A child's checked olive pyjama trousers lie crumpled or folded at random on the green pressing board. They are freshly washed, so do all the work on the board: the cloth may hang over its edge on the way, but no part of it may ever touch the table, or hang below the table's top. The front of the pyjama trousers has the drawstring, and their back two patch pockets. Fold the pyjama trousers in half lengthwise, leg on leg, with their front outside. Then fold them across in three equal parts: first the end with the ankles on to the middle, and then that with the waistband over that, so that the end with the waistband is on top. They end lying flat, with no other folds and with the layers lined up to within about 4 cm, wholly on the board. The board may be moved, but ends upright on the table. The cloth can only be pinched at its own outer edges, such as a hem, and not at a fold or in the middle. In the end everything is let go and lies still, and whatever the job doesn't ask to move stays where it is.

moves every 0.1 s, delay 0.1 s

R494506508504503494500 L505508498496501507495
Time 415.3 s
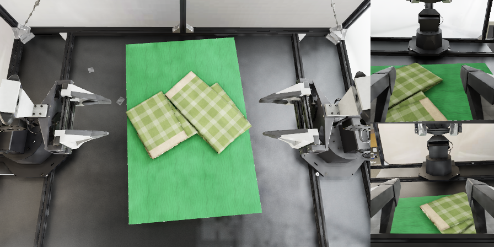C574 R542619289400494499498504600065 L462625290600503502502498400065

R489512516508505487500 L510515495492501514495
R484514522510507483494 L514516493491501517492
R483511523511506483494 L515513491490501517495
R482511523510505482493 L515512491490500517492
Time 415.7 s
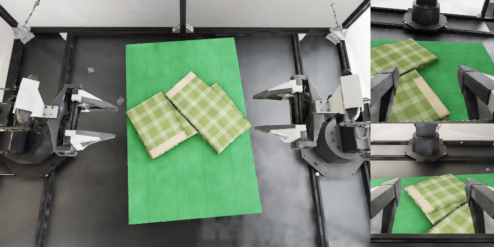C574 R538624294401510504504496600061 L465633289598521500502489401057

R482511524510504481500 L515512492491498518495
R482511525509502481494 L514511491493498517492
R487504516505500488500 L511504494499497510494
R487504516502499489500 L512504494501497510500
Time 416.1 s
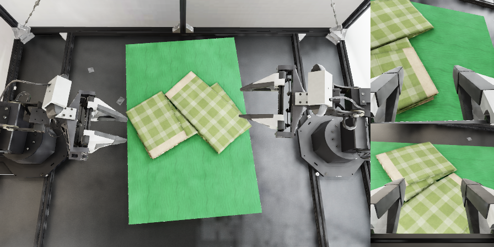C574 R533631301406533512506481598054 L469641286590543499510476403048

R484506519501498486500 L515507493502495513494
R481510525501498483500 L517511492501493516495
R480511526501496482492 L518512492502491515494
R480511526501494482492 L518512493503490514500
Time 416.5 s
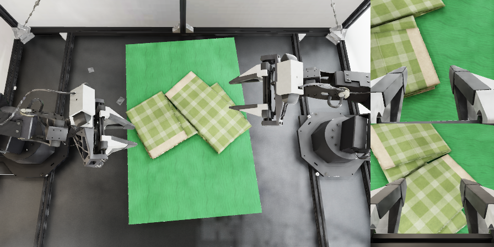C574 R528636308415551511498477597051 L473648284580560506523479405041

R479511527500492483491 L518512492506488512500
R478511527498490484495 L519512492507487511500
R478511528496487486495 L518512492509486508500
R478511528495485488500 L518513494511486505500
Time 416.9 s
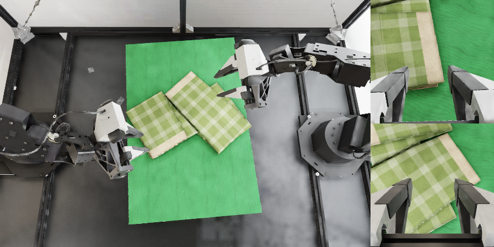C574 R522643316427568503485479597041 L477655282566572519539488409038

R478510528493484492500 L515516495510489502500
R478509526492483495500 L513519496508493500500
R479508525491482498500 L509516497505497498500
R479507525491481500500 L506512498503499497500
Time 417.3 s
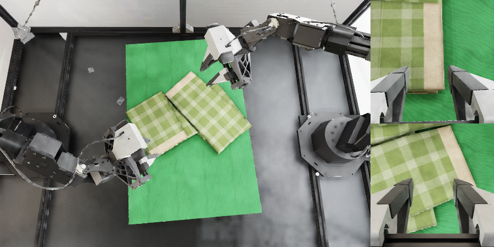C574 R514651327441578481460492591039 L482666281556574538554502416038

R479505524491481503500 L504503498501501497500
R480504523492481506500 L501499500
R482505519493482508500 L500496500
R485504517494485509500 L500494501
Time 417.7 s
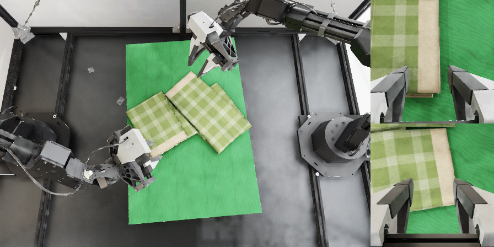C574 R508658335448575460440501580039 L483670280557573539554502416038

R489499511496490507500 L500494501
R492497506498494506500 L500493501
R494498503500496505500 L500493501
R495499503500497505500 L500493501
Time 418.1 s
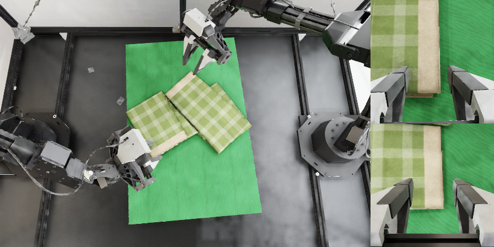C574 R505664339450570449431504573039 L483670280557572539554502416038

R495496503500498505500 L500494501
R496494503501498504500 L500496500
R496493503501498504500 L500497500
R497494502501499504500
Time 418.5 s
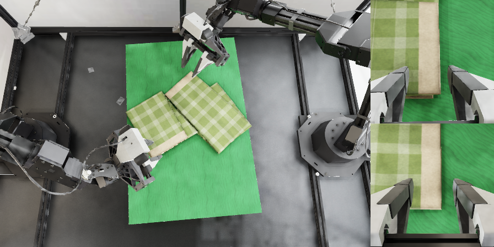C574 R504668339451569447430504571039 L483668280558572539554502416038

R497493501502499504500
R498493501502500504500
R498492501501500504500
R499491500500499503500
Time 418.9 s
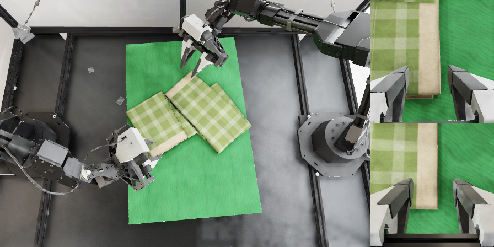C574 R504670340450569448429503571039 L483668280558571539554502416038

R499489500500499503500
R499488500501500503500
R499487500501500503500
R499487500501499503500
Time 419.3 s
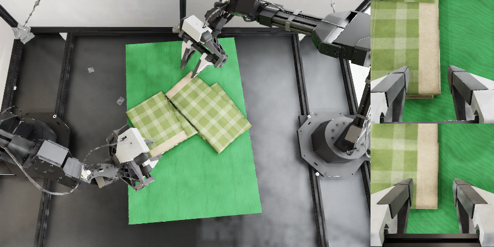C574 R504671340450569447429503571039 L483668280558571539554502416038

R500488499501499503500
R499488500
R499491500
R500496500
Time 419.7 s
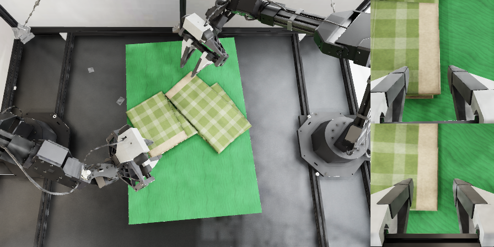C574 R503668340449568447429501570039 L483668280558572539554502416038

hold
hold
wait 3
R500505499501501499500 L501504499
R500510499 L502509497
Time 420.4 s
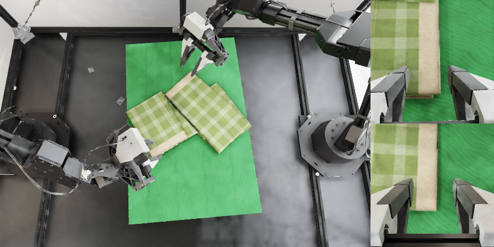C574 R503668340449568448429501570039 L483668280558571539554501416038

R500511500502501498500 L503512496501500499500
R500513499 L503515496
R499515499 L501516497
R499517498 L501517498
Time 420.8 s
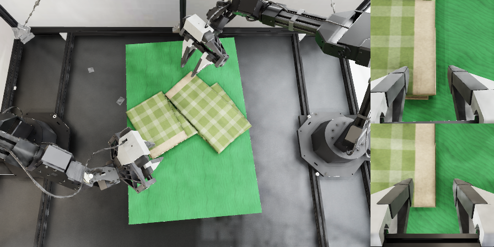C574 R504670341448569450430499572039 L484671279559570539555500416038

R499520497 L500518499
R499519496 L499515500
R499516496 L498512500
R500514496 L497511501
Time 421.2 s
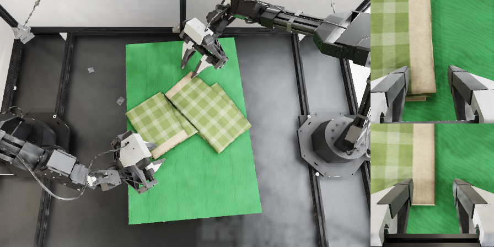C574 R504673341448570451430499572039 L485673279561569539554500416038

R500514496 L496511501500499503500
R499514496 L496509500500499503500
R499515496 L496509500500499503500
R499513496 L496510500500499503500
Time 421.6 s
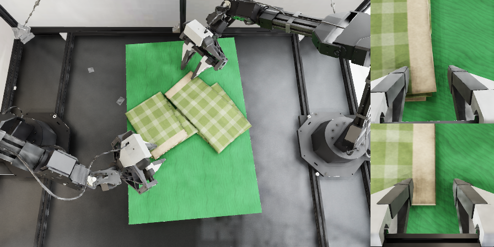C574 R504674341448570451430499572039 L485673279561569539554500416038

R499513496 L496509501
R500513496 L497508501
R500514496 L496508501500499503500
R500500500500500500500 L500500500500500500500
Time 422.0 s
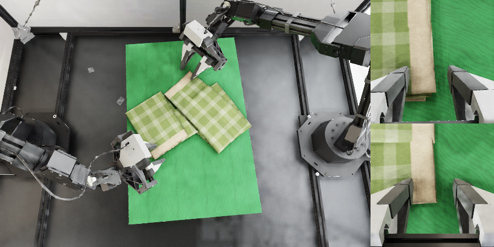C574 R503675341447569451430498572039 L485673279561569539554501416038

hold
hold
hold
hold
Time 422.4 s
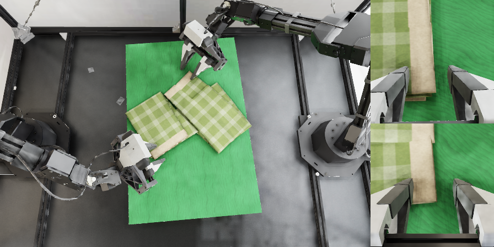C574 R503675341447569451430498572039 L485673279561569539553501416038

hold
hold
hold
hold
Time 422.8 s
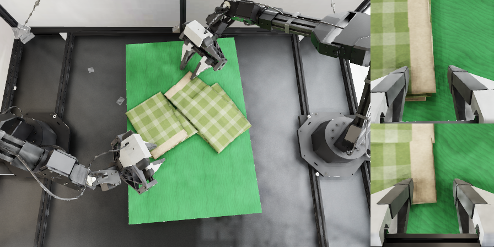C574 R503675341447569451430498572039 L485673279561569539553501415038

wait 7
R500498499 L500498500
R500495498 L500495500
R500495498500500500495 L500495500500500500495
R499495498500500501495 L501495499500500500495
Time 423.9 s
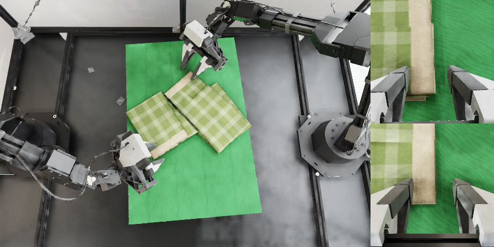C574 R504675341448570451430498571039 L485673279561569539554501416038

R499496499 L502495499
R498495499 L502495498
R498495499 L502495498
R498495499 L503495498
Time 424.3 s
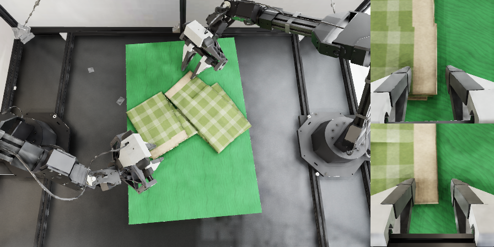C574 R504675341448570451430498571034 L484673279560570540554502416034

R498496499500500501493 L502495498500501499494
R499497499500500500493 L502496499500501499494
R499498499 L502496498
R499499499 L502496499
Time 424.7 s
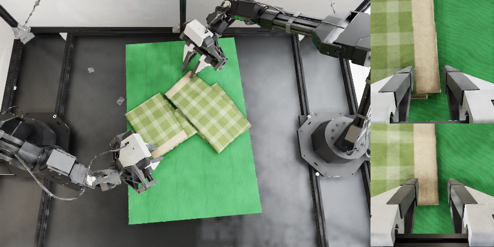C574 R504674341448570451430498571028 L484673279560570539554501416028

L501497500
L501497500
R500500500500501500473 L501498500500500499472
R500500500500500500473 L501499500500500500472
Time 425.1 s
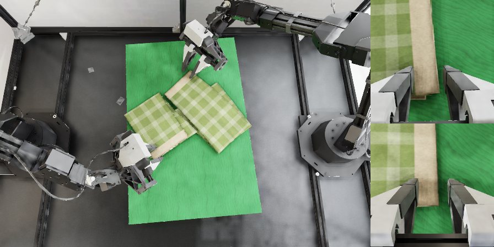C574 R504674341448570451430498571028 L484672279560570539554501416028

R500499500500500500486 L501499500500500500486
R500500500500500500490 L500500500500500500489
R500500500500500500490 L499501501500500500489
R500500500500500500490 L499501501500500500489
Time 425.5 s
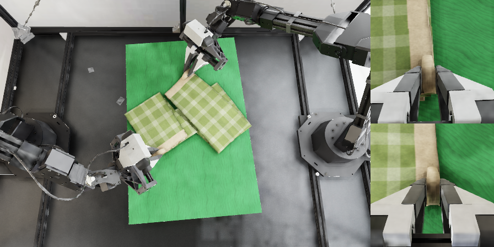C574 R503674341448570451430498572012 L485672278561569539553501415012

hold
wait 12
R504478498503500502490 L499479501497499496490
R507456495506501503490 L498458502495498492490
R513442491509501501490 L496445504493496492490
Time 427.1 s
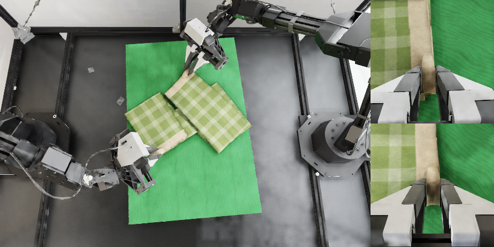C574 R504672341447570452430497572012 L484670278561569538553499415012

R517442488510502497490 L494442505493494495490
R520444486511503494490 L495439506491493498490
R522446486511504492490 L495439507490493501490
R523447486512506492490 L494439508487494503490
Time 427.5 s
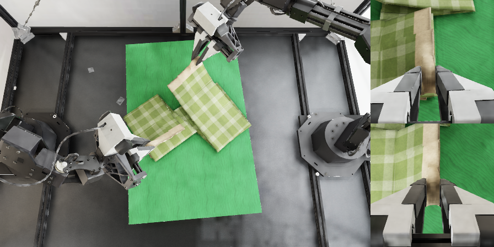C574 R509650337447576462433489573011 L482652280563568536558490419012

R521445488514508493490 L494440507486495504490
R519443489515509495490 L494439506485497504490
R519443488515510497490 L495439505484499504490
R518445485514511499490 L495439507484502503490
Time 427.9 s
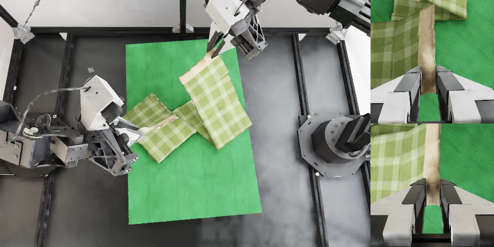C574 R517630331451585479439484578011 L478632283557577530563482425012

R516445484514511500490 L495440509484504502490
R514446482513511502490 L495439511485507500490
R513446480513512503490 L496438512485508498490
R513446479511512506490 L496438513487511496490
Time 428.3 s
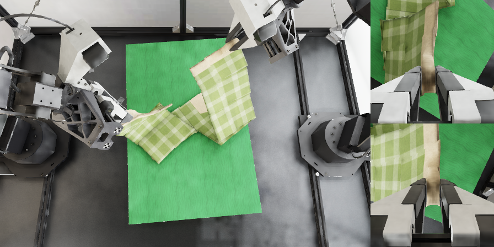C574 R525608322450586502452470583011 L475610287553584510561470426012

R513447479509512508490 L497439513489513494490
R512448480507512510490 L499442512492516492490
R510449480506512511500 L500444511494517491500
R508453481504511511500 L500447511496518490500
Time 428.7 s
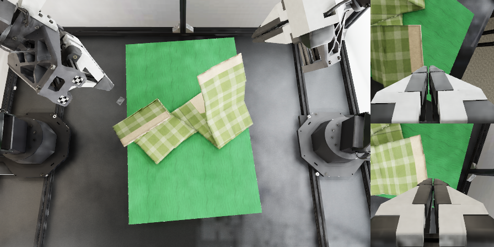C574 R532588313442579518469458586000 L472589292559580491546458422000

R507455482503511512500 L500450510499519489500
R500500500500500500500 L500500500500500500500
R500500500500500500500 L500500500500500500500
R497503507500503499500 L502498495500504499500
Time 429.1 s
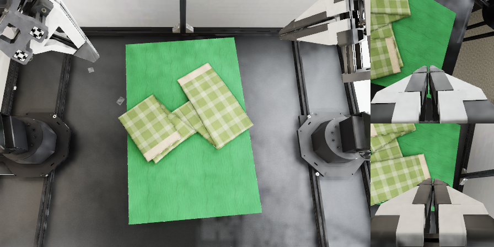C574 R537576307435573522479455587000 L471579296562577483535454419000

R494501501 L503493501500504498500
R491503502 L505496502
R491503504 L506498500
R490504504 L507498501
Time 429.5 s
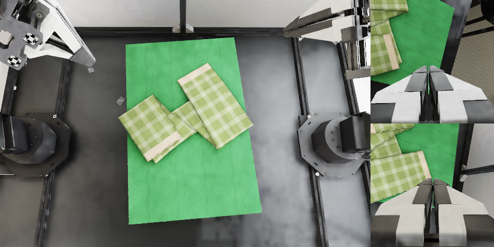C574 R538576307435573522480455587000 L469578295561577482533454418000

R490504504 L507498501
R491504503 L505498501
R494502502 L503499501
R497500501
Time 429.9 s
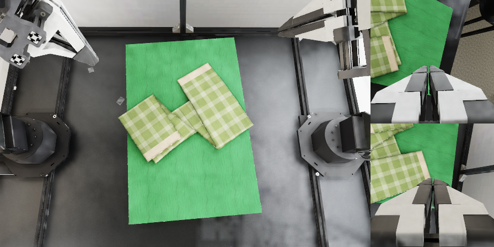C574 R536576307436573523480455587000 L471578295562576481532453418000

hold
hold
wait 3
R496514506499498497514 L502514497501495503514
R493527513498496494510 L504527495501491505510
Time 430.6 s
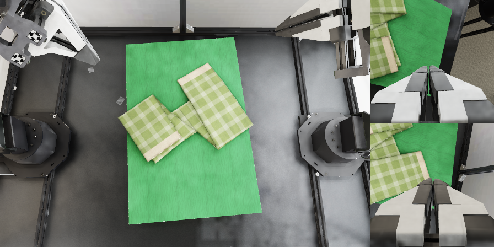C574 R535577308436573523480455587001 L471578296562576482533454418001

R491537519498496491506 L504537490501490507506
R494530515498497493500 L501528492501493506500
R493531512497496493505 L501530493503493506506
R492536513496495493506 L501535493504491506507
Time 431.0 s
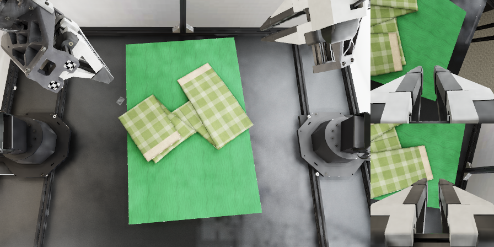C574 R532585312440578519473458587011 L473588293558580489544457421011

R491542518496495491500 L503540491505490506500
R494531514497496494500 L501530493504493504500
R494530512495496495506 L501530495506494503507
R493534513494495495506 L501535495507493503507
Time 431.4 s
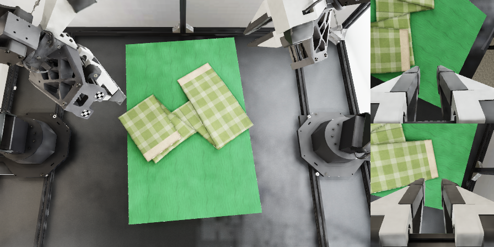C574 R529596317445583513466463586016 L475599291554584499554464424017

R492540517493494494500 L502541491508493504500
R495529512494496496500 L501530493507495503500
R495529512493496497507 L501530495508496502508
R493533512493495498507 L502536496510495501508
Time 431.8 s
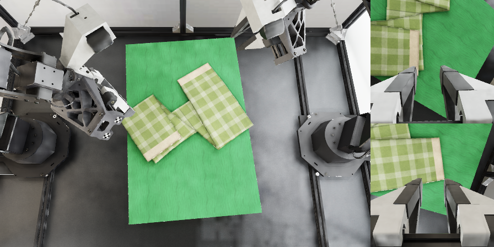C574 R526607323449586505459471586022 L476610289551585510561472426024

R492539516491495497500 L503542493511495501500
R495528511493497498500 L502531494509498501500
R495528511493497499506 L502532496510499500505
R494532511492496500506 L503537497511498500505
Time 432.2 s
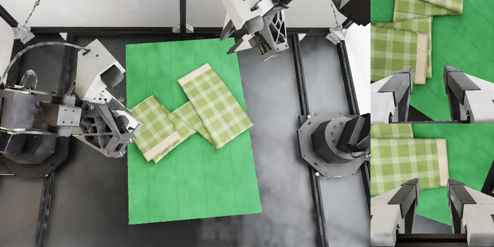C574 R523616327451587497455478587027 L478620286550584520564479426030

R492538514490495501500 L504543493513499500500
R496527511492497501500 L502532495510500500500
R496526510492498501500 L502532496510502499500
R494530511491497502500 L503536496511502498500
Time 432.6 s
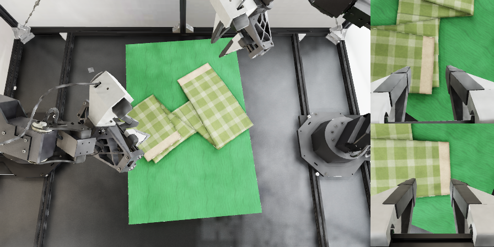C574 R520628333451586486451486586032 L479633285551580531565487425034

R492536514490497503500 L504542493512503498500
R496525511493499503500 L502531494510503499500
R495525509493499503500 L502530496509503499500
R493528510492498504500 L502534497509503499500
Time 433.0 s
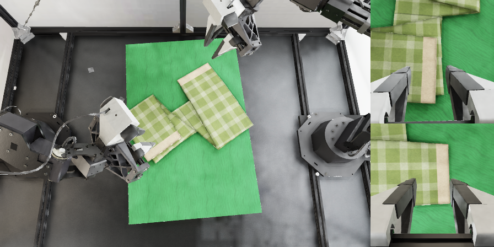C574 R517638338449583478449492585032 L481644283554575538563493423034

R492534513490498505500 L502540495510505499500
R497524511493500504500 L501529496508504499500
R497524510493500504500 L500526498506503499500
R494528508493499505500 L499527500505502499500
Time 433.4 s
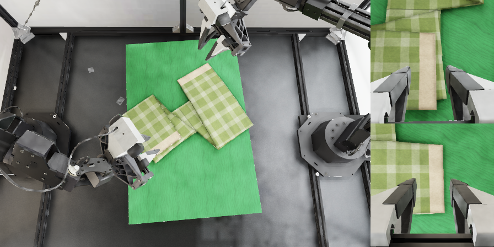C574 R514649343447579470448497585032 L483655281557571541560498420034

R494531510493500506500 L499530500505503500500
R497520508495501505500 L498522500504502500500
R500517504496500503500 L497514500503502500500
R500516500497500503500 L496510501
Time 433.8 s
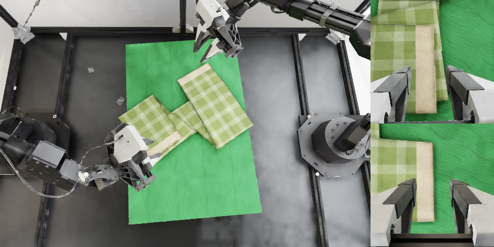C574 R511658346443575466448499585032 L484663281558570542559500419034

R501516500497500502500 L496509501
R501512501498500502500 L496508502
R501509500498500502500 L496507502
R502506499 L496506502
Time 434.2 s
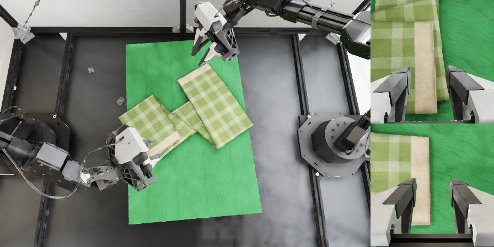C574 R510665347442573464447500585032 L484666280559569542558500419034

R502505499 L495504502
R503504498 L496503502
R503505498 L496502502
R503504498 L496502502
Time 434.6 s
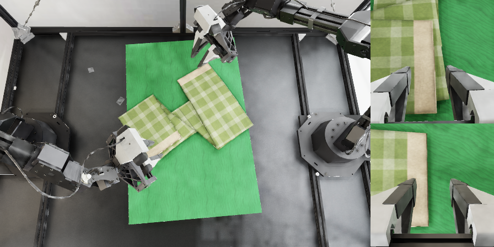C574 R510668348442573464448500585032 L484667280559569542558500418034

R504502497 L496501502
R503498498 L496500501
R503497498 L498500500
R503497498
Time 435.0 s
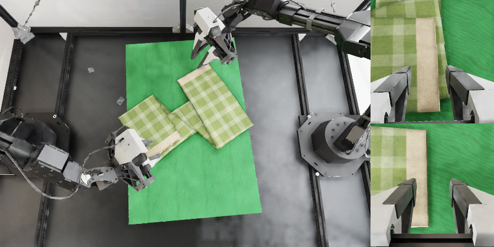C574 R510670348442573464448500585032 L483667281558569543558502418034

R503496498
R503496498
R503495498
R502495498
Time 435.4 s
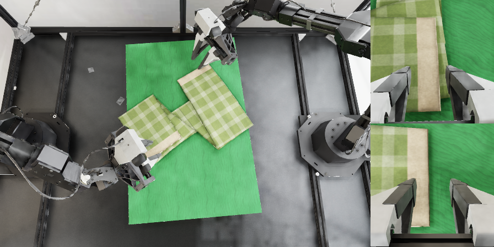C574 R510670348442573464448500585032 L483668281558569543558502418034

R501495499
R500495500
R500496500
R500498500
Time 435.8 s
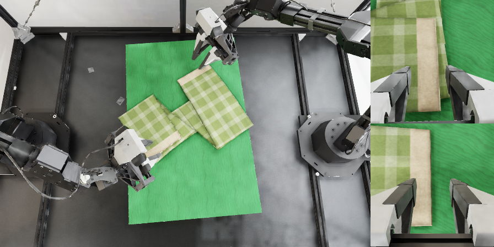C574 R511669347441572463447500585032 L483667281559569543558502418034

hold
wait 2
R502503499499499501500 L499505498499498501500
R504507499 L499510496
R506511499498499501500 L499515495499498503500
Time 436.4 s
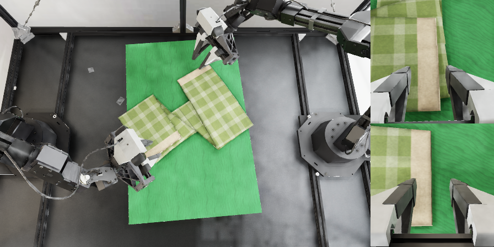C574 R511669347441572463447500585032 L483668281558569543559501419034

R505512499 L499516495500498503500
R504512498498499500500 L500514497
R502515499 L501513497
R501519499 L502514499
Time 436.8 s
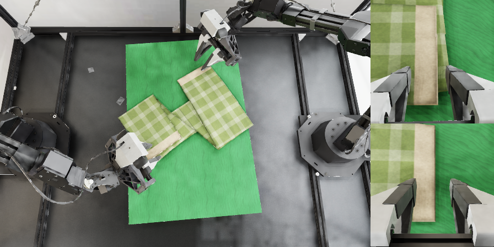C574 R513671347440570462446499584032 L482672279556570544561501421034

R500521499 L501516499
R501518499 L500514499
R501515499 L498513501
R501513499 L497512502500500503500
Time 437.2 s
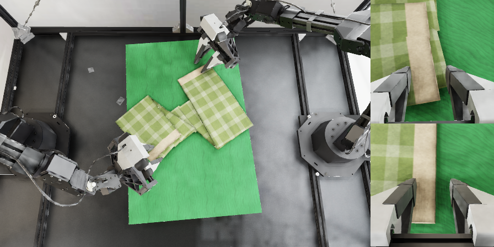C574 R513675347440570462445499584032 L483673279558569544560500420034

R501513500 L496511502500499504500
R501513499 L496510502500499504500
R502513499 L496509502499499503500
R502513500 L496509502499499503500
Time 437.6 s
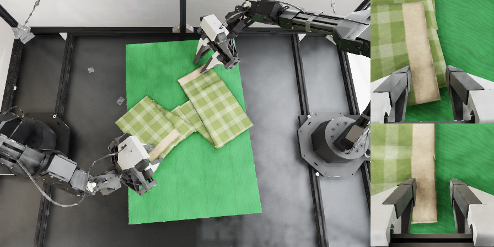C574 R512675347439569461445499584033 L483673279558569544559501420034

R502513499 L496508502499499503500
R502513499 L496508502499499503500
R503513499 L497508502500499503500
R500500500500500500500 L500500500500500500500
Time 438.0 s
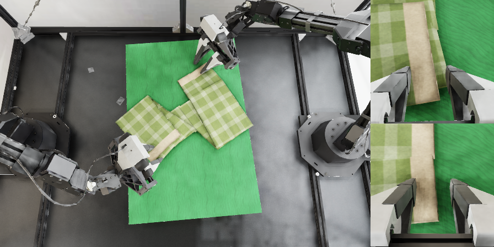C574 R512675346439569461446499584033 L483673279558569543559501420034

R500500500
hold
hold
R501502500
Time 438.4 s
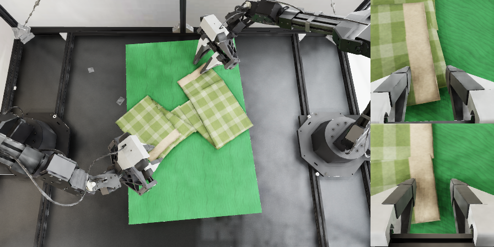C574 R512675346439569461446499584033 L483673279558569543559501420034

R501502500
R501502500
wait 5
R501498500 L500498500
R501495500 L500495500
R501496500 L500496500
R500496500 L501495499
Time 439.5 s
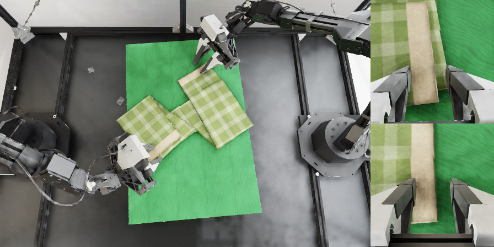C574 R512675347439569462446499584033 L483673279557570543559502420034

R499496499 L502496499
R499496499 L502496499
R499496500 L502496499
R498497500500500500494 L502496499500500499493
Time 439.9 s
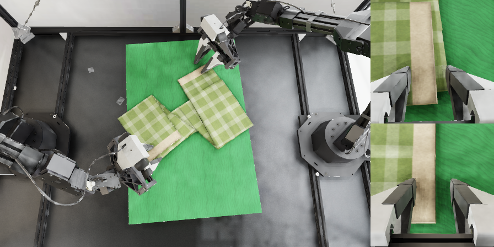C574 R513675347439570462446499584033 L483673279557570544560502420034

R498497500500500500494 L502496499500500499493
R498497501 L502496499500501499495
R498497502 L502497499
R499497502 L502497499
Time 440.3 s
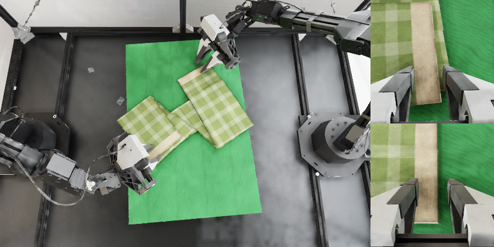C574 R513675346440570461446500584028 L483673279557570544560502420028

L502497499
R499499501500500501473 L502497500500500499473
R499500500500500501473 L501498500500500500473
R499500500500500500486 L500499500500500500487
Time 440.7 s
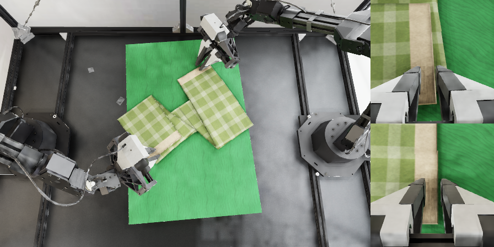C574 R513674347439570461446499584013 L483672279557570543559501420013

R500500500500500500490 L500499500500500500489
R500501499500500500490 L500500500500500500489
R501501500500500500490 L500501500500500500489
hold
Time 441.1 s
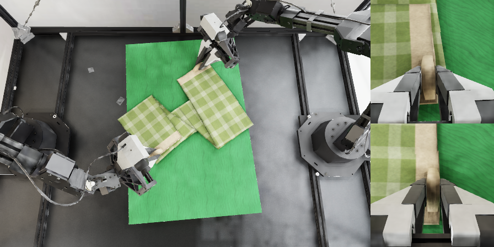C574 R512674347439569462446499584012 L483672278557570543559501419012

hold
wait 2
R501486497501500500490 L499487502498499500490
R503471494502500500490 L499472503496499499490
R506458490504500501490 L500460504494499498490
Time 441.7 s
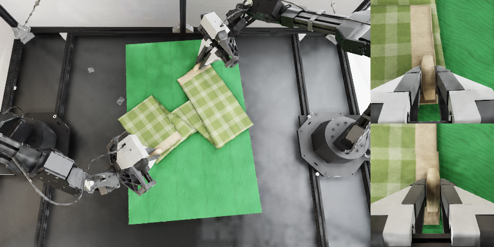C574 R513671347439570462446498584012 L483670278558570542559500419012

R507453486505500502490 L501457505493499497490
R509450482506500503490 L501455505493499496490
R511450481505500503490 L502454506493499496490
R512450479505499503490 L502452505493499496490
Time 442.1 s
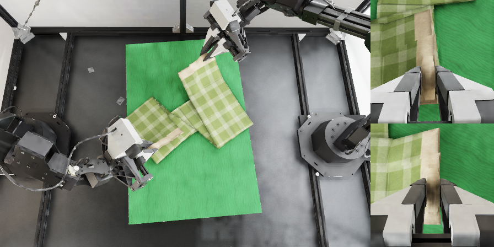C574 R515653343435569468447489584012 L483655280560571537559493420012

R513452478505500502490 L502451505493499496490
R514452477505500502490 L501451504493500496490
R514454477505500502490 L501450504493500495490
R514455477505500502490 L500450505493500495490
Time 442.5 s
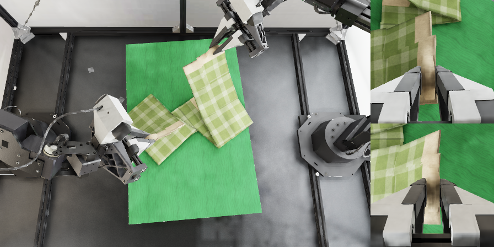C574 R520634336432568474448480583012 L483638281563571532558484421012

R513454478505501502490 L500450505493501495490
R512453478505502502490 L500450505494502496490
R510450480505503503490 L499449506494503496490
R510450480505503503490 L498449506494505496490
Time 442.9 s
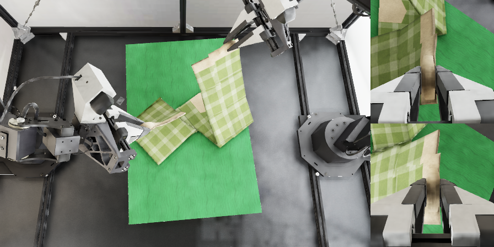C574 R525617328429568479450473583012 L483620283567569526556475421012

R510450480505504503490 L497448507493506496490
R509450481506506502490 L496448508493507497490
R508451481506507502490 L495447508493508497490
R506451480506510502490 L494448510493512497490
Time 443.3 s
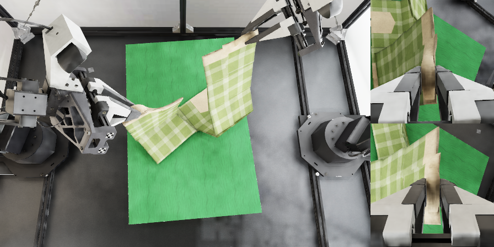C574 R530598320426566488457466583012 L481602286571569515548468419012

R504452480505512502490 L493448512493514497490
R502453478505515501490 L492449516493517497490
R501453478506517501490 L493450516493519497490
R499455478506518501490 L495455517492519498490
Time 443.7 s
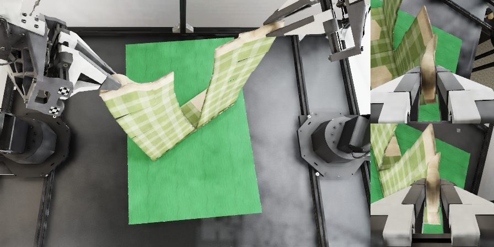C574 R534580311423564504472460587012 L477583291574567497531461413012

R498457479507518501490 L495457516492519499490
R495470486506515500490 L498468511494516500490
R493480490504512499490 L500478508496512500490
R492492499503508499490 L503489502497508499490
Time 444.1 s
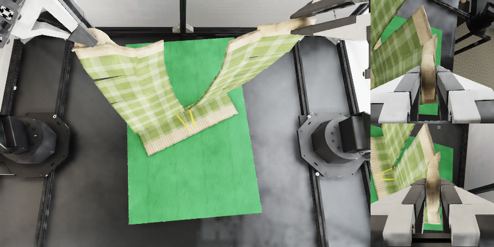C574 R536566303424562521488456589012 L473569298573565479515455412012

R490500502502504498490 L505497500497504499490
R489503503501502499490 L506500500
R489504503 L507501499
R489504503 L506501500
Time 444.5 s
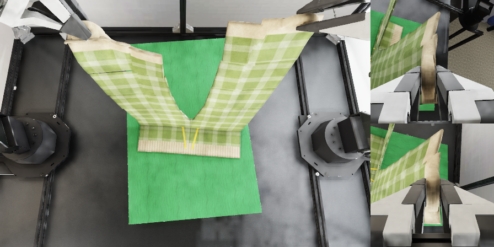C574 R537563302425562524491454589012 L472567298572564475511453412012

R489504502 L506501500
R492502502 L505501500
R496501502 L504500500
R498500501 L502500500
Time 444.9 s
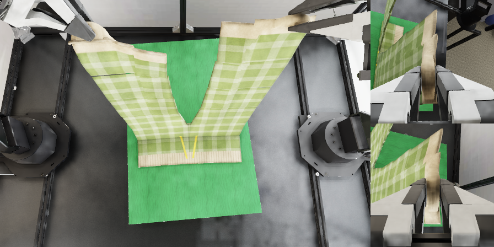C574 R534564302426562525492454588012 L474567298572564473510452413012

hold
hold
hold
hold
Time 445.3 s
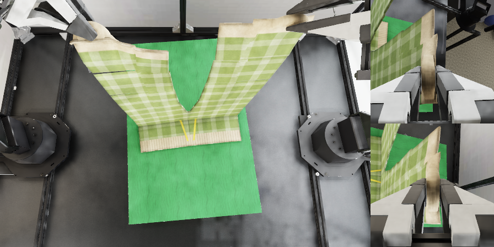C574 R534564303426562526492454588012 L474567298572564473510452413012

hold
hold
hold
hold
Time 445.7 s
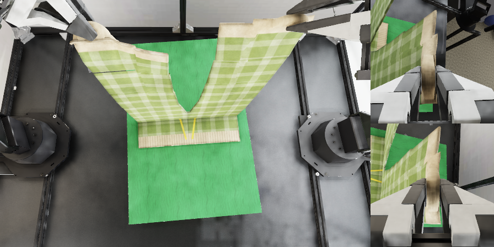C574 R534564303426562526492454588012 L474567298572564473510452413012

hold
hold
hold
hold
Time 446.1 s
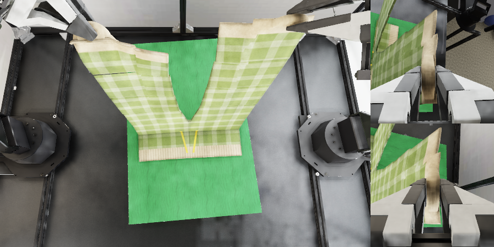C574 R534564303426562526492454588012 L474567298572564473510452413012

hold
hold
hold
hold
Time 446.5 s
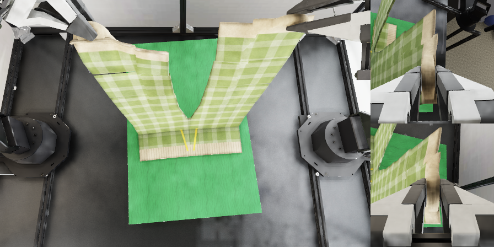C574 R534564303426562526492454588012 L474567298572564473510452413012

hold
hold
hold
hold
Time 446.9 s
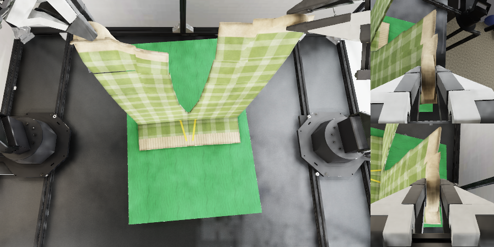C574 R534564303426562526492454588012 L474567298572564473510452413012

hold
hold
hold
hold
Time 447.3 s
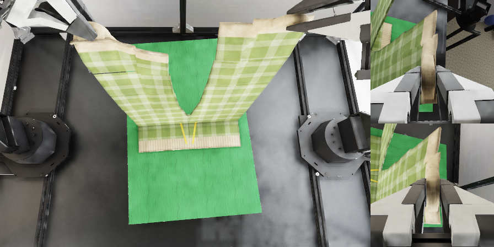C574 R534564303426562526492454588012 L474567298572564473510452413012

hold
hold
hold
hold
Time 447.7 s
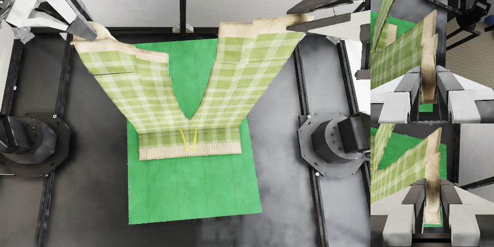C574 R534564303426562526492454588012 L474567298572564473510452413012

hold
hold
hold
hold
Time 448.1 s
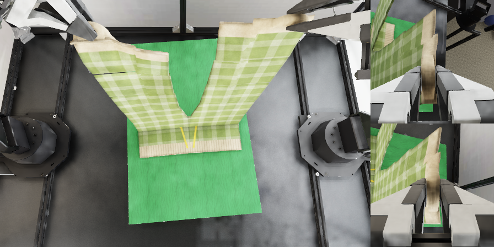C574 R534564303426562526492454588012 L474567298572564473510452413012

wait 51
R499501506505501500490 L499500508509500501490
R497500512510501500490 L499500515517501502490
R497501516513500500490 L499498519522501502490
R497503517514500500490 L499499520523501502490
R497503522514500501490 L498498525524500502490
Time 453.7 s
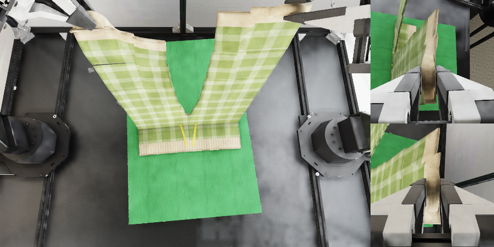C574 R533564306426559532494446584012 L473567303571569483510467406012

R497503526514500501490 L498498529524499502490
R496502533514500500490 L498496534523499501490
R496501537513500500490 L498495537523499502490
R496498540513501500490 L498491538523499501490
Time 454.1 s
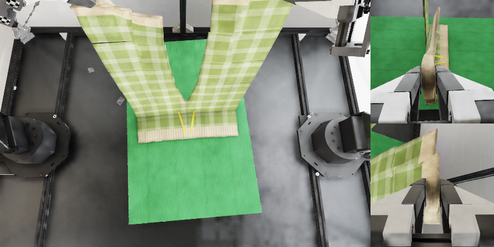C574 R532563316424550542494431572012 L472567313568573505508499400012

R496495540513501501490 L497488538523498501490
R495494540513500501490 L497486536523498501490
R493495540512500500490 L497486534523498501490
R493493540512500500490 L497486532523498501490
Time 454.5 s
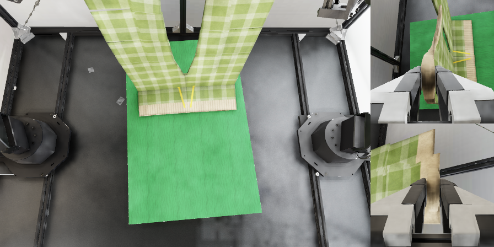C574 R531560331424541551496420559012 L471564325567570525506528404012

R492491539512500500490 L497485531523498501490
R495491527508500501490 L498488522516498500490
R495488526507499502490 L498488521515498499490
R495484530509499502490 L497487523517498500490
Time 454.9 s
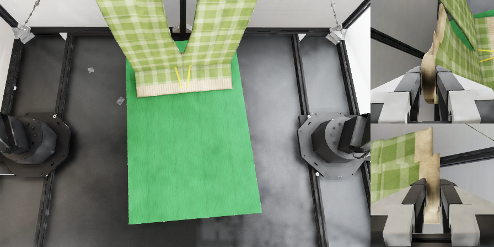C574 R530559343425535556496413549012 L470560334566564540505548413012

R497485527508500502490 L496489519514498500490
R497483528508500502490 L495489521514498500490
R495480529509499502490 L495488524517498500490
R497482526508500502490 L495489522515498500490
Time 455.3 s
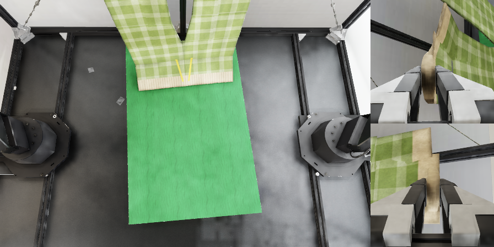C574 R528553353424528559496408538012 L470557341566555551504566425012

R498481528508500502490 L495488523515498500490
R496479528509499502490 L495488525516498501490
R497483524507500502490 L494490521513498500490
R498483521506500503490 L495491519511498500490
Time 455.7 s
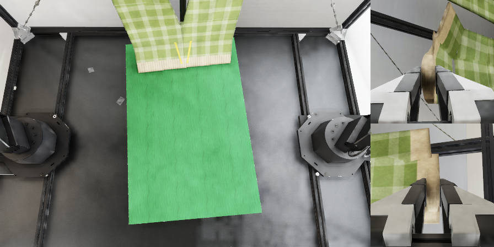C574 R527548364424521561496404529012 L469553349565546561502579439012

R498484517506499502490 L495491517510499499490
R499485517505499502490 L495492516509499499490
R500489510504500502490 L495493511506499499490
R499491507 L496493509504499499490
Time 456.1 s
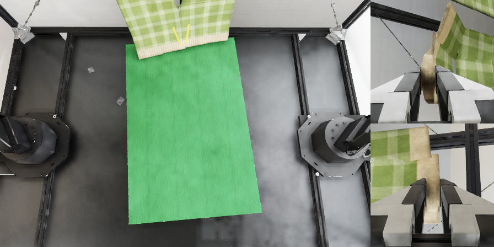C574 R526544370424517562497403523012 L468551354565539566502585448012

R498491506 L496494509
R499491507 L497495510
R501492507501499501490 L497493510502498498490
R500493505 L499493509
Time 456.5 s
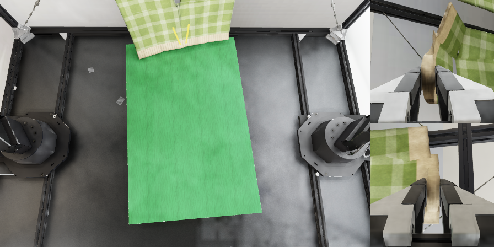C574 R525542374424515563498402521012 L467551357565537567501587450012

R500494505 L499493509
R500494505 L498493510
R501494503 L498494509
R502495500 L499495506
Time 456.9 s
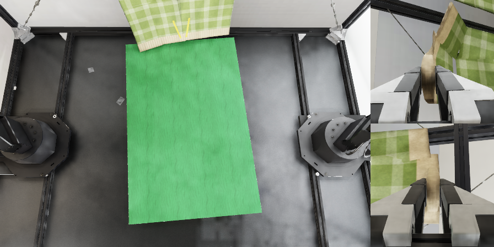C574 R525541377424515563498402521012 L467550360564536567502587451012

R502495498 L499495503
R501495497 L499496502
R501496497 L499497502
R501497497 L499496502
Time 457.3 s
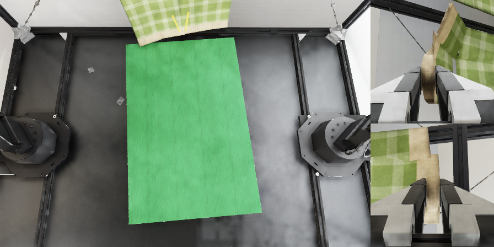C574 R525541378423515563498402521012 L467549361565536567502587451012

R501497497 L500497502
R501497497 L500498501
R502497498
R502497498
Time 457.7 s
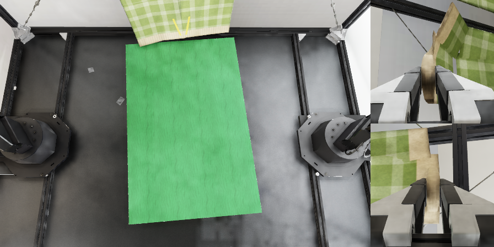C574 R524541377423515562498402521012 L467548361565535568503588452012

R502497498
R502497498
hold
hold
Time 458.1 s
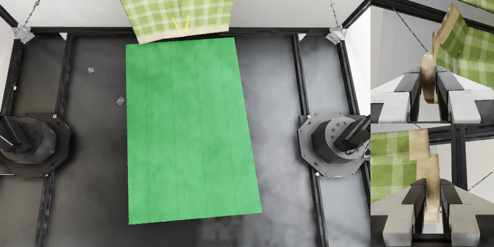C574 R525540377423514562499402521012 L467548361564535568503587452012

hold
hold
hold
hold
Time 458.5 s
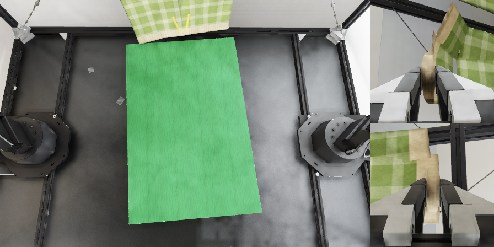C574 R525540377423514562499402521012 L467548361564535568503587451012

hold
hold
hold
hold
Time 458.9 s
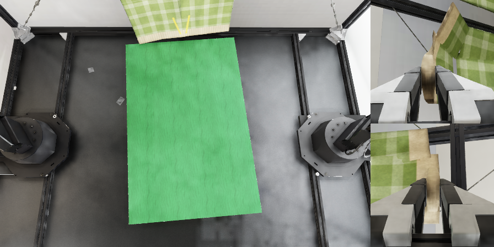C574 R525540377423514562499402520012 L467548361564535568503587452012

hold
hold
hold
hold
hold
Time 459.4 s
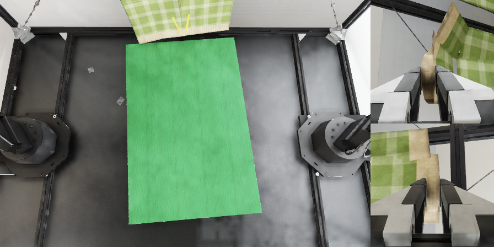C574 R525540377423514562499402520012 L467548361564535568503587452012

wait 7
R500500503 L499498507
R499503508 L498496513
R498504511 L497495518
R496508514 L497496519
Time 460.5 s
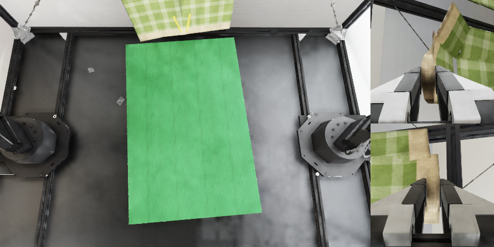C574 R526539377423513562500402520012 L467548364564535568503587451012

R495514512 L498500514
R495517509 L498505509
R496523499 L500513498
R499525490 L501520488
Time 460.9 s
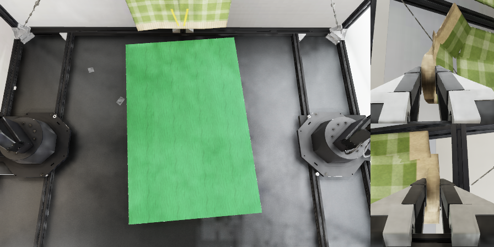C574 R525541380423513563499402520012 L466548368564535568504587451012

R500523477 L500518474
R498523467 L502516464
R496521460498499499490 L503513459
R497518458497499499490 L502511458
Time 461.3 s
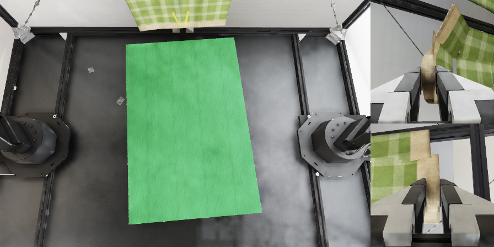C574 R527548373424513563500402520012 L467555361564535568504587451012

R497515469497499498490 L501508468
R497517470497499498490 L501509469
R497521468496500498490 L500512468
R496519468497499498490 L501511468
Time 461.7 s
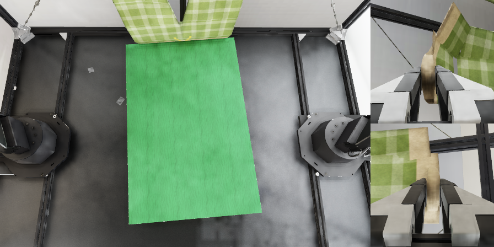C574 R528551360424514563500403522012 L468557349564535568505587452012

R496521467498499498490 L501514467
R497526467497500498490 L500517468
R496526468497499497490 L501518469
R495529469498499497490 L501520469
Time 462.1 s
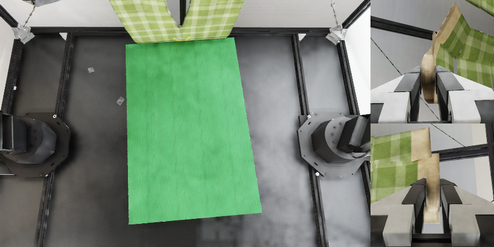C574 R529555348423516562501403526012 L469561337565534568505587452012

R496532470498500497490 L501523470
R495533469499500496490 L501524470
R495535469499499496490 L501526470
R496537469500499496490 L501528470502500502490
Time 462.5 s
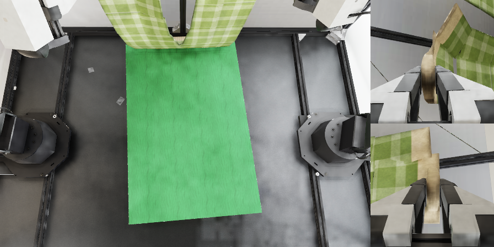C574 R530562337423517562501404529012 L470568325565534568505587452012

R496537470500500496490 L501528470502500502490
R496537469501500496490 L501529471
R495538468501500496490 L501529471
R496538469502500496490 L501529472
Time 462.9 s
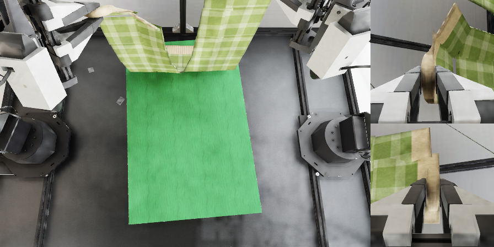C574 R531572326423519561501405530012 L471578314565534568504587452012

R496538469502500496490 L501529471
R497537469502500496490 L502530471501499502490
R496536468501500497490 L502530472
R497536468501500497490 L502530472500500502490
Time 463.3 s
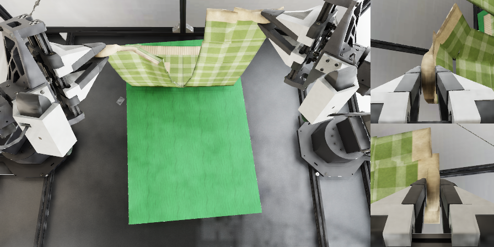C574 R532582316423520561501405532012 L471587303565535568505587451012

R497536467502499497490 L502530472
R498535467502500497490 L503530472501499501490
R498535466502500497490 L503530472500499501490
R497536466502500497490 L502530472
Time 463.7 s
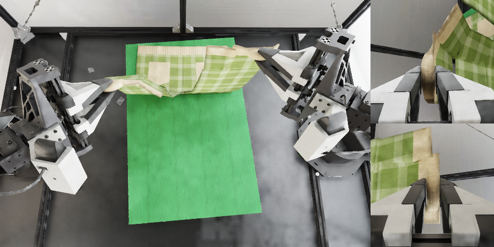C574 R532592305423521560501406534012 L472597293565537567505586448012

R498536466502500497490 L501530473501500501490
R498536466502500497490 L501530473500500501490
R499535466502500497490 L502529473
R499534467503500497490 L502529474500499501490
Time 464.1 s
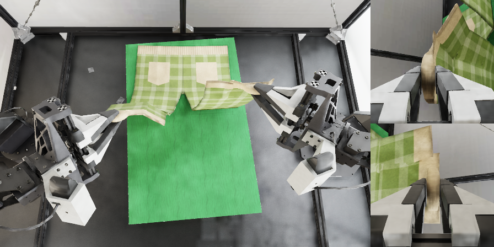C574 R533603294423524559499407537012 L473606283565538566505584446012

R500535468503499498490 L501530474499499501490
R500535468502499498490 L500531474
R500535468 L500530474499500500490
R501535468502500498490 L500529474
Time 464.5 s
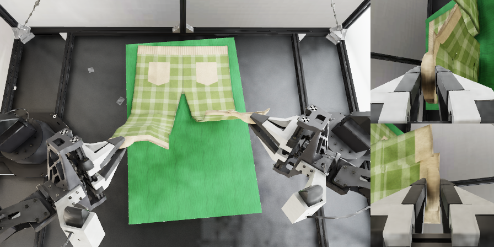C574 R533613284423527559498408539012 L474617273565541564505582443012

R502536468 L501530475499500500490
R502535468502500499490 L500530476499500501490
R502535469502499499490 L500530476499500501490
R503536470502499499490 L500529476499500500490
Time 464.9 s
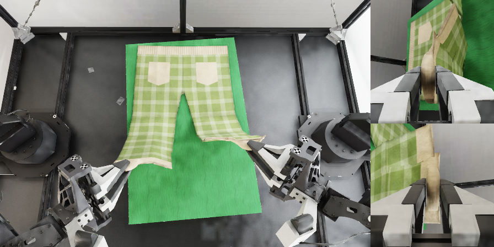C574 R534623273424529558498409542012 L474627264565543563506580440012

R503535471502499499490 L500528475499500500490
R503535471502499499490 L500528476498500500490
R503534472501500499490 L501526475497500499490
R503532472 L502523476
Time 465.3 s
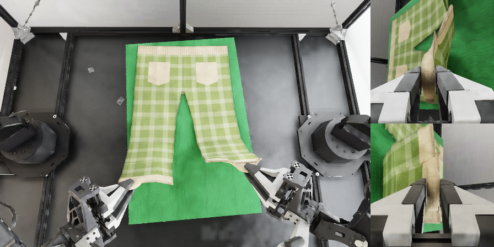C574 R534635263424531557497410544012 L474638255564546562505578437012

R503531472501499500490 L502523475497500499490
R503531471500499501490 L502524475497500499490
R502529473 L502522477497500499490
R502530472500499501490 L501523476498501498490
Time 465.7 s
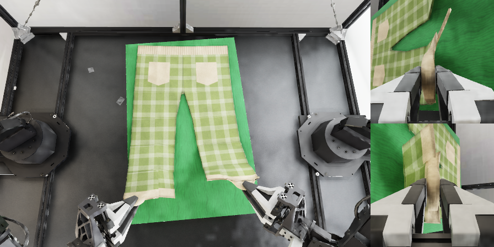C574 R535646254425533557496412546012 L475648247564548560505575434012

R502529474 L501522477498501498490
R502526476 L501519480
R501517484501498500490 L501510487499500499490
R501514487 L501506490
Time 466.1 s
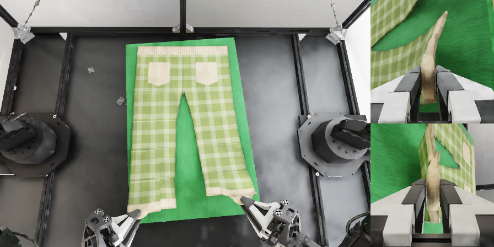C574 R536655247425534556496412548012 L476657239565549558505573432012

R501513487 L501506490
R502513487 L500506490
R502511488 L500504490
R502509490 L500502493499500498490
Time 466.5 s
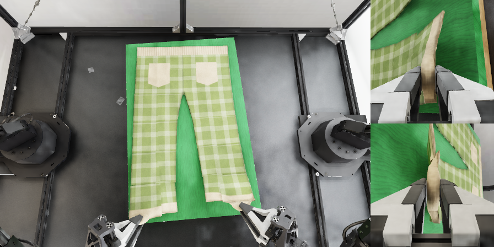C574 R536659243425535556495413549012 L476661236565550558505573432012

R502507491 L500501494
R501507492 L500500494
R501506492 L500500493
R502506492 L500500493
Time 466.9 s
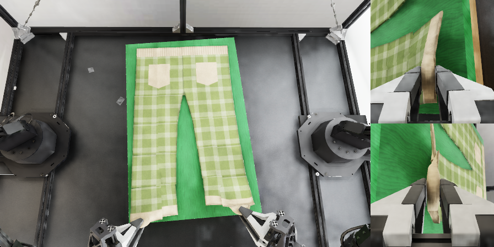C574 R536662241425535556495413548012 L476664234565550557506572431012

R502504493 L500498495
R502503495 L500496498
R502501497 L500495499
R501501498 L500494499
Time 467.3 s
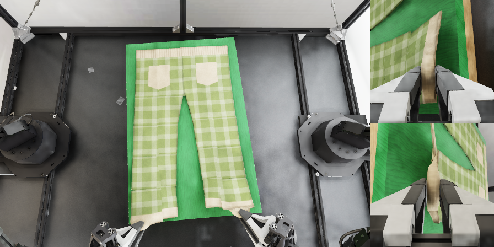C574 R536663239425535556495413549012 L476665233565550557506572431012

R501500498 L500494499
R501500498 L500495499
L500496500
L500497500
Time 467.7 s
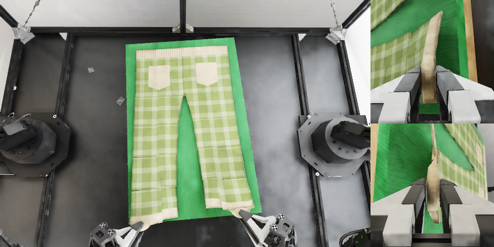C574 R536663239424534556495412548012 L476665233565549558506572431012

L500497501
L500497501
L500498500
L500498500
L500498500
L500498500
hold
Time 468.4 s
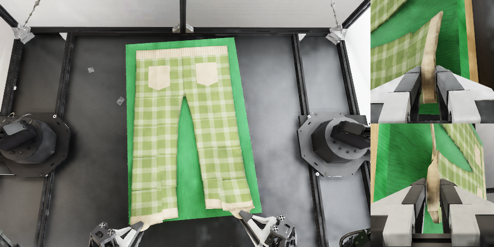C574 R536663239424533556496412547012 L476664233565549558506572431012

hold
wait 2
R501499500500500500514 L499499500500500500514
R501497501499501500509 L499497500500500500509
R508495499500500500517 L492494498500500501517
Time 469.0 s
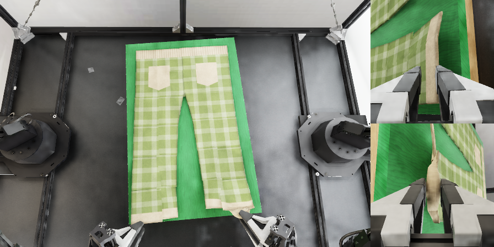C574 R536663239424533556496412547017 L476664233566549557507572431017

R514493497500500500510 L486492497500500501510
R523488494497501500507 L479487496498500500507
R527484493495502500500 L474483496497500499500
R523481495490504499500 L477476503492500497500
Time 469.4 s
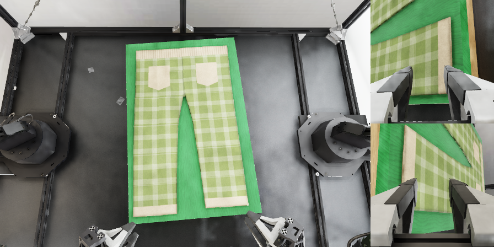C574 R542661237424534556496412548031 L472659231566550556507570429031

R517478496485505499500 L482471509488499496500
R509476498481507499500 L489474522486497496500
R505475497479508498500 L493480532487495497500
R502482498484506499500 L497491527492496498500
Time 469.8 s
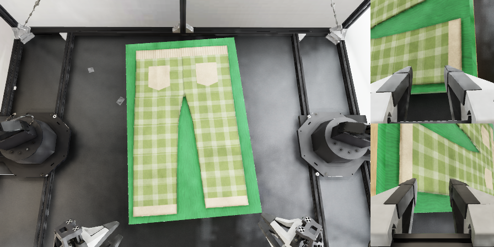C574 R548655236428544554497420561031 L466648233569554548512557419031

R499484498485506499500 L500499532495494499500
R498486499486506499500 L500505538496492500500
R497484499484507499500 L500506545496491501500
R493486499485508498500 L501507547496490500500
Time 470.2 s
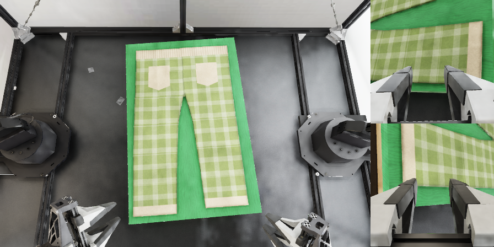C574 R548651236433553551500431572031 L465644244567557547519548414031

R490489500486509498500 L500508547496489500500
R488490501486510498500 L500509546496489500500
R491492500489507499500 L500509533498492501500
R489492500489508499500 L499509533497491501500
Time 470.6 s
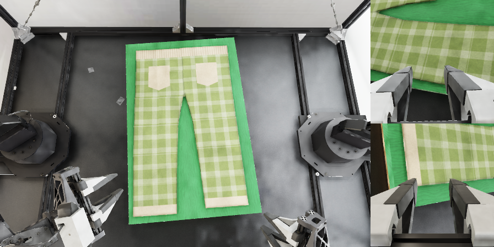C574 R546649237440562550506441581031 L465644259563559551531541414031

R487493500488509499500 L499510537496489500500
R483493502488511499500 L500510543496487500500
R482494502487512498500 L500510545496486500500
R481496501487512498500 L499511545496485499500
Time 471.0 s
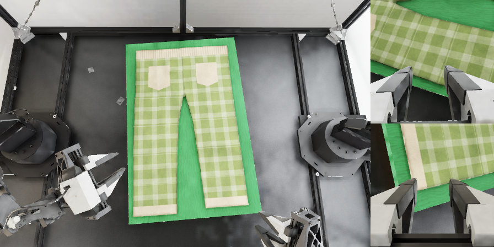C574 R543648237445568549513450585031 L465644269559561553541534415031

R482497500488511498500 L499511540496487500500
R481497501488511498500 L499513540497486500500
R480497501486511498500 L498514542496485500500
R481497501488510498500 L498514537497486501500
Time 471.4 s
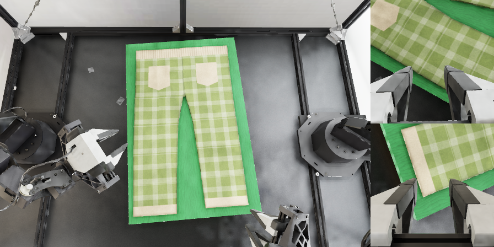C574 R538648238454576546524460589031 L465644283552563558556525421031

R480497501487511499500 L498515538498485502500
R478497500486512499500 L498517540498484502500
R480497500488510499500 L498518536498486502500
R479496502488511499500 L498519537498485502500
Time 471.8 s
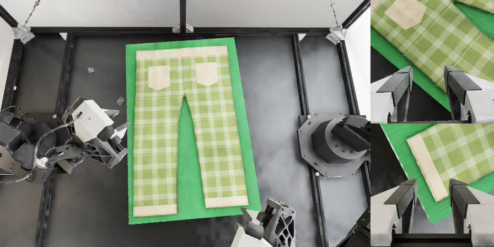C574 R532648240463584540537473589031 L465645298542565563572518433031

R477496501486511499500 L498520538498484503500
R479496501488510500500 L498520534498486504500
R477495502487510500500 L498521535498486503500
R476495501486511500500 L500520537497484502500
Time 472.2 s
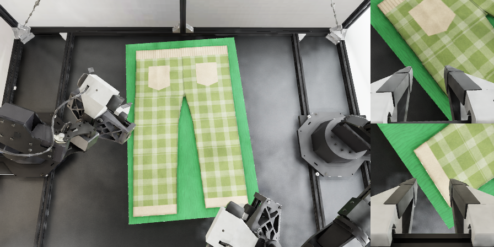C574 R526648241470589533548484586031 L464648310531567567583514446031

R478495501487509500500 L500519533498486503500
R476495503487510500500 L500518535497485502500
R475495502486511500500 L501518536497485501500
R477494501487510501500 L501516534497486501500
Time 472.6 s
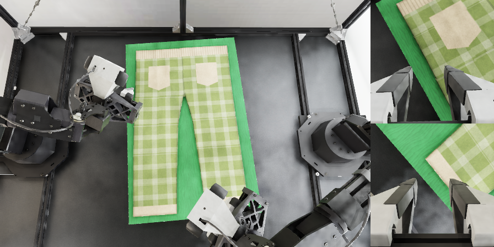C574 R519648242476594524558494581031 L463652321520569569592512462031

R476495502487510501500 L501516535497485500500
R474496501486510501500 L501518537497485500500
R475496501487509501500 L501518535497486500500
R474496503486509501500 L500518537497486500500
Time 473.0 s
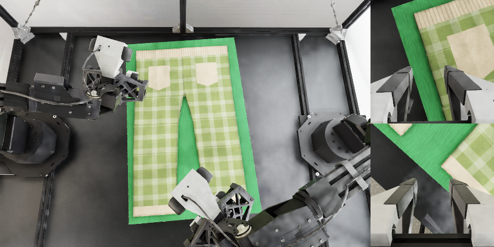C574 R513649242479597515567503574031 L463655332511571570597508476031

R473497502485510500500 L501519538496485499500
R474496502486509501500 L500519535497486499500
R471498503485510501500 L499526532497488499500
R467499503483512501500 L500533529497489499500
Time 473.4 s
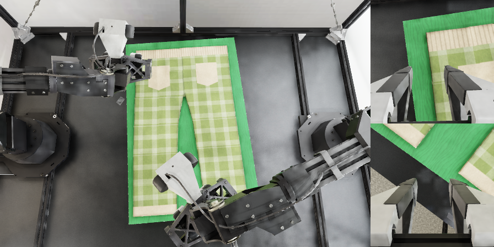C574 R505650244483598502576512564031 L463659345501573568600503496031

R463501505481514500496 L500536521498493500500
R462502506480514500500 L499537513499496502500
R461502506480514500500 L500529505499500503500
R461500504480513501500 L497524501498501504500
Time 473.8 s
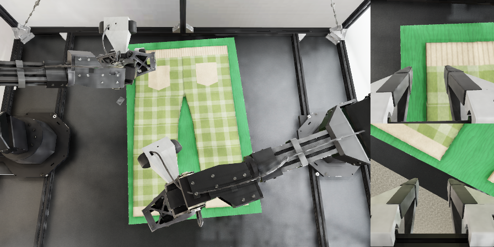C574 R496654245485598487585519549028 L464666352498574568600498504031

R460500504480513501500 L495517500499500504500
R459500505479513502500 L494515500499500504500
R459500505479513502500 L494514500499500505500
R459499506479513502500 L494514500498500505500
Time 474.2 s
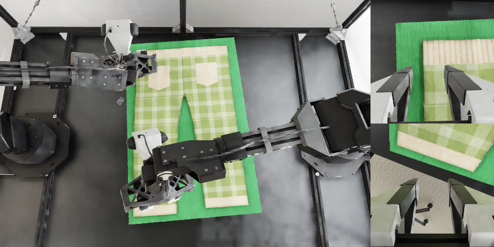C574 R483659247484593466593525526028 L465669352499574568600498503031

R462500505480512503500 L494513500498500505500
R466500505483511503500 L494513500498500504500
R475496503488507504500 L495510500499500503500
R482497501492504504500 L496507501
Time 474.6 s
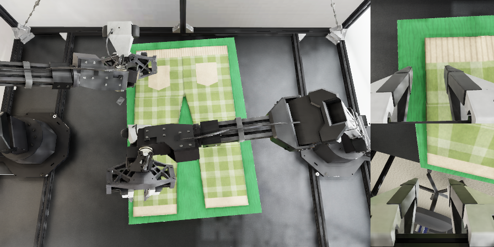C574 R472665249480585451596526508028 L464671352498574567600500504031

R487499500494502505500 L498504500
R489499501495502505500 L499502500
R491499502496501504500
R493500504497501503500
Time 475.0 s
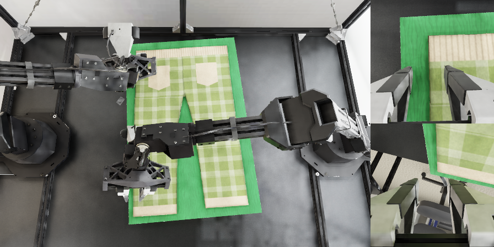C574 R469668248478582447596528503028 L463672352496575567600502504031

R494499503498501503500
R494498503498501504500
R495499502498500504500
R496499502498500504500
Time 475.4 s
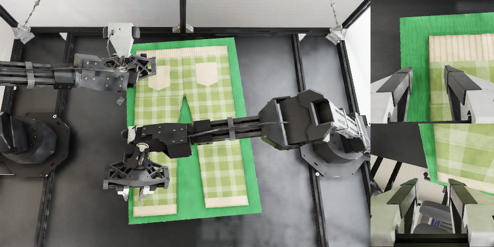C574 R468671249477582447596528501028 L463672352496574567600502503031

R496496503499500503500
R496493503499500503500
R496490503499500503500
R495489502499500504500
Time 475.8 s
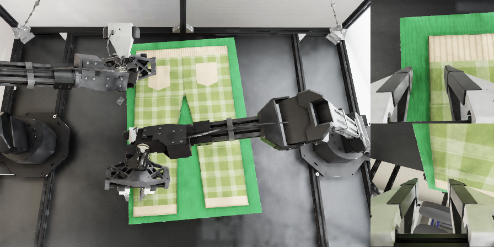C574 R468673249477582447596528501028 L463672352496574567600502503031

R495489502499500504500
R496489502498500503500
R496489502498500503500
R497490502
R497492501
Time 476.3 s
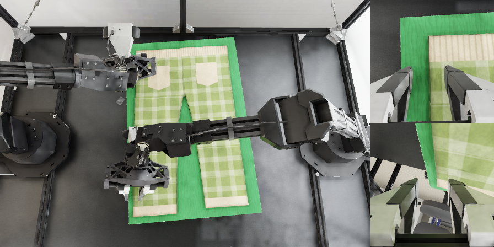C574 R468673249477581446596528501028 L463672352496574567600502503031

R498492500
R499493500
R499493500
R499495500
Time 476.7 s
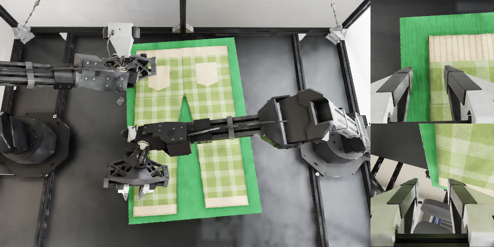C574 R468672249476580446596529501028 L463672352496574567600502503031

R499498500
hold
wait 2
R502502500 L502503500
R505505499 L503506500
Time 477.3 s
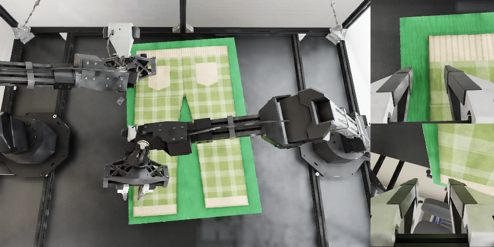C574 R467671249475580445595530501028 L463672352496574567600502503031

R507510498 L504508500
R507513498 L503506500
R506514498 L503508500
R505516498 L502510500
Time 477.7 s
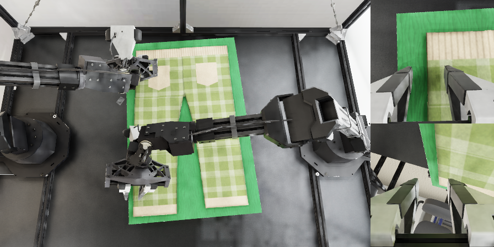C574 R468672249474580445595532501028 L464675352496575566600502504031

R504518498 L501511500
R504516498 L500509499
R505516498 L500507499
R505517498501499497500 L500507498
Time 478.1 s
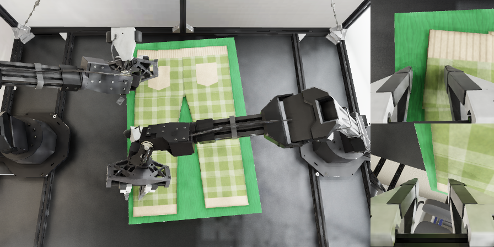C574 R468674249473579445594533501028 L464676353496574568600501504031

R505517498501499497500 L500505498
R505518498500499497500 L500504497
R505519498500500497500 L500504497
R506519498500500496500 L500504497
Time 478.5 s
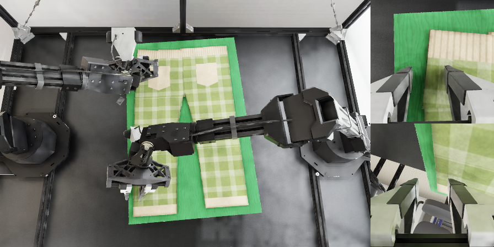C574 R468674249472579445594534501028 L464676353497573568600501504031

R506519498501500496500 L500504498
R506519498501499496500 L500503498
R506520498501499496500 L500503498
R500500500500500500500 L500500500500500500500
R500500500
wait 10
R502501500 L500498499
R503500499 L500495499
R503500499 L500494499
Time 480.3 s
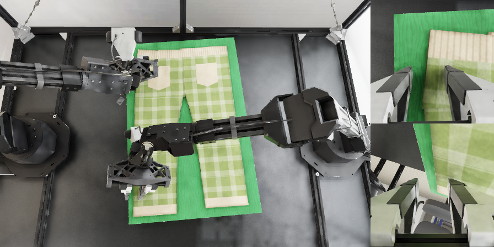C574 R468675249472579445594534501028 L464676353497573568600501504031

R503501499 L501494499
R503500499 L501495499
R503501499 L502495500
R503500499 L502495500
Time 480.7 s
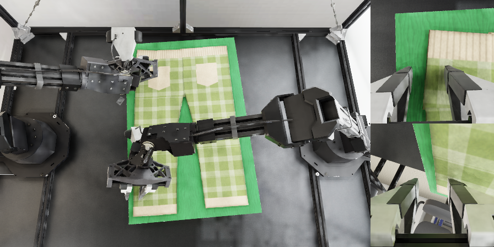C574 R468674249472579445594534501028 L464676352496574567600502504031

R502501499 L502495500
R501502499500500500493 L503495500500500499494
R501504499500500500493 L502496501500500499494
R500504500500500500476 L502496501501500499471
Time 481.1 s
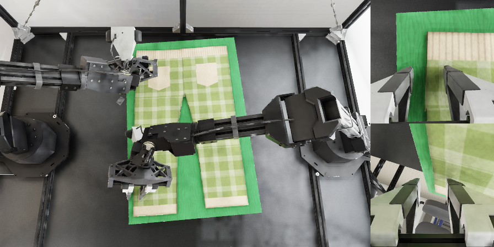C574 R468675250472579446594534501023 L464676352496574567600502504028

R500502499500500500479 L501498500501500499474
R500503499500500499489 L501499501501500499488
R500503499500500499489 L501500500500500500489
R500502499500500500489 L500500500500500500489
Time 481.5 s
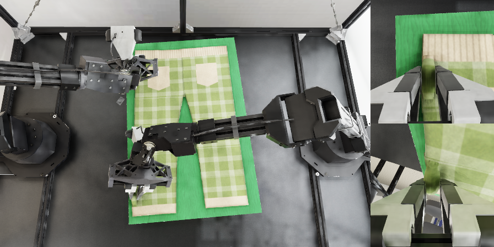C574 R468675250472579446594534501012 L464675353496574568600501504012

L500500500500500500489
R500503499
R501502499
R501502499
R501502500
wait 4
R503490500 L502489500
R505478501 L504477500
R508467501 L508466500500500498490
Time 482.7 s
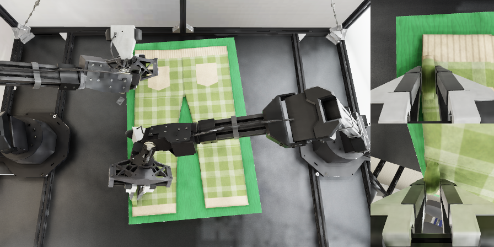C574 R469675250472579446594534501012 L464673353496574567600502504012

R508459500 L511462499500500497490
R508461501 L511463500500500496490
R508464501 L510466500500500497490
R505470500 L508473500
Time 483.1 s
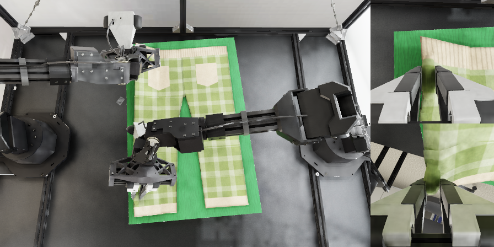C574 R472665250473579446594533501012 L467663353497574567600500504012

R503476500 L507480500500500498490
R501484500 L505488500
R499488499 L503494500
R498490500 L502496500
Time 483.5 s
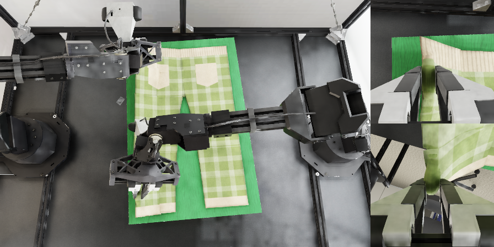C574 R474659250473580446594533501012 L469656353498574567600498505012

R498490499 L503497500
R498490499 L503497500
R498490499 L502497500
R498492499 L502498500
R499494499 L501498501
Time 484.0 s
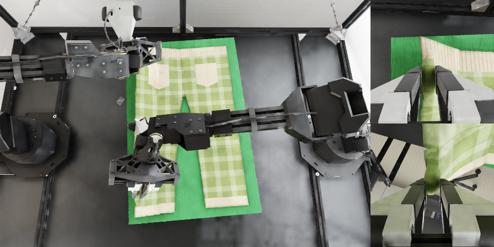C574 R473658250472579446594533501012 L469656353499574567600498504012

R499497499
hold
hold
hold
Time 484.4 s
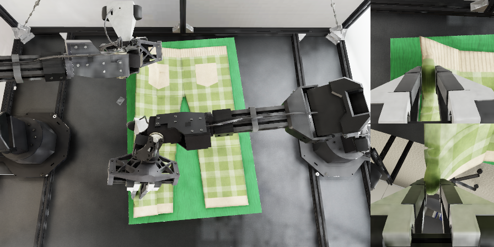C574 R473657250472579446594534501012 L469655353499574567600497504012

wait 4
R514485501 L513483501500500499490
R528469502 L527466500500500498490
R539461503 L537459500500500497490
R543463504 L541462499500500497490
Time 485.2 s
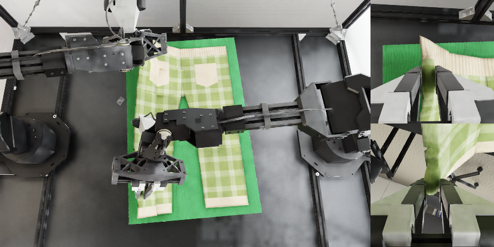C574 R478649250471578446593535500012 L475647353501574568600495504012

R544475504500500499490 L540471499
R542484503500500501490 L539478499500500498490
R537492504 L536485498500500497490
R537498503500500504490 L537491499500500497490
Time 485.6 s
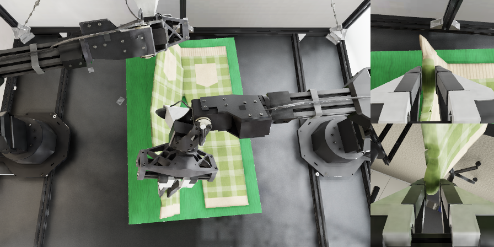C574 R493637251468578445593538500012 L488635354503573568600491505012

R539502503500499506490 L539495499500500497490
R537505504500500506490 L538498499
R537513503500500507490 L538504499500501498490
R539520503500500508490 L538509499
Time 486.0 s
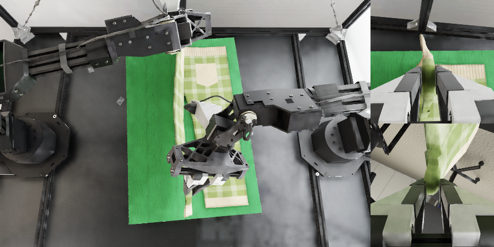C574 R506633253461574445589547500012 L501633354506573568599488505012

R533522503500500507490 L534511499499501498490
R531529503500500506490 L531518498
R531536503500500506490 L531523499
R525535503501501504490 L526523498
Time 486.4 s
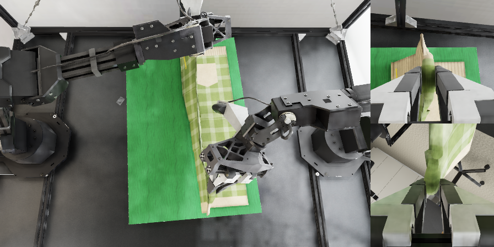C574 R518636253452568444581558500012 L512637355508573568599486504012

R522538503500501504490 L523525498
R523545502500500505490 L522529498
R517539503 L517523497
R517537503500502502490 L514519498
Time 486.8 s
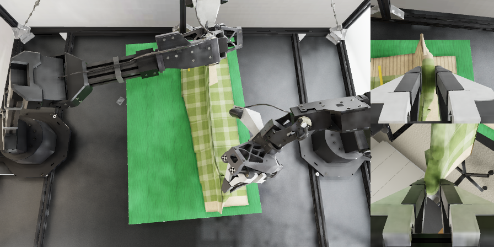C574 R525643254446562444575566501012 L519646355507574567599487504012

R519539503500501505490 L513517498
R521541503501501506490 L511515498
R522539503500502505490 L509511498
R522536503499502504490 L508506498
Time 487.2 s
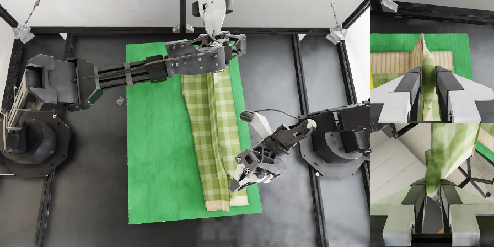C574 R531651254439556444567575501012 L523653355507574567599487504012

R521535504499502504490 L506503499
R519533504499502503490 L505500498501500499509
R518532503499502502490 L505499498
R515527502 L503497497501500499515
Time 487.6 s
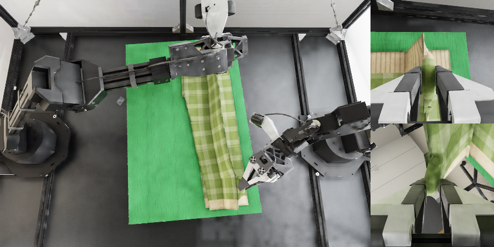C574 R537658255431546445555583501012 L524655355507573567599486504012

R512524501499501497490 L501495498500500499515
R508520501500500496490 L494485497500500499518
R507519500500499495490 L487476496500500499510
R507519500501499495490 L476467495501500499506
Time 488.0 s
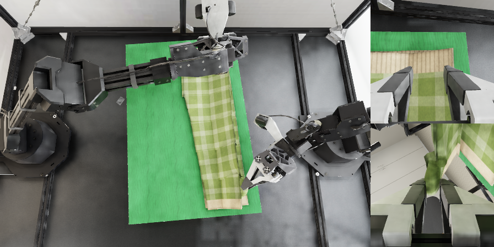C574 R539660255429543445552585498012 L524654355507573567599487504032

R506519501501499495490 L468464495
R506519501502499494490 L467467496
R506520501502499494490 L464473497
R504515501501500496490 L460477498
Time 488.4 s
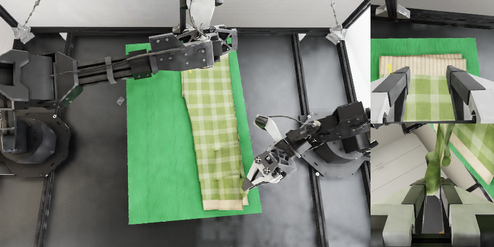C574 R540661255430544444554584499012 L514644353507573568599487503035

R502509501 L458480498
R501504501 L469486500
L468490500
L463493498
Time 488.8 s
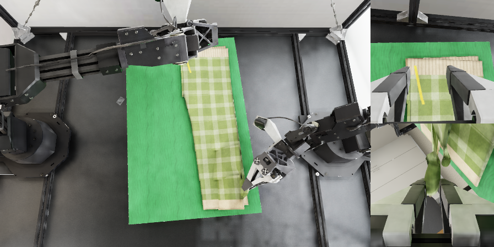C574 R541664255431546444556583500012 L503638352508573568599486503035

L456492498
L467493499
L470496500
L472499499
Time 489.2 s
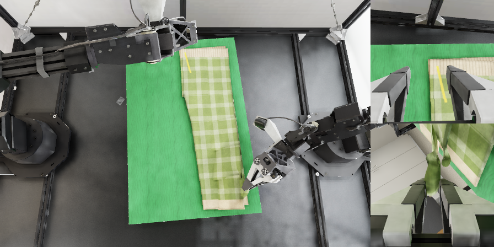C574 R541665255431547444556583500012 L491635351508573568599486503035

L472499500
L475499500
L479501500
L484501500
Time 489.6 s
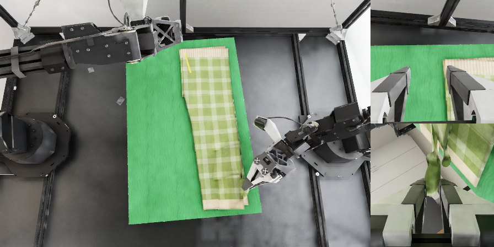C574 R541665255431547444556583500012 L483634350509573568599486503035

L487502501
L488502501
L488503501
L488503501
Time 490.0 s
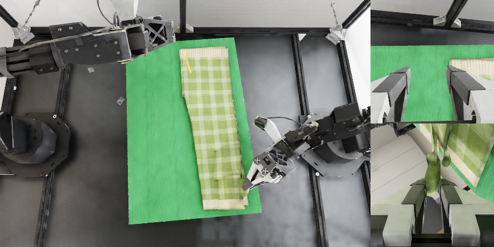C574 R541665255431547444556583500012 L480633350509573568599485503035

L489503501
L490503501
L493504501
L495505501
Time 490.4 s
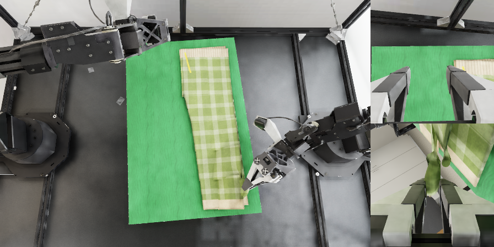C574 R541665255431547444556583500012 L477632349509573568599485504035

L496506501
L497505501
L497505501
L497505501
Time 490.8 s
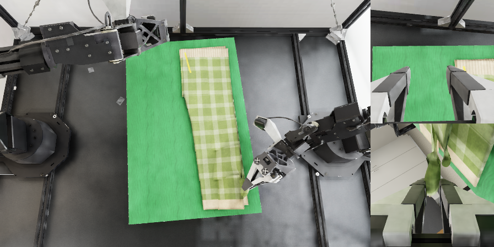C574 R541665255431547444556583500012 L477633349509573568599485503035

L497504501
L498502501
hold
hold
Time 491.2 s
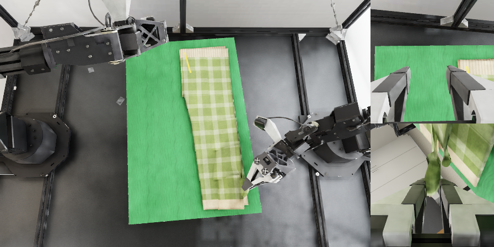C574 R541665255431547444556583500012 L476634350508573568599486504035

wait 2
R503501500500500500514
R506502500500500500506
R513500501500500500514
R519498501500500500508
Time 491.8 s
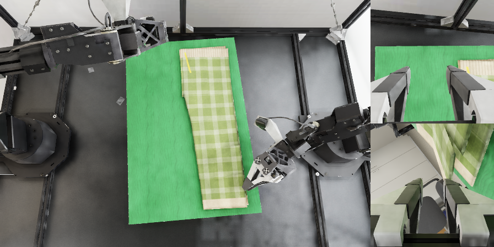C574 R542665255431547445556583500021 L476634350508573568599486504036

R522494501502498500509
R523493500503495500505
R514493497507490500505
R504494496511487501500
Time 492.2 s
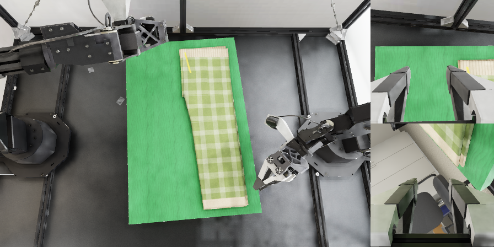C574 R548663255432547443556583501030 L476634350508573568599486504036

R494493495513484501505
R487491495514483502500
R486492495515482502505
R485491495515483502500
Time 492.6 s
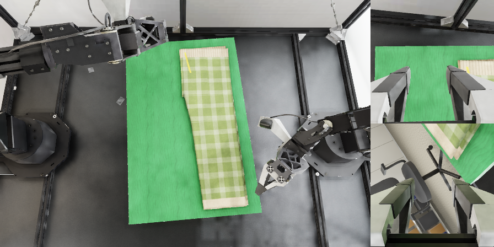C574 R549662253445557439554580526037 L476634350508573568599486504036

R486491495515483501500
R486490495515483502500
R487491494516483502505
R487492494516484502505
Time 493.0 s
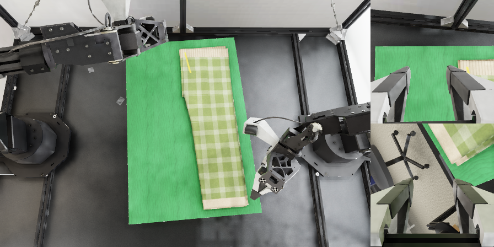C574 R545661252459568440546573551040 L476634350508573568599486504036

R487493494517484502505
R487495494517484502500
R486496494517485502500
R486496494517486502500
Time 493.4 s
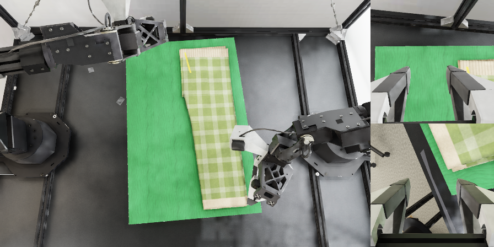C574 R542661250471580448534560573045 L476634350508573568599486504036

R486497494518487503500
R486496494518487504500
R485496493518487505500
R485496493518487505500
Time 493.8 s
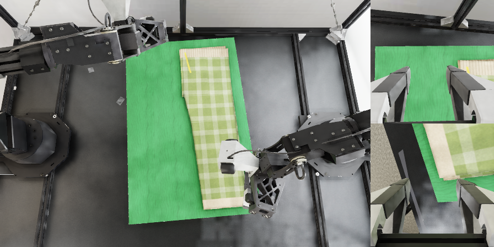C574 R540662249479590463520541589045 L476634350508573568599486504036

R485495493519488506500
R486495494519489506500
R485495493518490507500
R485496493518490508500
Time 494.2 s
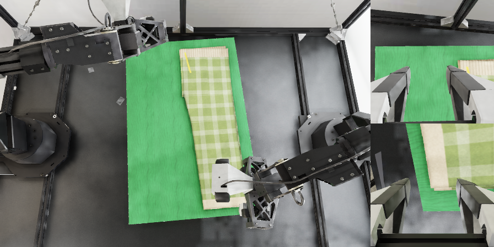C574 R537664248481596480506522597045 L476634350508573568599486504036

R487499493513492507500
R489501494509495506500
R490501495505498506500
R491498495503498506500
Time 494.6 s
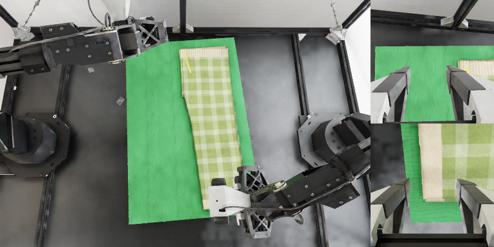C574 R534667247478598497495502600045 L476634350508573568599486504036

R492498495501499505500
R494500495500500504500
R495501496499500503500
R497501496499500503500
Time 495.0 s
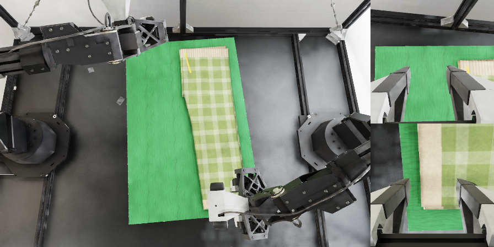C574 R533669246476597499493499600045 L476634350508573568599486504036

R497499497
R498497497
R498496497
R498496496
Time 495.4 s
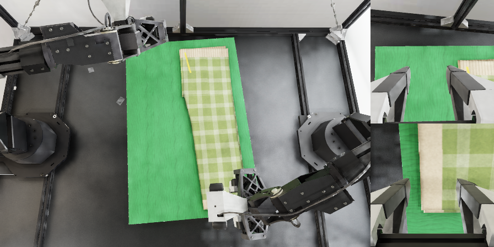C574 R533670246476597499493499600045 L476634350508573568599486504036

R498496496
R499496497
R499497499
R499497499
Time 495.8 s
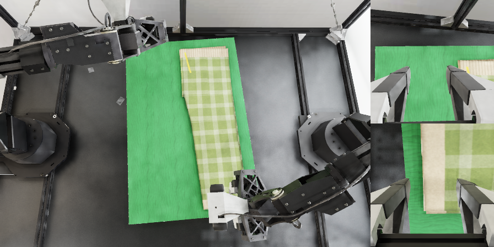C574 R533670246475597499493499600045 L476634350508573568599486504036

R499497499
R499497500
R499498500
hold
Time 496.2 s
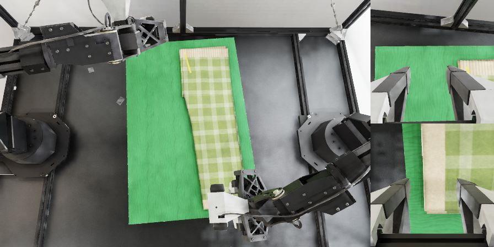C574 R532669245474597499493499600045 L476634350508573568599486504036

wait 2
R500503499
R500508499
R500511499
R501515500
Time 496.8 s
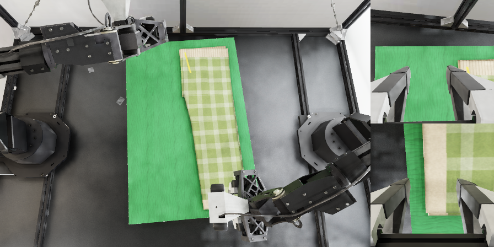C574 R532669245473596498493500600045 L476634350508573568599486504036

R502518500
R502519500
R503517501
R503514501
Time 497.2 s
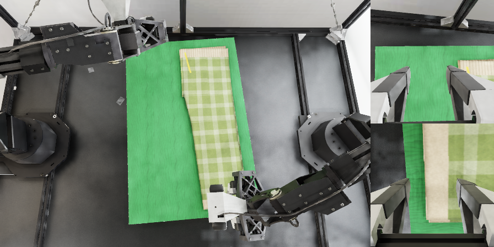C574 R532673245472596498494501600045 L476634350508573568599486504036

R503512501
R503512501
R503511501
R503511501
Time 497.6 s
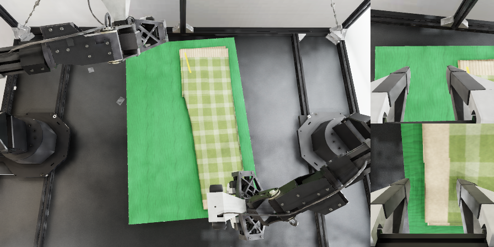C574 R532674245472596498494501600046 L476634350508573568599486504036

R503511500
R503510500
R503509500
R504509501
R500500500500500500500
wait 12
R500499500
R501498500
R501498500
hold
hold
hold
hold
R500499500500500500490
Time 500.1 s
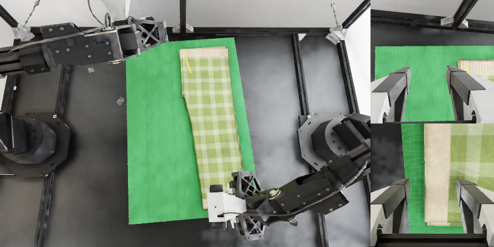C574 R531674245471596497493501600046 L476634350508573568599486504036

R500498500500500500490
R499498500500500500494
R499499499
R498498499
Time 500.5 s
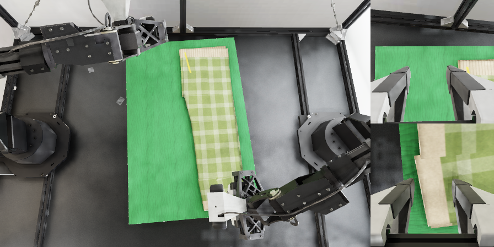C574 R532674245472596498494500600037 L476634350508573568599486504036

R498498499
R499498499499500501464
R499499499499500501464
R499500500500500501478
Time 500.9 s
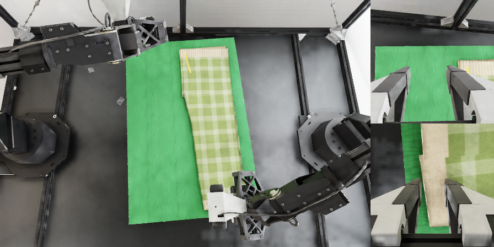C574 R532674245472596498494501600022 L476634350508573568599486504036

R500500501500500500489
R500500501500500500489
R500500501500500500489
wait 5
R500486503501499499490
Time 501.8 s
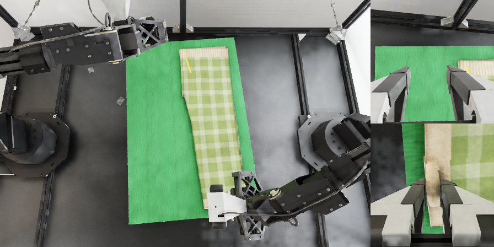C574 R532674245472596497494501600012 L476634350508573568599486504036

R499471505501499498490
R497456510
R496450514
R496448518497501500490
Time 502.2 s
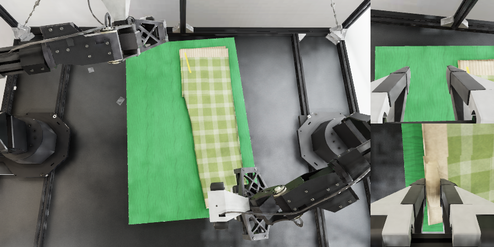C574 R532665247474597498492500600012 L476634350508573568599486504036

R495448521495501500490
R495452525492501499490
R495457525490501499490
R496468521491501500490
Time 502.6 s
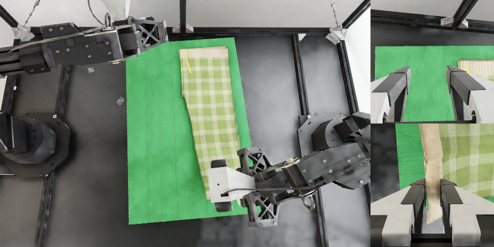C574 R531648255475596492492506599012 L476634350508573568599486504036

R496476515493501500490
R497486506496500500490
R497493501
R498496498
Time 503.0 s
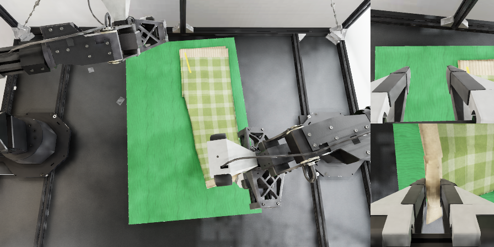C574 R531641260475596486493513599012 L476634350508573568599486504036

R498497499
R498497499
R497497499
R498498499
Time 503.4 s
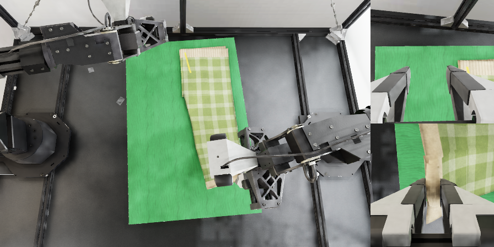C574 R531641260475596485492513599012 L476634350508573568599486504036

hold
hold
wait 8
R499493513494500499490
R498485525488500499490
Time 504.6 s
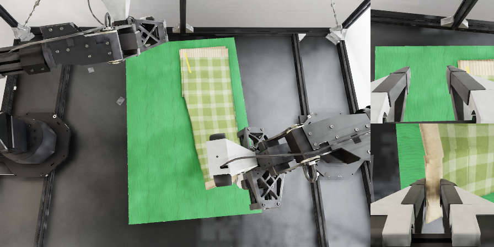C574 R530640260475596484491514599012 L476634350508573568599486504036

R496481532486502499490
R497480534483503500490
R498481533481501500490
R499484527484501500490
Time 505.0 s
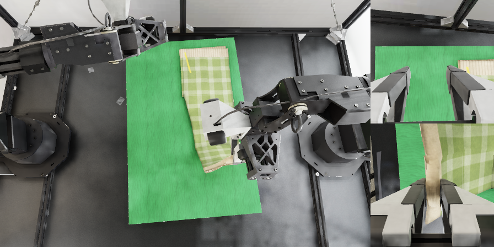C574 R529635271477592468492531595012 L476634350508573568599486504036

R498489529484502499490
R498494530481500498490
R498496526485501498490
R497499529484501499490
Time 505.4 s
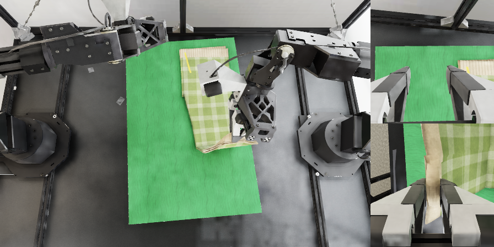C574 R528632283478585452494548587012 L476634350508573568599486504036

R497500528482499499490
R498500525484500499490
R498504528484501499490
R498507528483500499490
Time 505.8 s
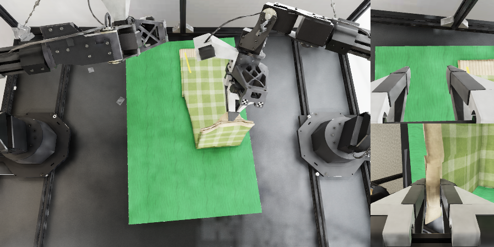C574 R527633293479575437495563577012 L476634350508573568599486504036

R498508526484500499490
R498512528485501499490
R497516527485500500490
R497517526486499500490
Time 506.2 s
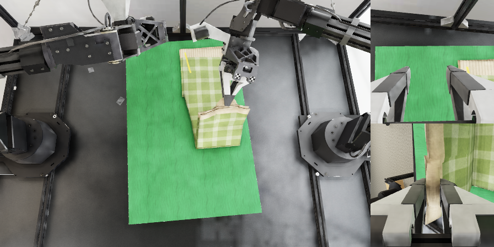C574 R526637303480565427497574567012 L476634350508573568599486504036

R498519526488500500490
R499521523489500500490
R499521520491500501490
R499511512494500501490
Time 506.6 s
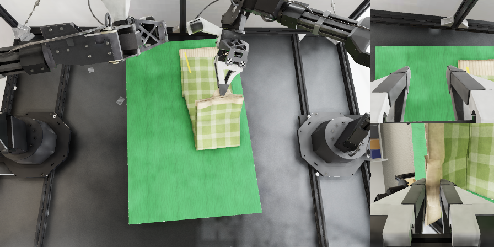C574 R525646312481554418498583555012 L476634350508573568599486504036

R499509509495500501490
R499508507496499502490
R500509508496500501490
R500507507497500501490
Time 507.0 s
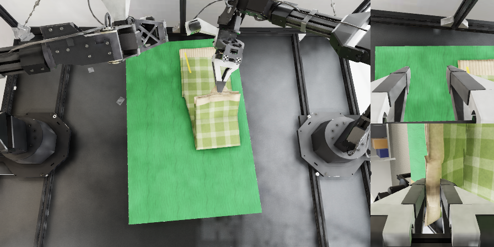C574 R524652317481550415498586551012 L476634350508573568599486504036

R500505505497500501490
R500503503497500502490
R501502503
R501501503
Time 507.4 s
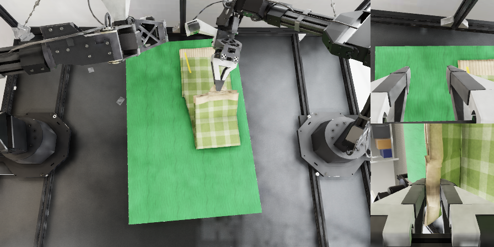C574 R524656320481547414498587549012 L476634350508573568599486504036

R500502502
R500501502
hold
R500497500
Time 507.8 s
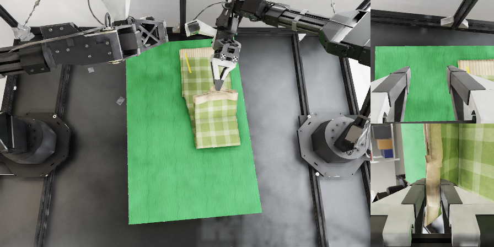C574 R524658321481547414498588548012 L476634350508573568599486504036

R501496500
R501496499
R501496499
R500497499
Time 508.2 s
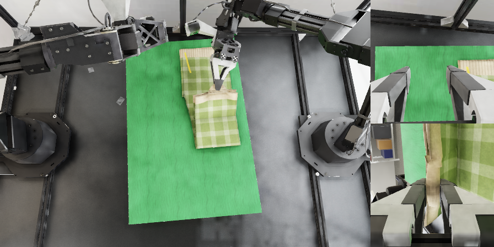C574 R524658321481547414498588548012 L476634350508573568599486504036

R501497499
R501497499
R501498499
R501498499
hold
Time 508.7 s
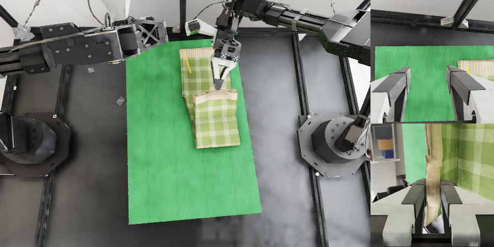C574 R524658321480546413497588547012 L476634350508573568599486504036

hold
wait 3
R500502503499499499514
R499503507499499500506
R498502515502500500514
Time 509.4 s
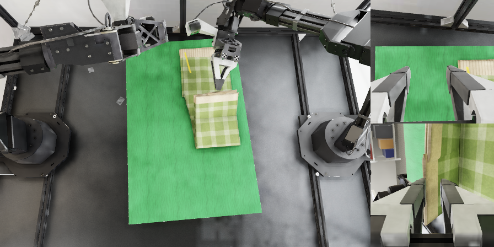C574 R524657321481546413497588547013 L476634350508573568599486504036

R497502522505501500509
R496500530510501500509
R496499535514502500500
R496500535518503500505
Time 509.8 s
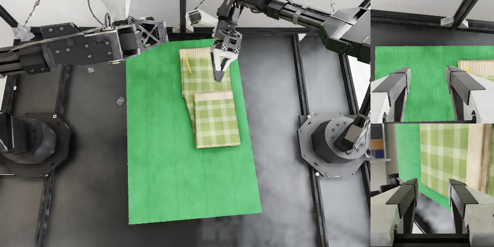C574 R524656327480550416495585552029 L476634350508573568599486504036

R497501534520505501500
R497500532523505502506
R497496530525505503500
R497496531525504503506
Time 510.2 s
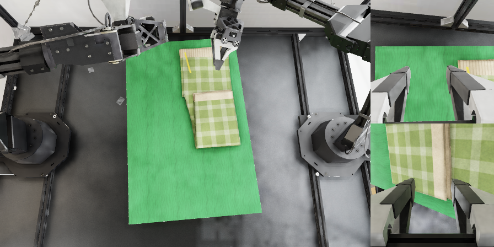C574 R524657339476569432498569572036 L476634350508573568599486504036

R497496531525503503500
R497500532525502502506
R497503532526502501505
R497506533525501500505
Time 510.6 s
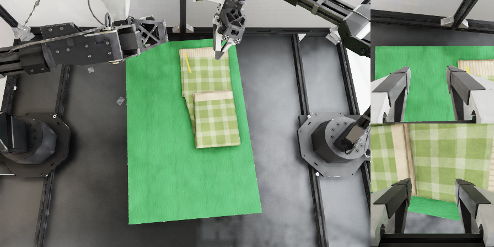C574 R524656349472585456499546589043 L476634350508573568599486504036

R497510531525499500500
R497513529524498499500
R497513527522498499500
R497509520516498499500
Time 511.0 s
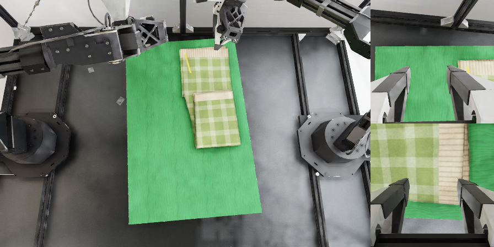C574 R524659359472594479499522598047 L476634350508573568599486504036

R497510514511498499500
R497512510509499499500
R497512509508499499500
R496511507506499499500
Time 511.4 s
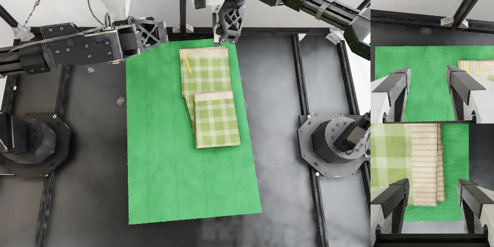C574 R524663365473596494497506600047 L476634350508573568599486504036

R496509505505499499500
R497510503
R497512501
R497513500
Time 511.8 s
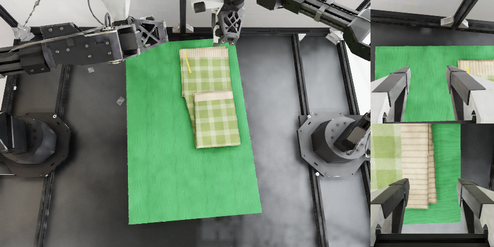C574 R524665367473596498496501600047 L476634350508573568599486504036

R497514500
R496512500
R496510500
R497509500
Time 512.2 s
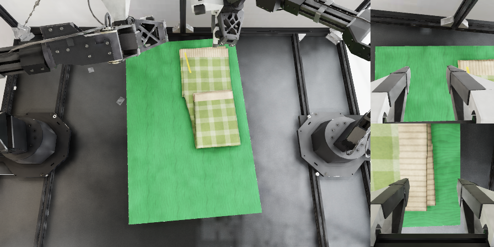C574 R524666367473596499496500600047 L476634350508573568599486504036

R497508499
R497508499
R497508499
R498506500
R499503500
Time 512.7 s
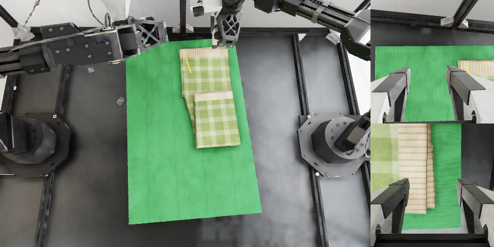C574 R524668367474596499496500600047 L476634350508573568599486504036

hold
hold
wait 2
R503501497
R506503494
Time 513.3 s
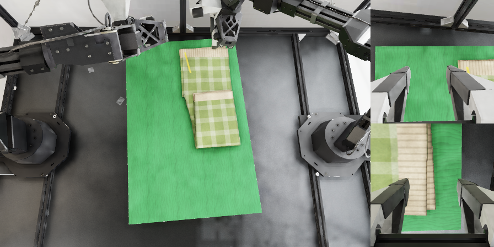C574 R524669367474597499496500600047 L476634350508573568599486504036

R507504494
R504503496
R502504498
R500502499
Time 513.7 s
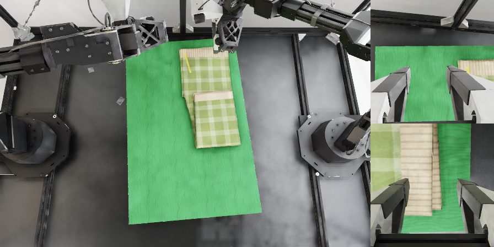C574 R525673365475597498497501600047 L476634350508573568599486504036

R500504500
R500506499
R500509499
R500509499
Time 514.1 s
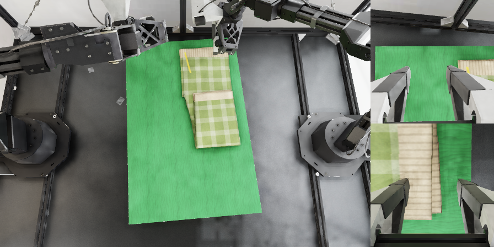C574 R525675365474597499497500600047 L476634350508573568599486504036

R500507499
R501506499
R502506499
R502505499
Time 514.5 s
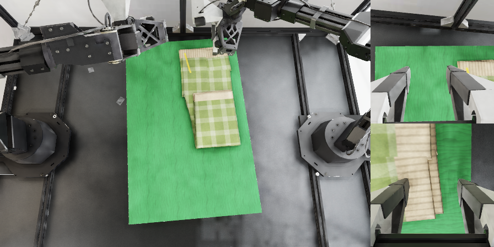C574 R525675365473596499497500600047 L476634350508573568599486504036

R502504499
R502505499
R502504499
R502504499
R502504499
R500500500500500500500
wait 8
R500498500
R500495500
R500495500
R500495500
R500496500
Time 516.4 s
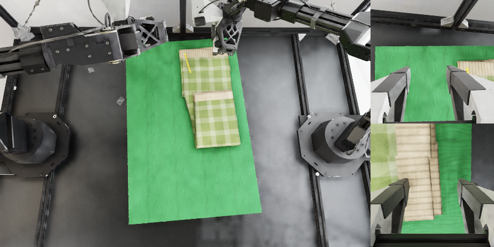C574 R525675365473596499497500600047 L476634350508573568599486504036

R499496500
R499496501
R499496501501500501489
R499497501501500501489
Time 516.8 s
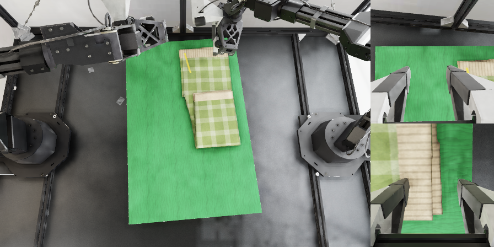C574 R525675365474597499497500600045 L476634350508573568599486504036

R499497502501500501493
R499497502
R499497502
R500498501
R500498501500500500464
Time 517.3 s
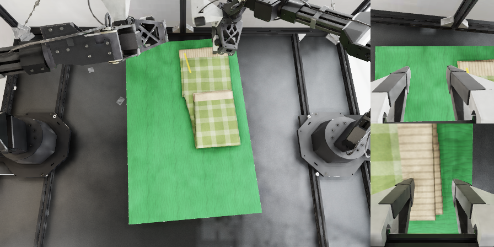C574 R525674365474596499496500600037 L476634350508573568599486504036

R500499501500500500464
R500499501500500500478
R501500500500500500489
R501500500500500500489
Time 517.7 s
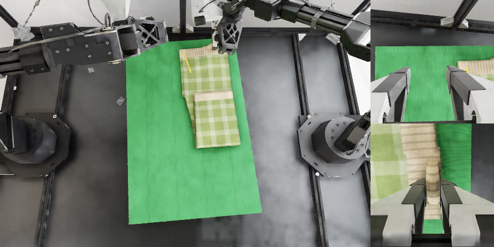C574 R525674365473596499496500600012 L476634350508573568599486504036

R501500500500500500489
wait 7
R500486497
R500471494499500499490
R499458490
R498451487
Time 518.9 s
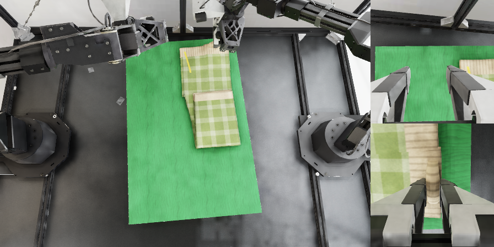C574 R525668364474597499497501600012 L476634350508573568599486504036

R497449481503499500490
R498449478505499500490
R498454474508499500490
R499459474510499501490
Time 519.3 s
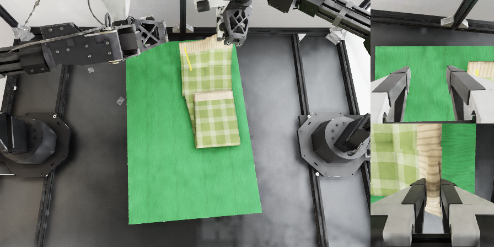C574 R526651358474597502497497600012 L476634350508573568599486504036

R499471478509499501490
R500482483506499499490
R501496492502500498490
R501502497
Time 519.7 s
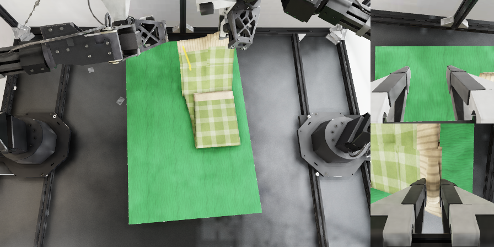C574 R525639351472595512495487599012 L476634350508573568599486504036

R501504500
R501504500
R500504500
R500504500
R500504500
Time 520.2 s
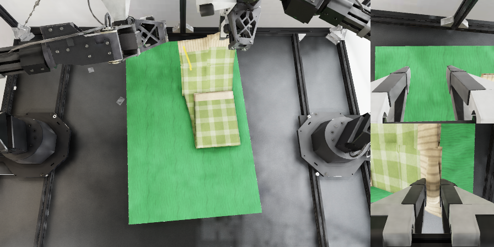C574 R525639350473595512495486599012 L476634350508573568599486504036

R500504499
R500504499
R499504499
R500503499
R500503500
R500503500
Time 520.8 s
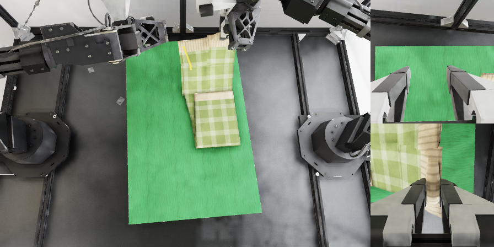C574 R525639350473596512496486599012 L476634350508573568599486504036

hold
hold
hold
hold
R500493487506500500490
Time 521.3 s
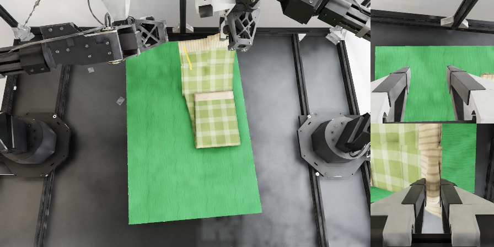C574 R525640350473596512496487599012 L476634350508573568599486504036

R500485475513500501490
R499478469515499502490
R500476466517498503490
R503480466518500502490
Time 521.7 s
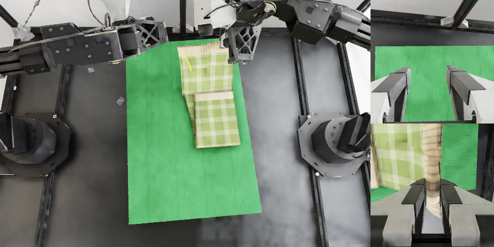C574 R525638343474594521496477597012 L476634350508573568599486504036

R502483472516499502490
R501487471517499502490
R503491469519500502490
R502492475515499502490
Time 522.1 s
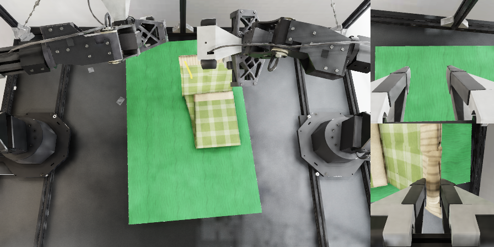C574 R526633330473587541497456590012 L476634350508573568599486504036

R501494472516498502490
R503497472518500502490
R502498475515500501490
R501500473516499501490
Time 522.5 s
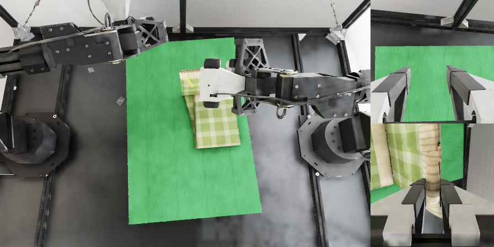C574 R526633319471578556497441580012 L476634350508573568599486504036

R503504473517501501490
R501507474516500500490
R500512473515499500490
R500516473515500501490
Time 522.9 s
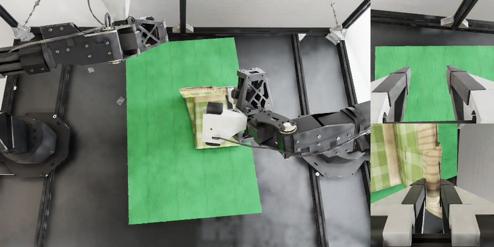C574 R527634309470568567497429570012 L476634350508573568599486504036

R501517474515500500490
R500521474514499500490
R500523477512500501490
R500522479510500501490
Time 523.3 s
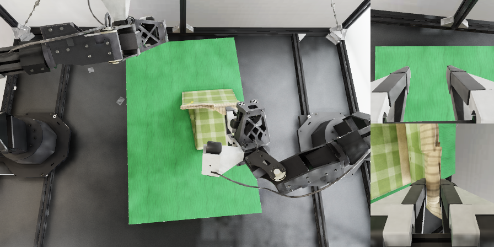C574 R527643298470556577498418558012 L476634350508573568599486504036

R500513488507500500490
R500511492505499500490
R500511494505500501490
R500512493505500501490
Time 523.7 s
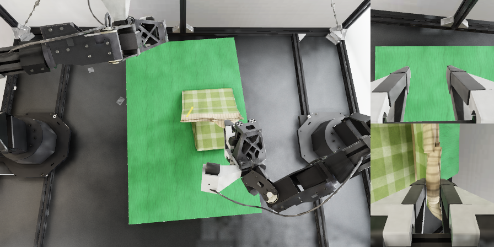C574 R527649293470551581498415552012 L476634350508573568599486504036

R500510493504500501490
R500508495503500501490
R500506497503500501490
R500505498503500501490
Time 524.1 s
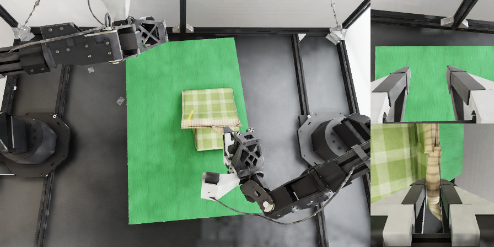C574 R527653290470549582498414550012 L476634350508573568599486504036

R500505498503501501490
R500505498
R500504498
R500501498
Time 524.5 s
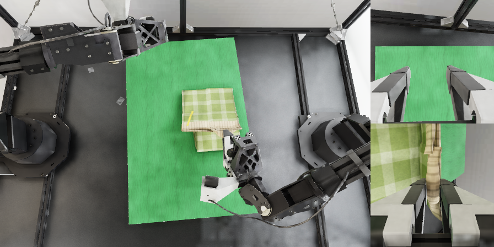C574 R527656289470547583498413549012 L476634350508573568599486504036

R500499500
hold
R499498501
R499498501
hold
R500498501
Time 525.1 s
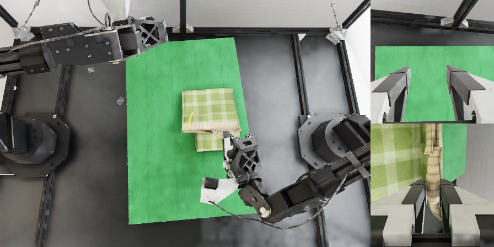C574 R528656288470547583498413549012 L476634350508573568599486504036

hold
hold
hold
hold
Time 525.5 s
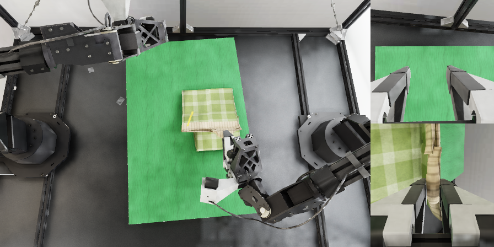C574 R527656289470546583499412548012 L476634350508573568599486504036

hold
R500501497501499500514
R500503494500499500506
R501502486500500499514
R501500481500500499508
R504490474497500500508
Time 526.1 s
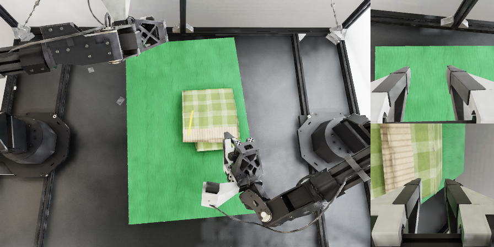C574 R528656286470545584498412547024 L476634350508573568599486504036

R508480471494500501500
R518468476487500500500
R527458484482501500500
R533455494478501500500
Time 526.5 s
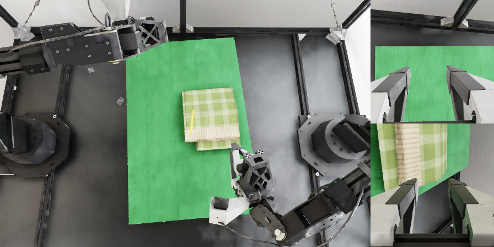C574 R531652278470550581497414551029 L476634350508573568599486504036

R535458500478500500500
R528468503482500500500
R521478502487500500500
R511490501493499499500
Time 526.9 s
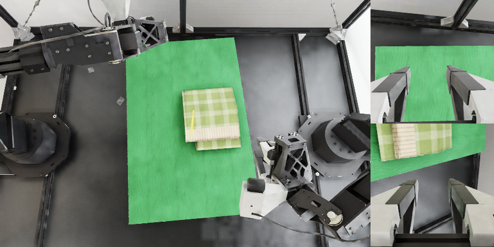C574 R543637278470569566498430571029 L476634350508573568599486504036

R504495500496499499500
hold
hold
hold
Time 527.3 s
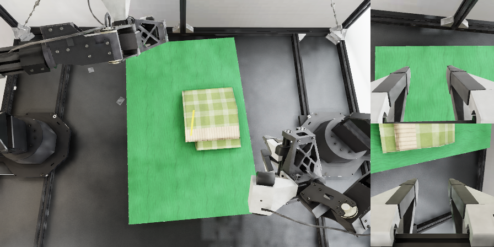C574 R546635278471572563497433574029 L476634350508573568599486504036

hold
hold
hold
R499499500
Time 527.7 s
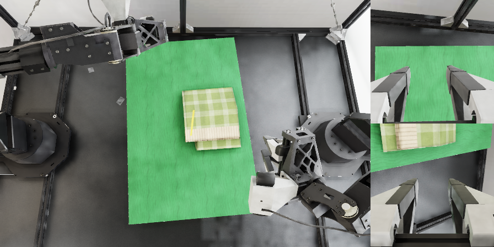C574 R546635278471572563496433574029 L476634350508573568599486504036

hold
hold
hold
hold
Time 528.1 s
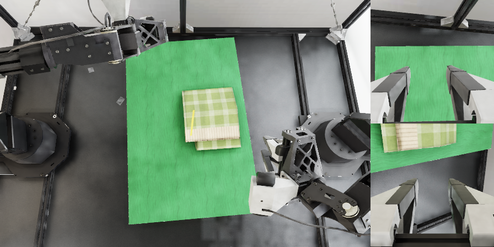C574 R546635278470572562496434575029 L476634350508573568599486504036

hold
hold
hold
hold
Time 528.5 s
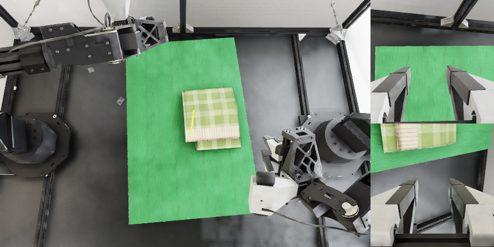C574 R546635278470572563496434575029 L476634350508573568599486504036

hold
hold
hold
hold
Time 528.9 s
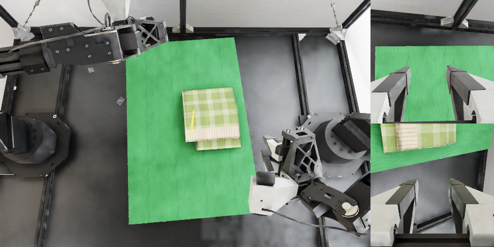C574 R546635278470572563496434575029 L476634350508573568599486504036

done
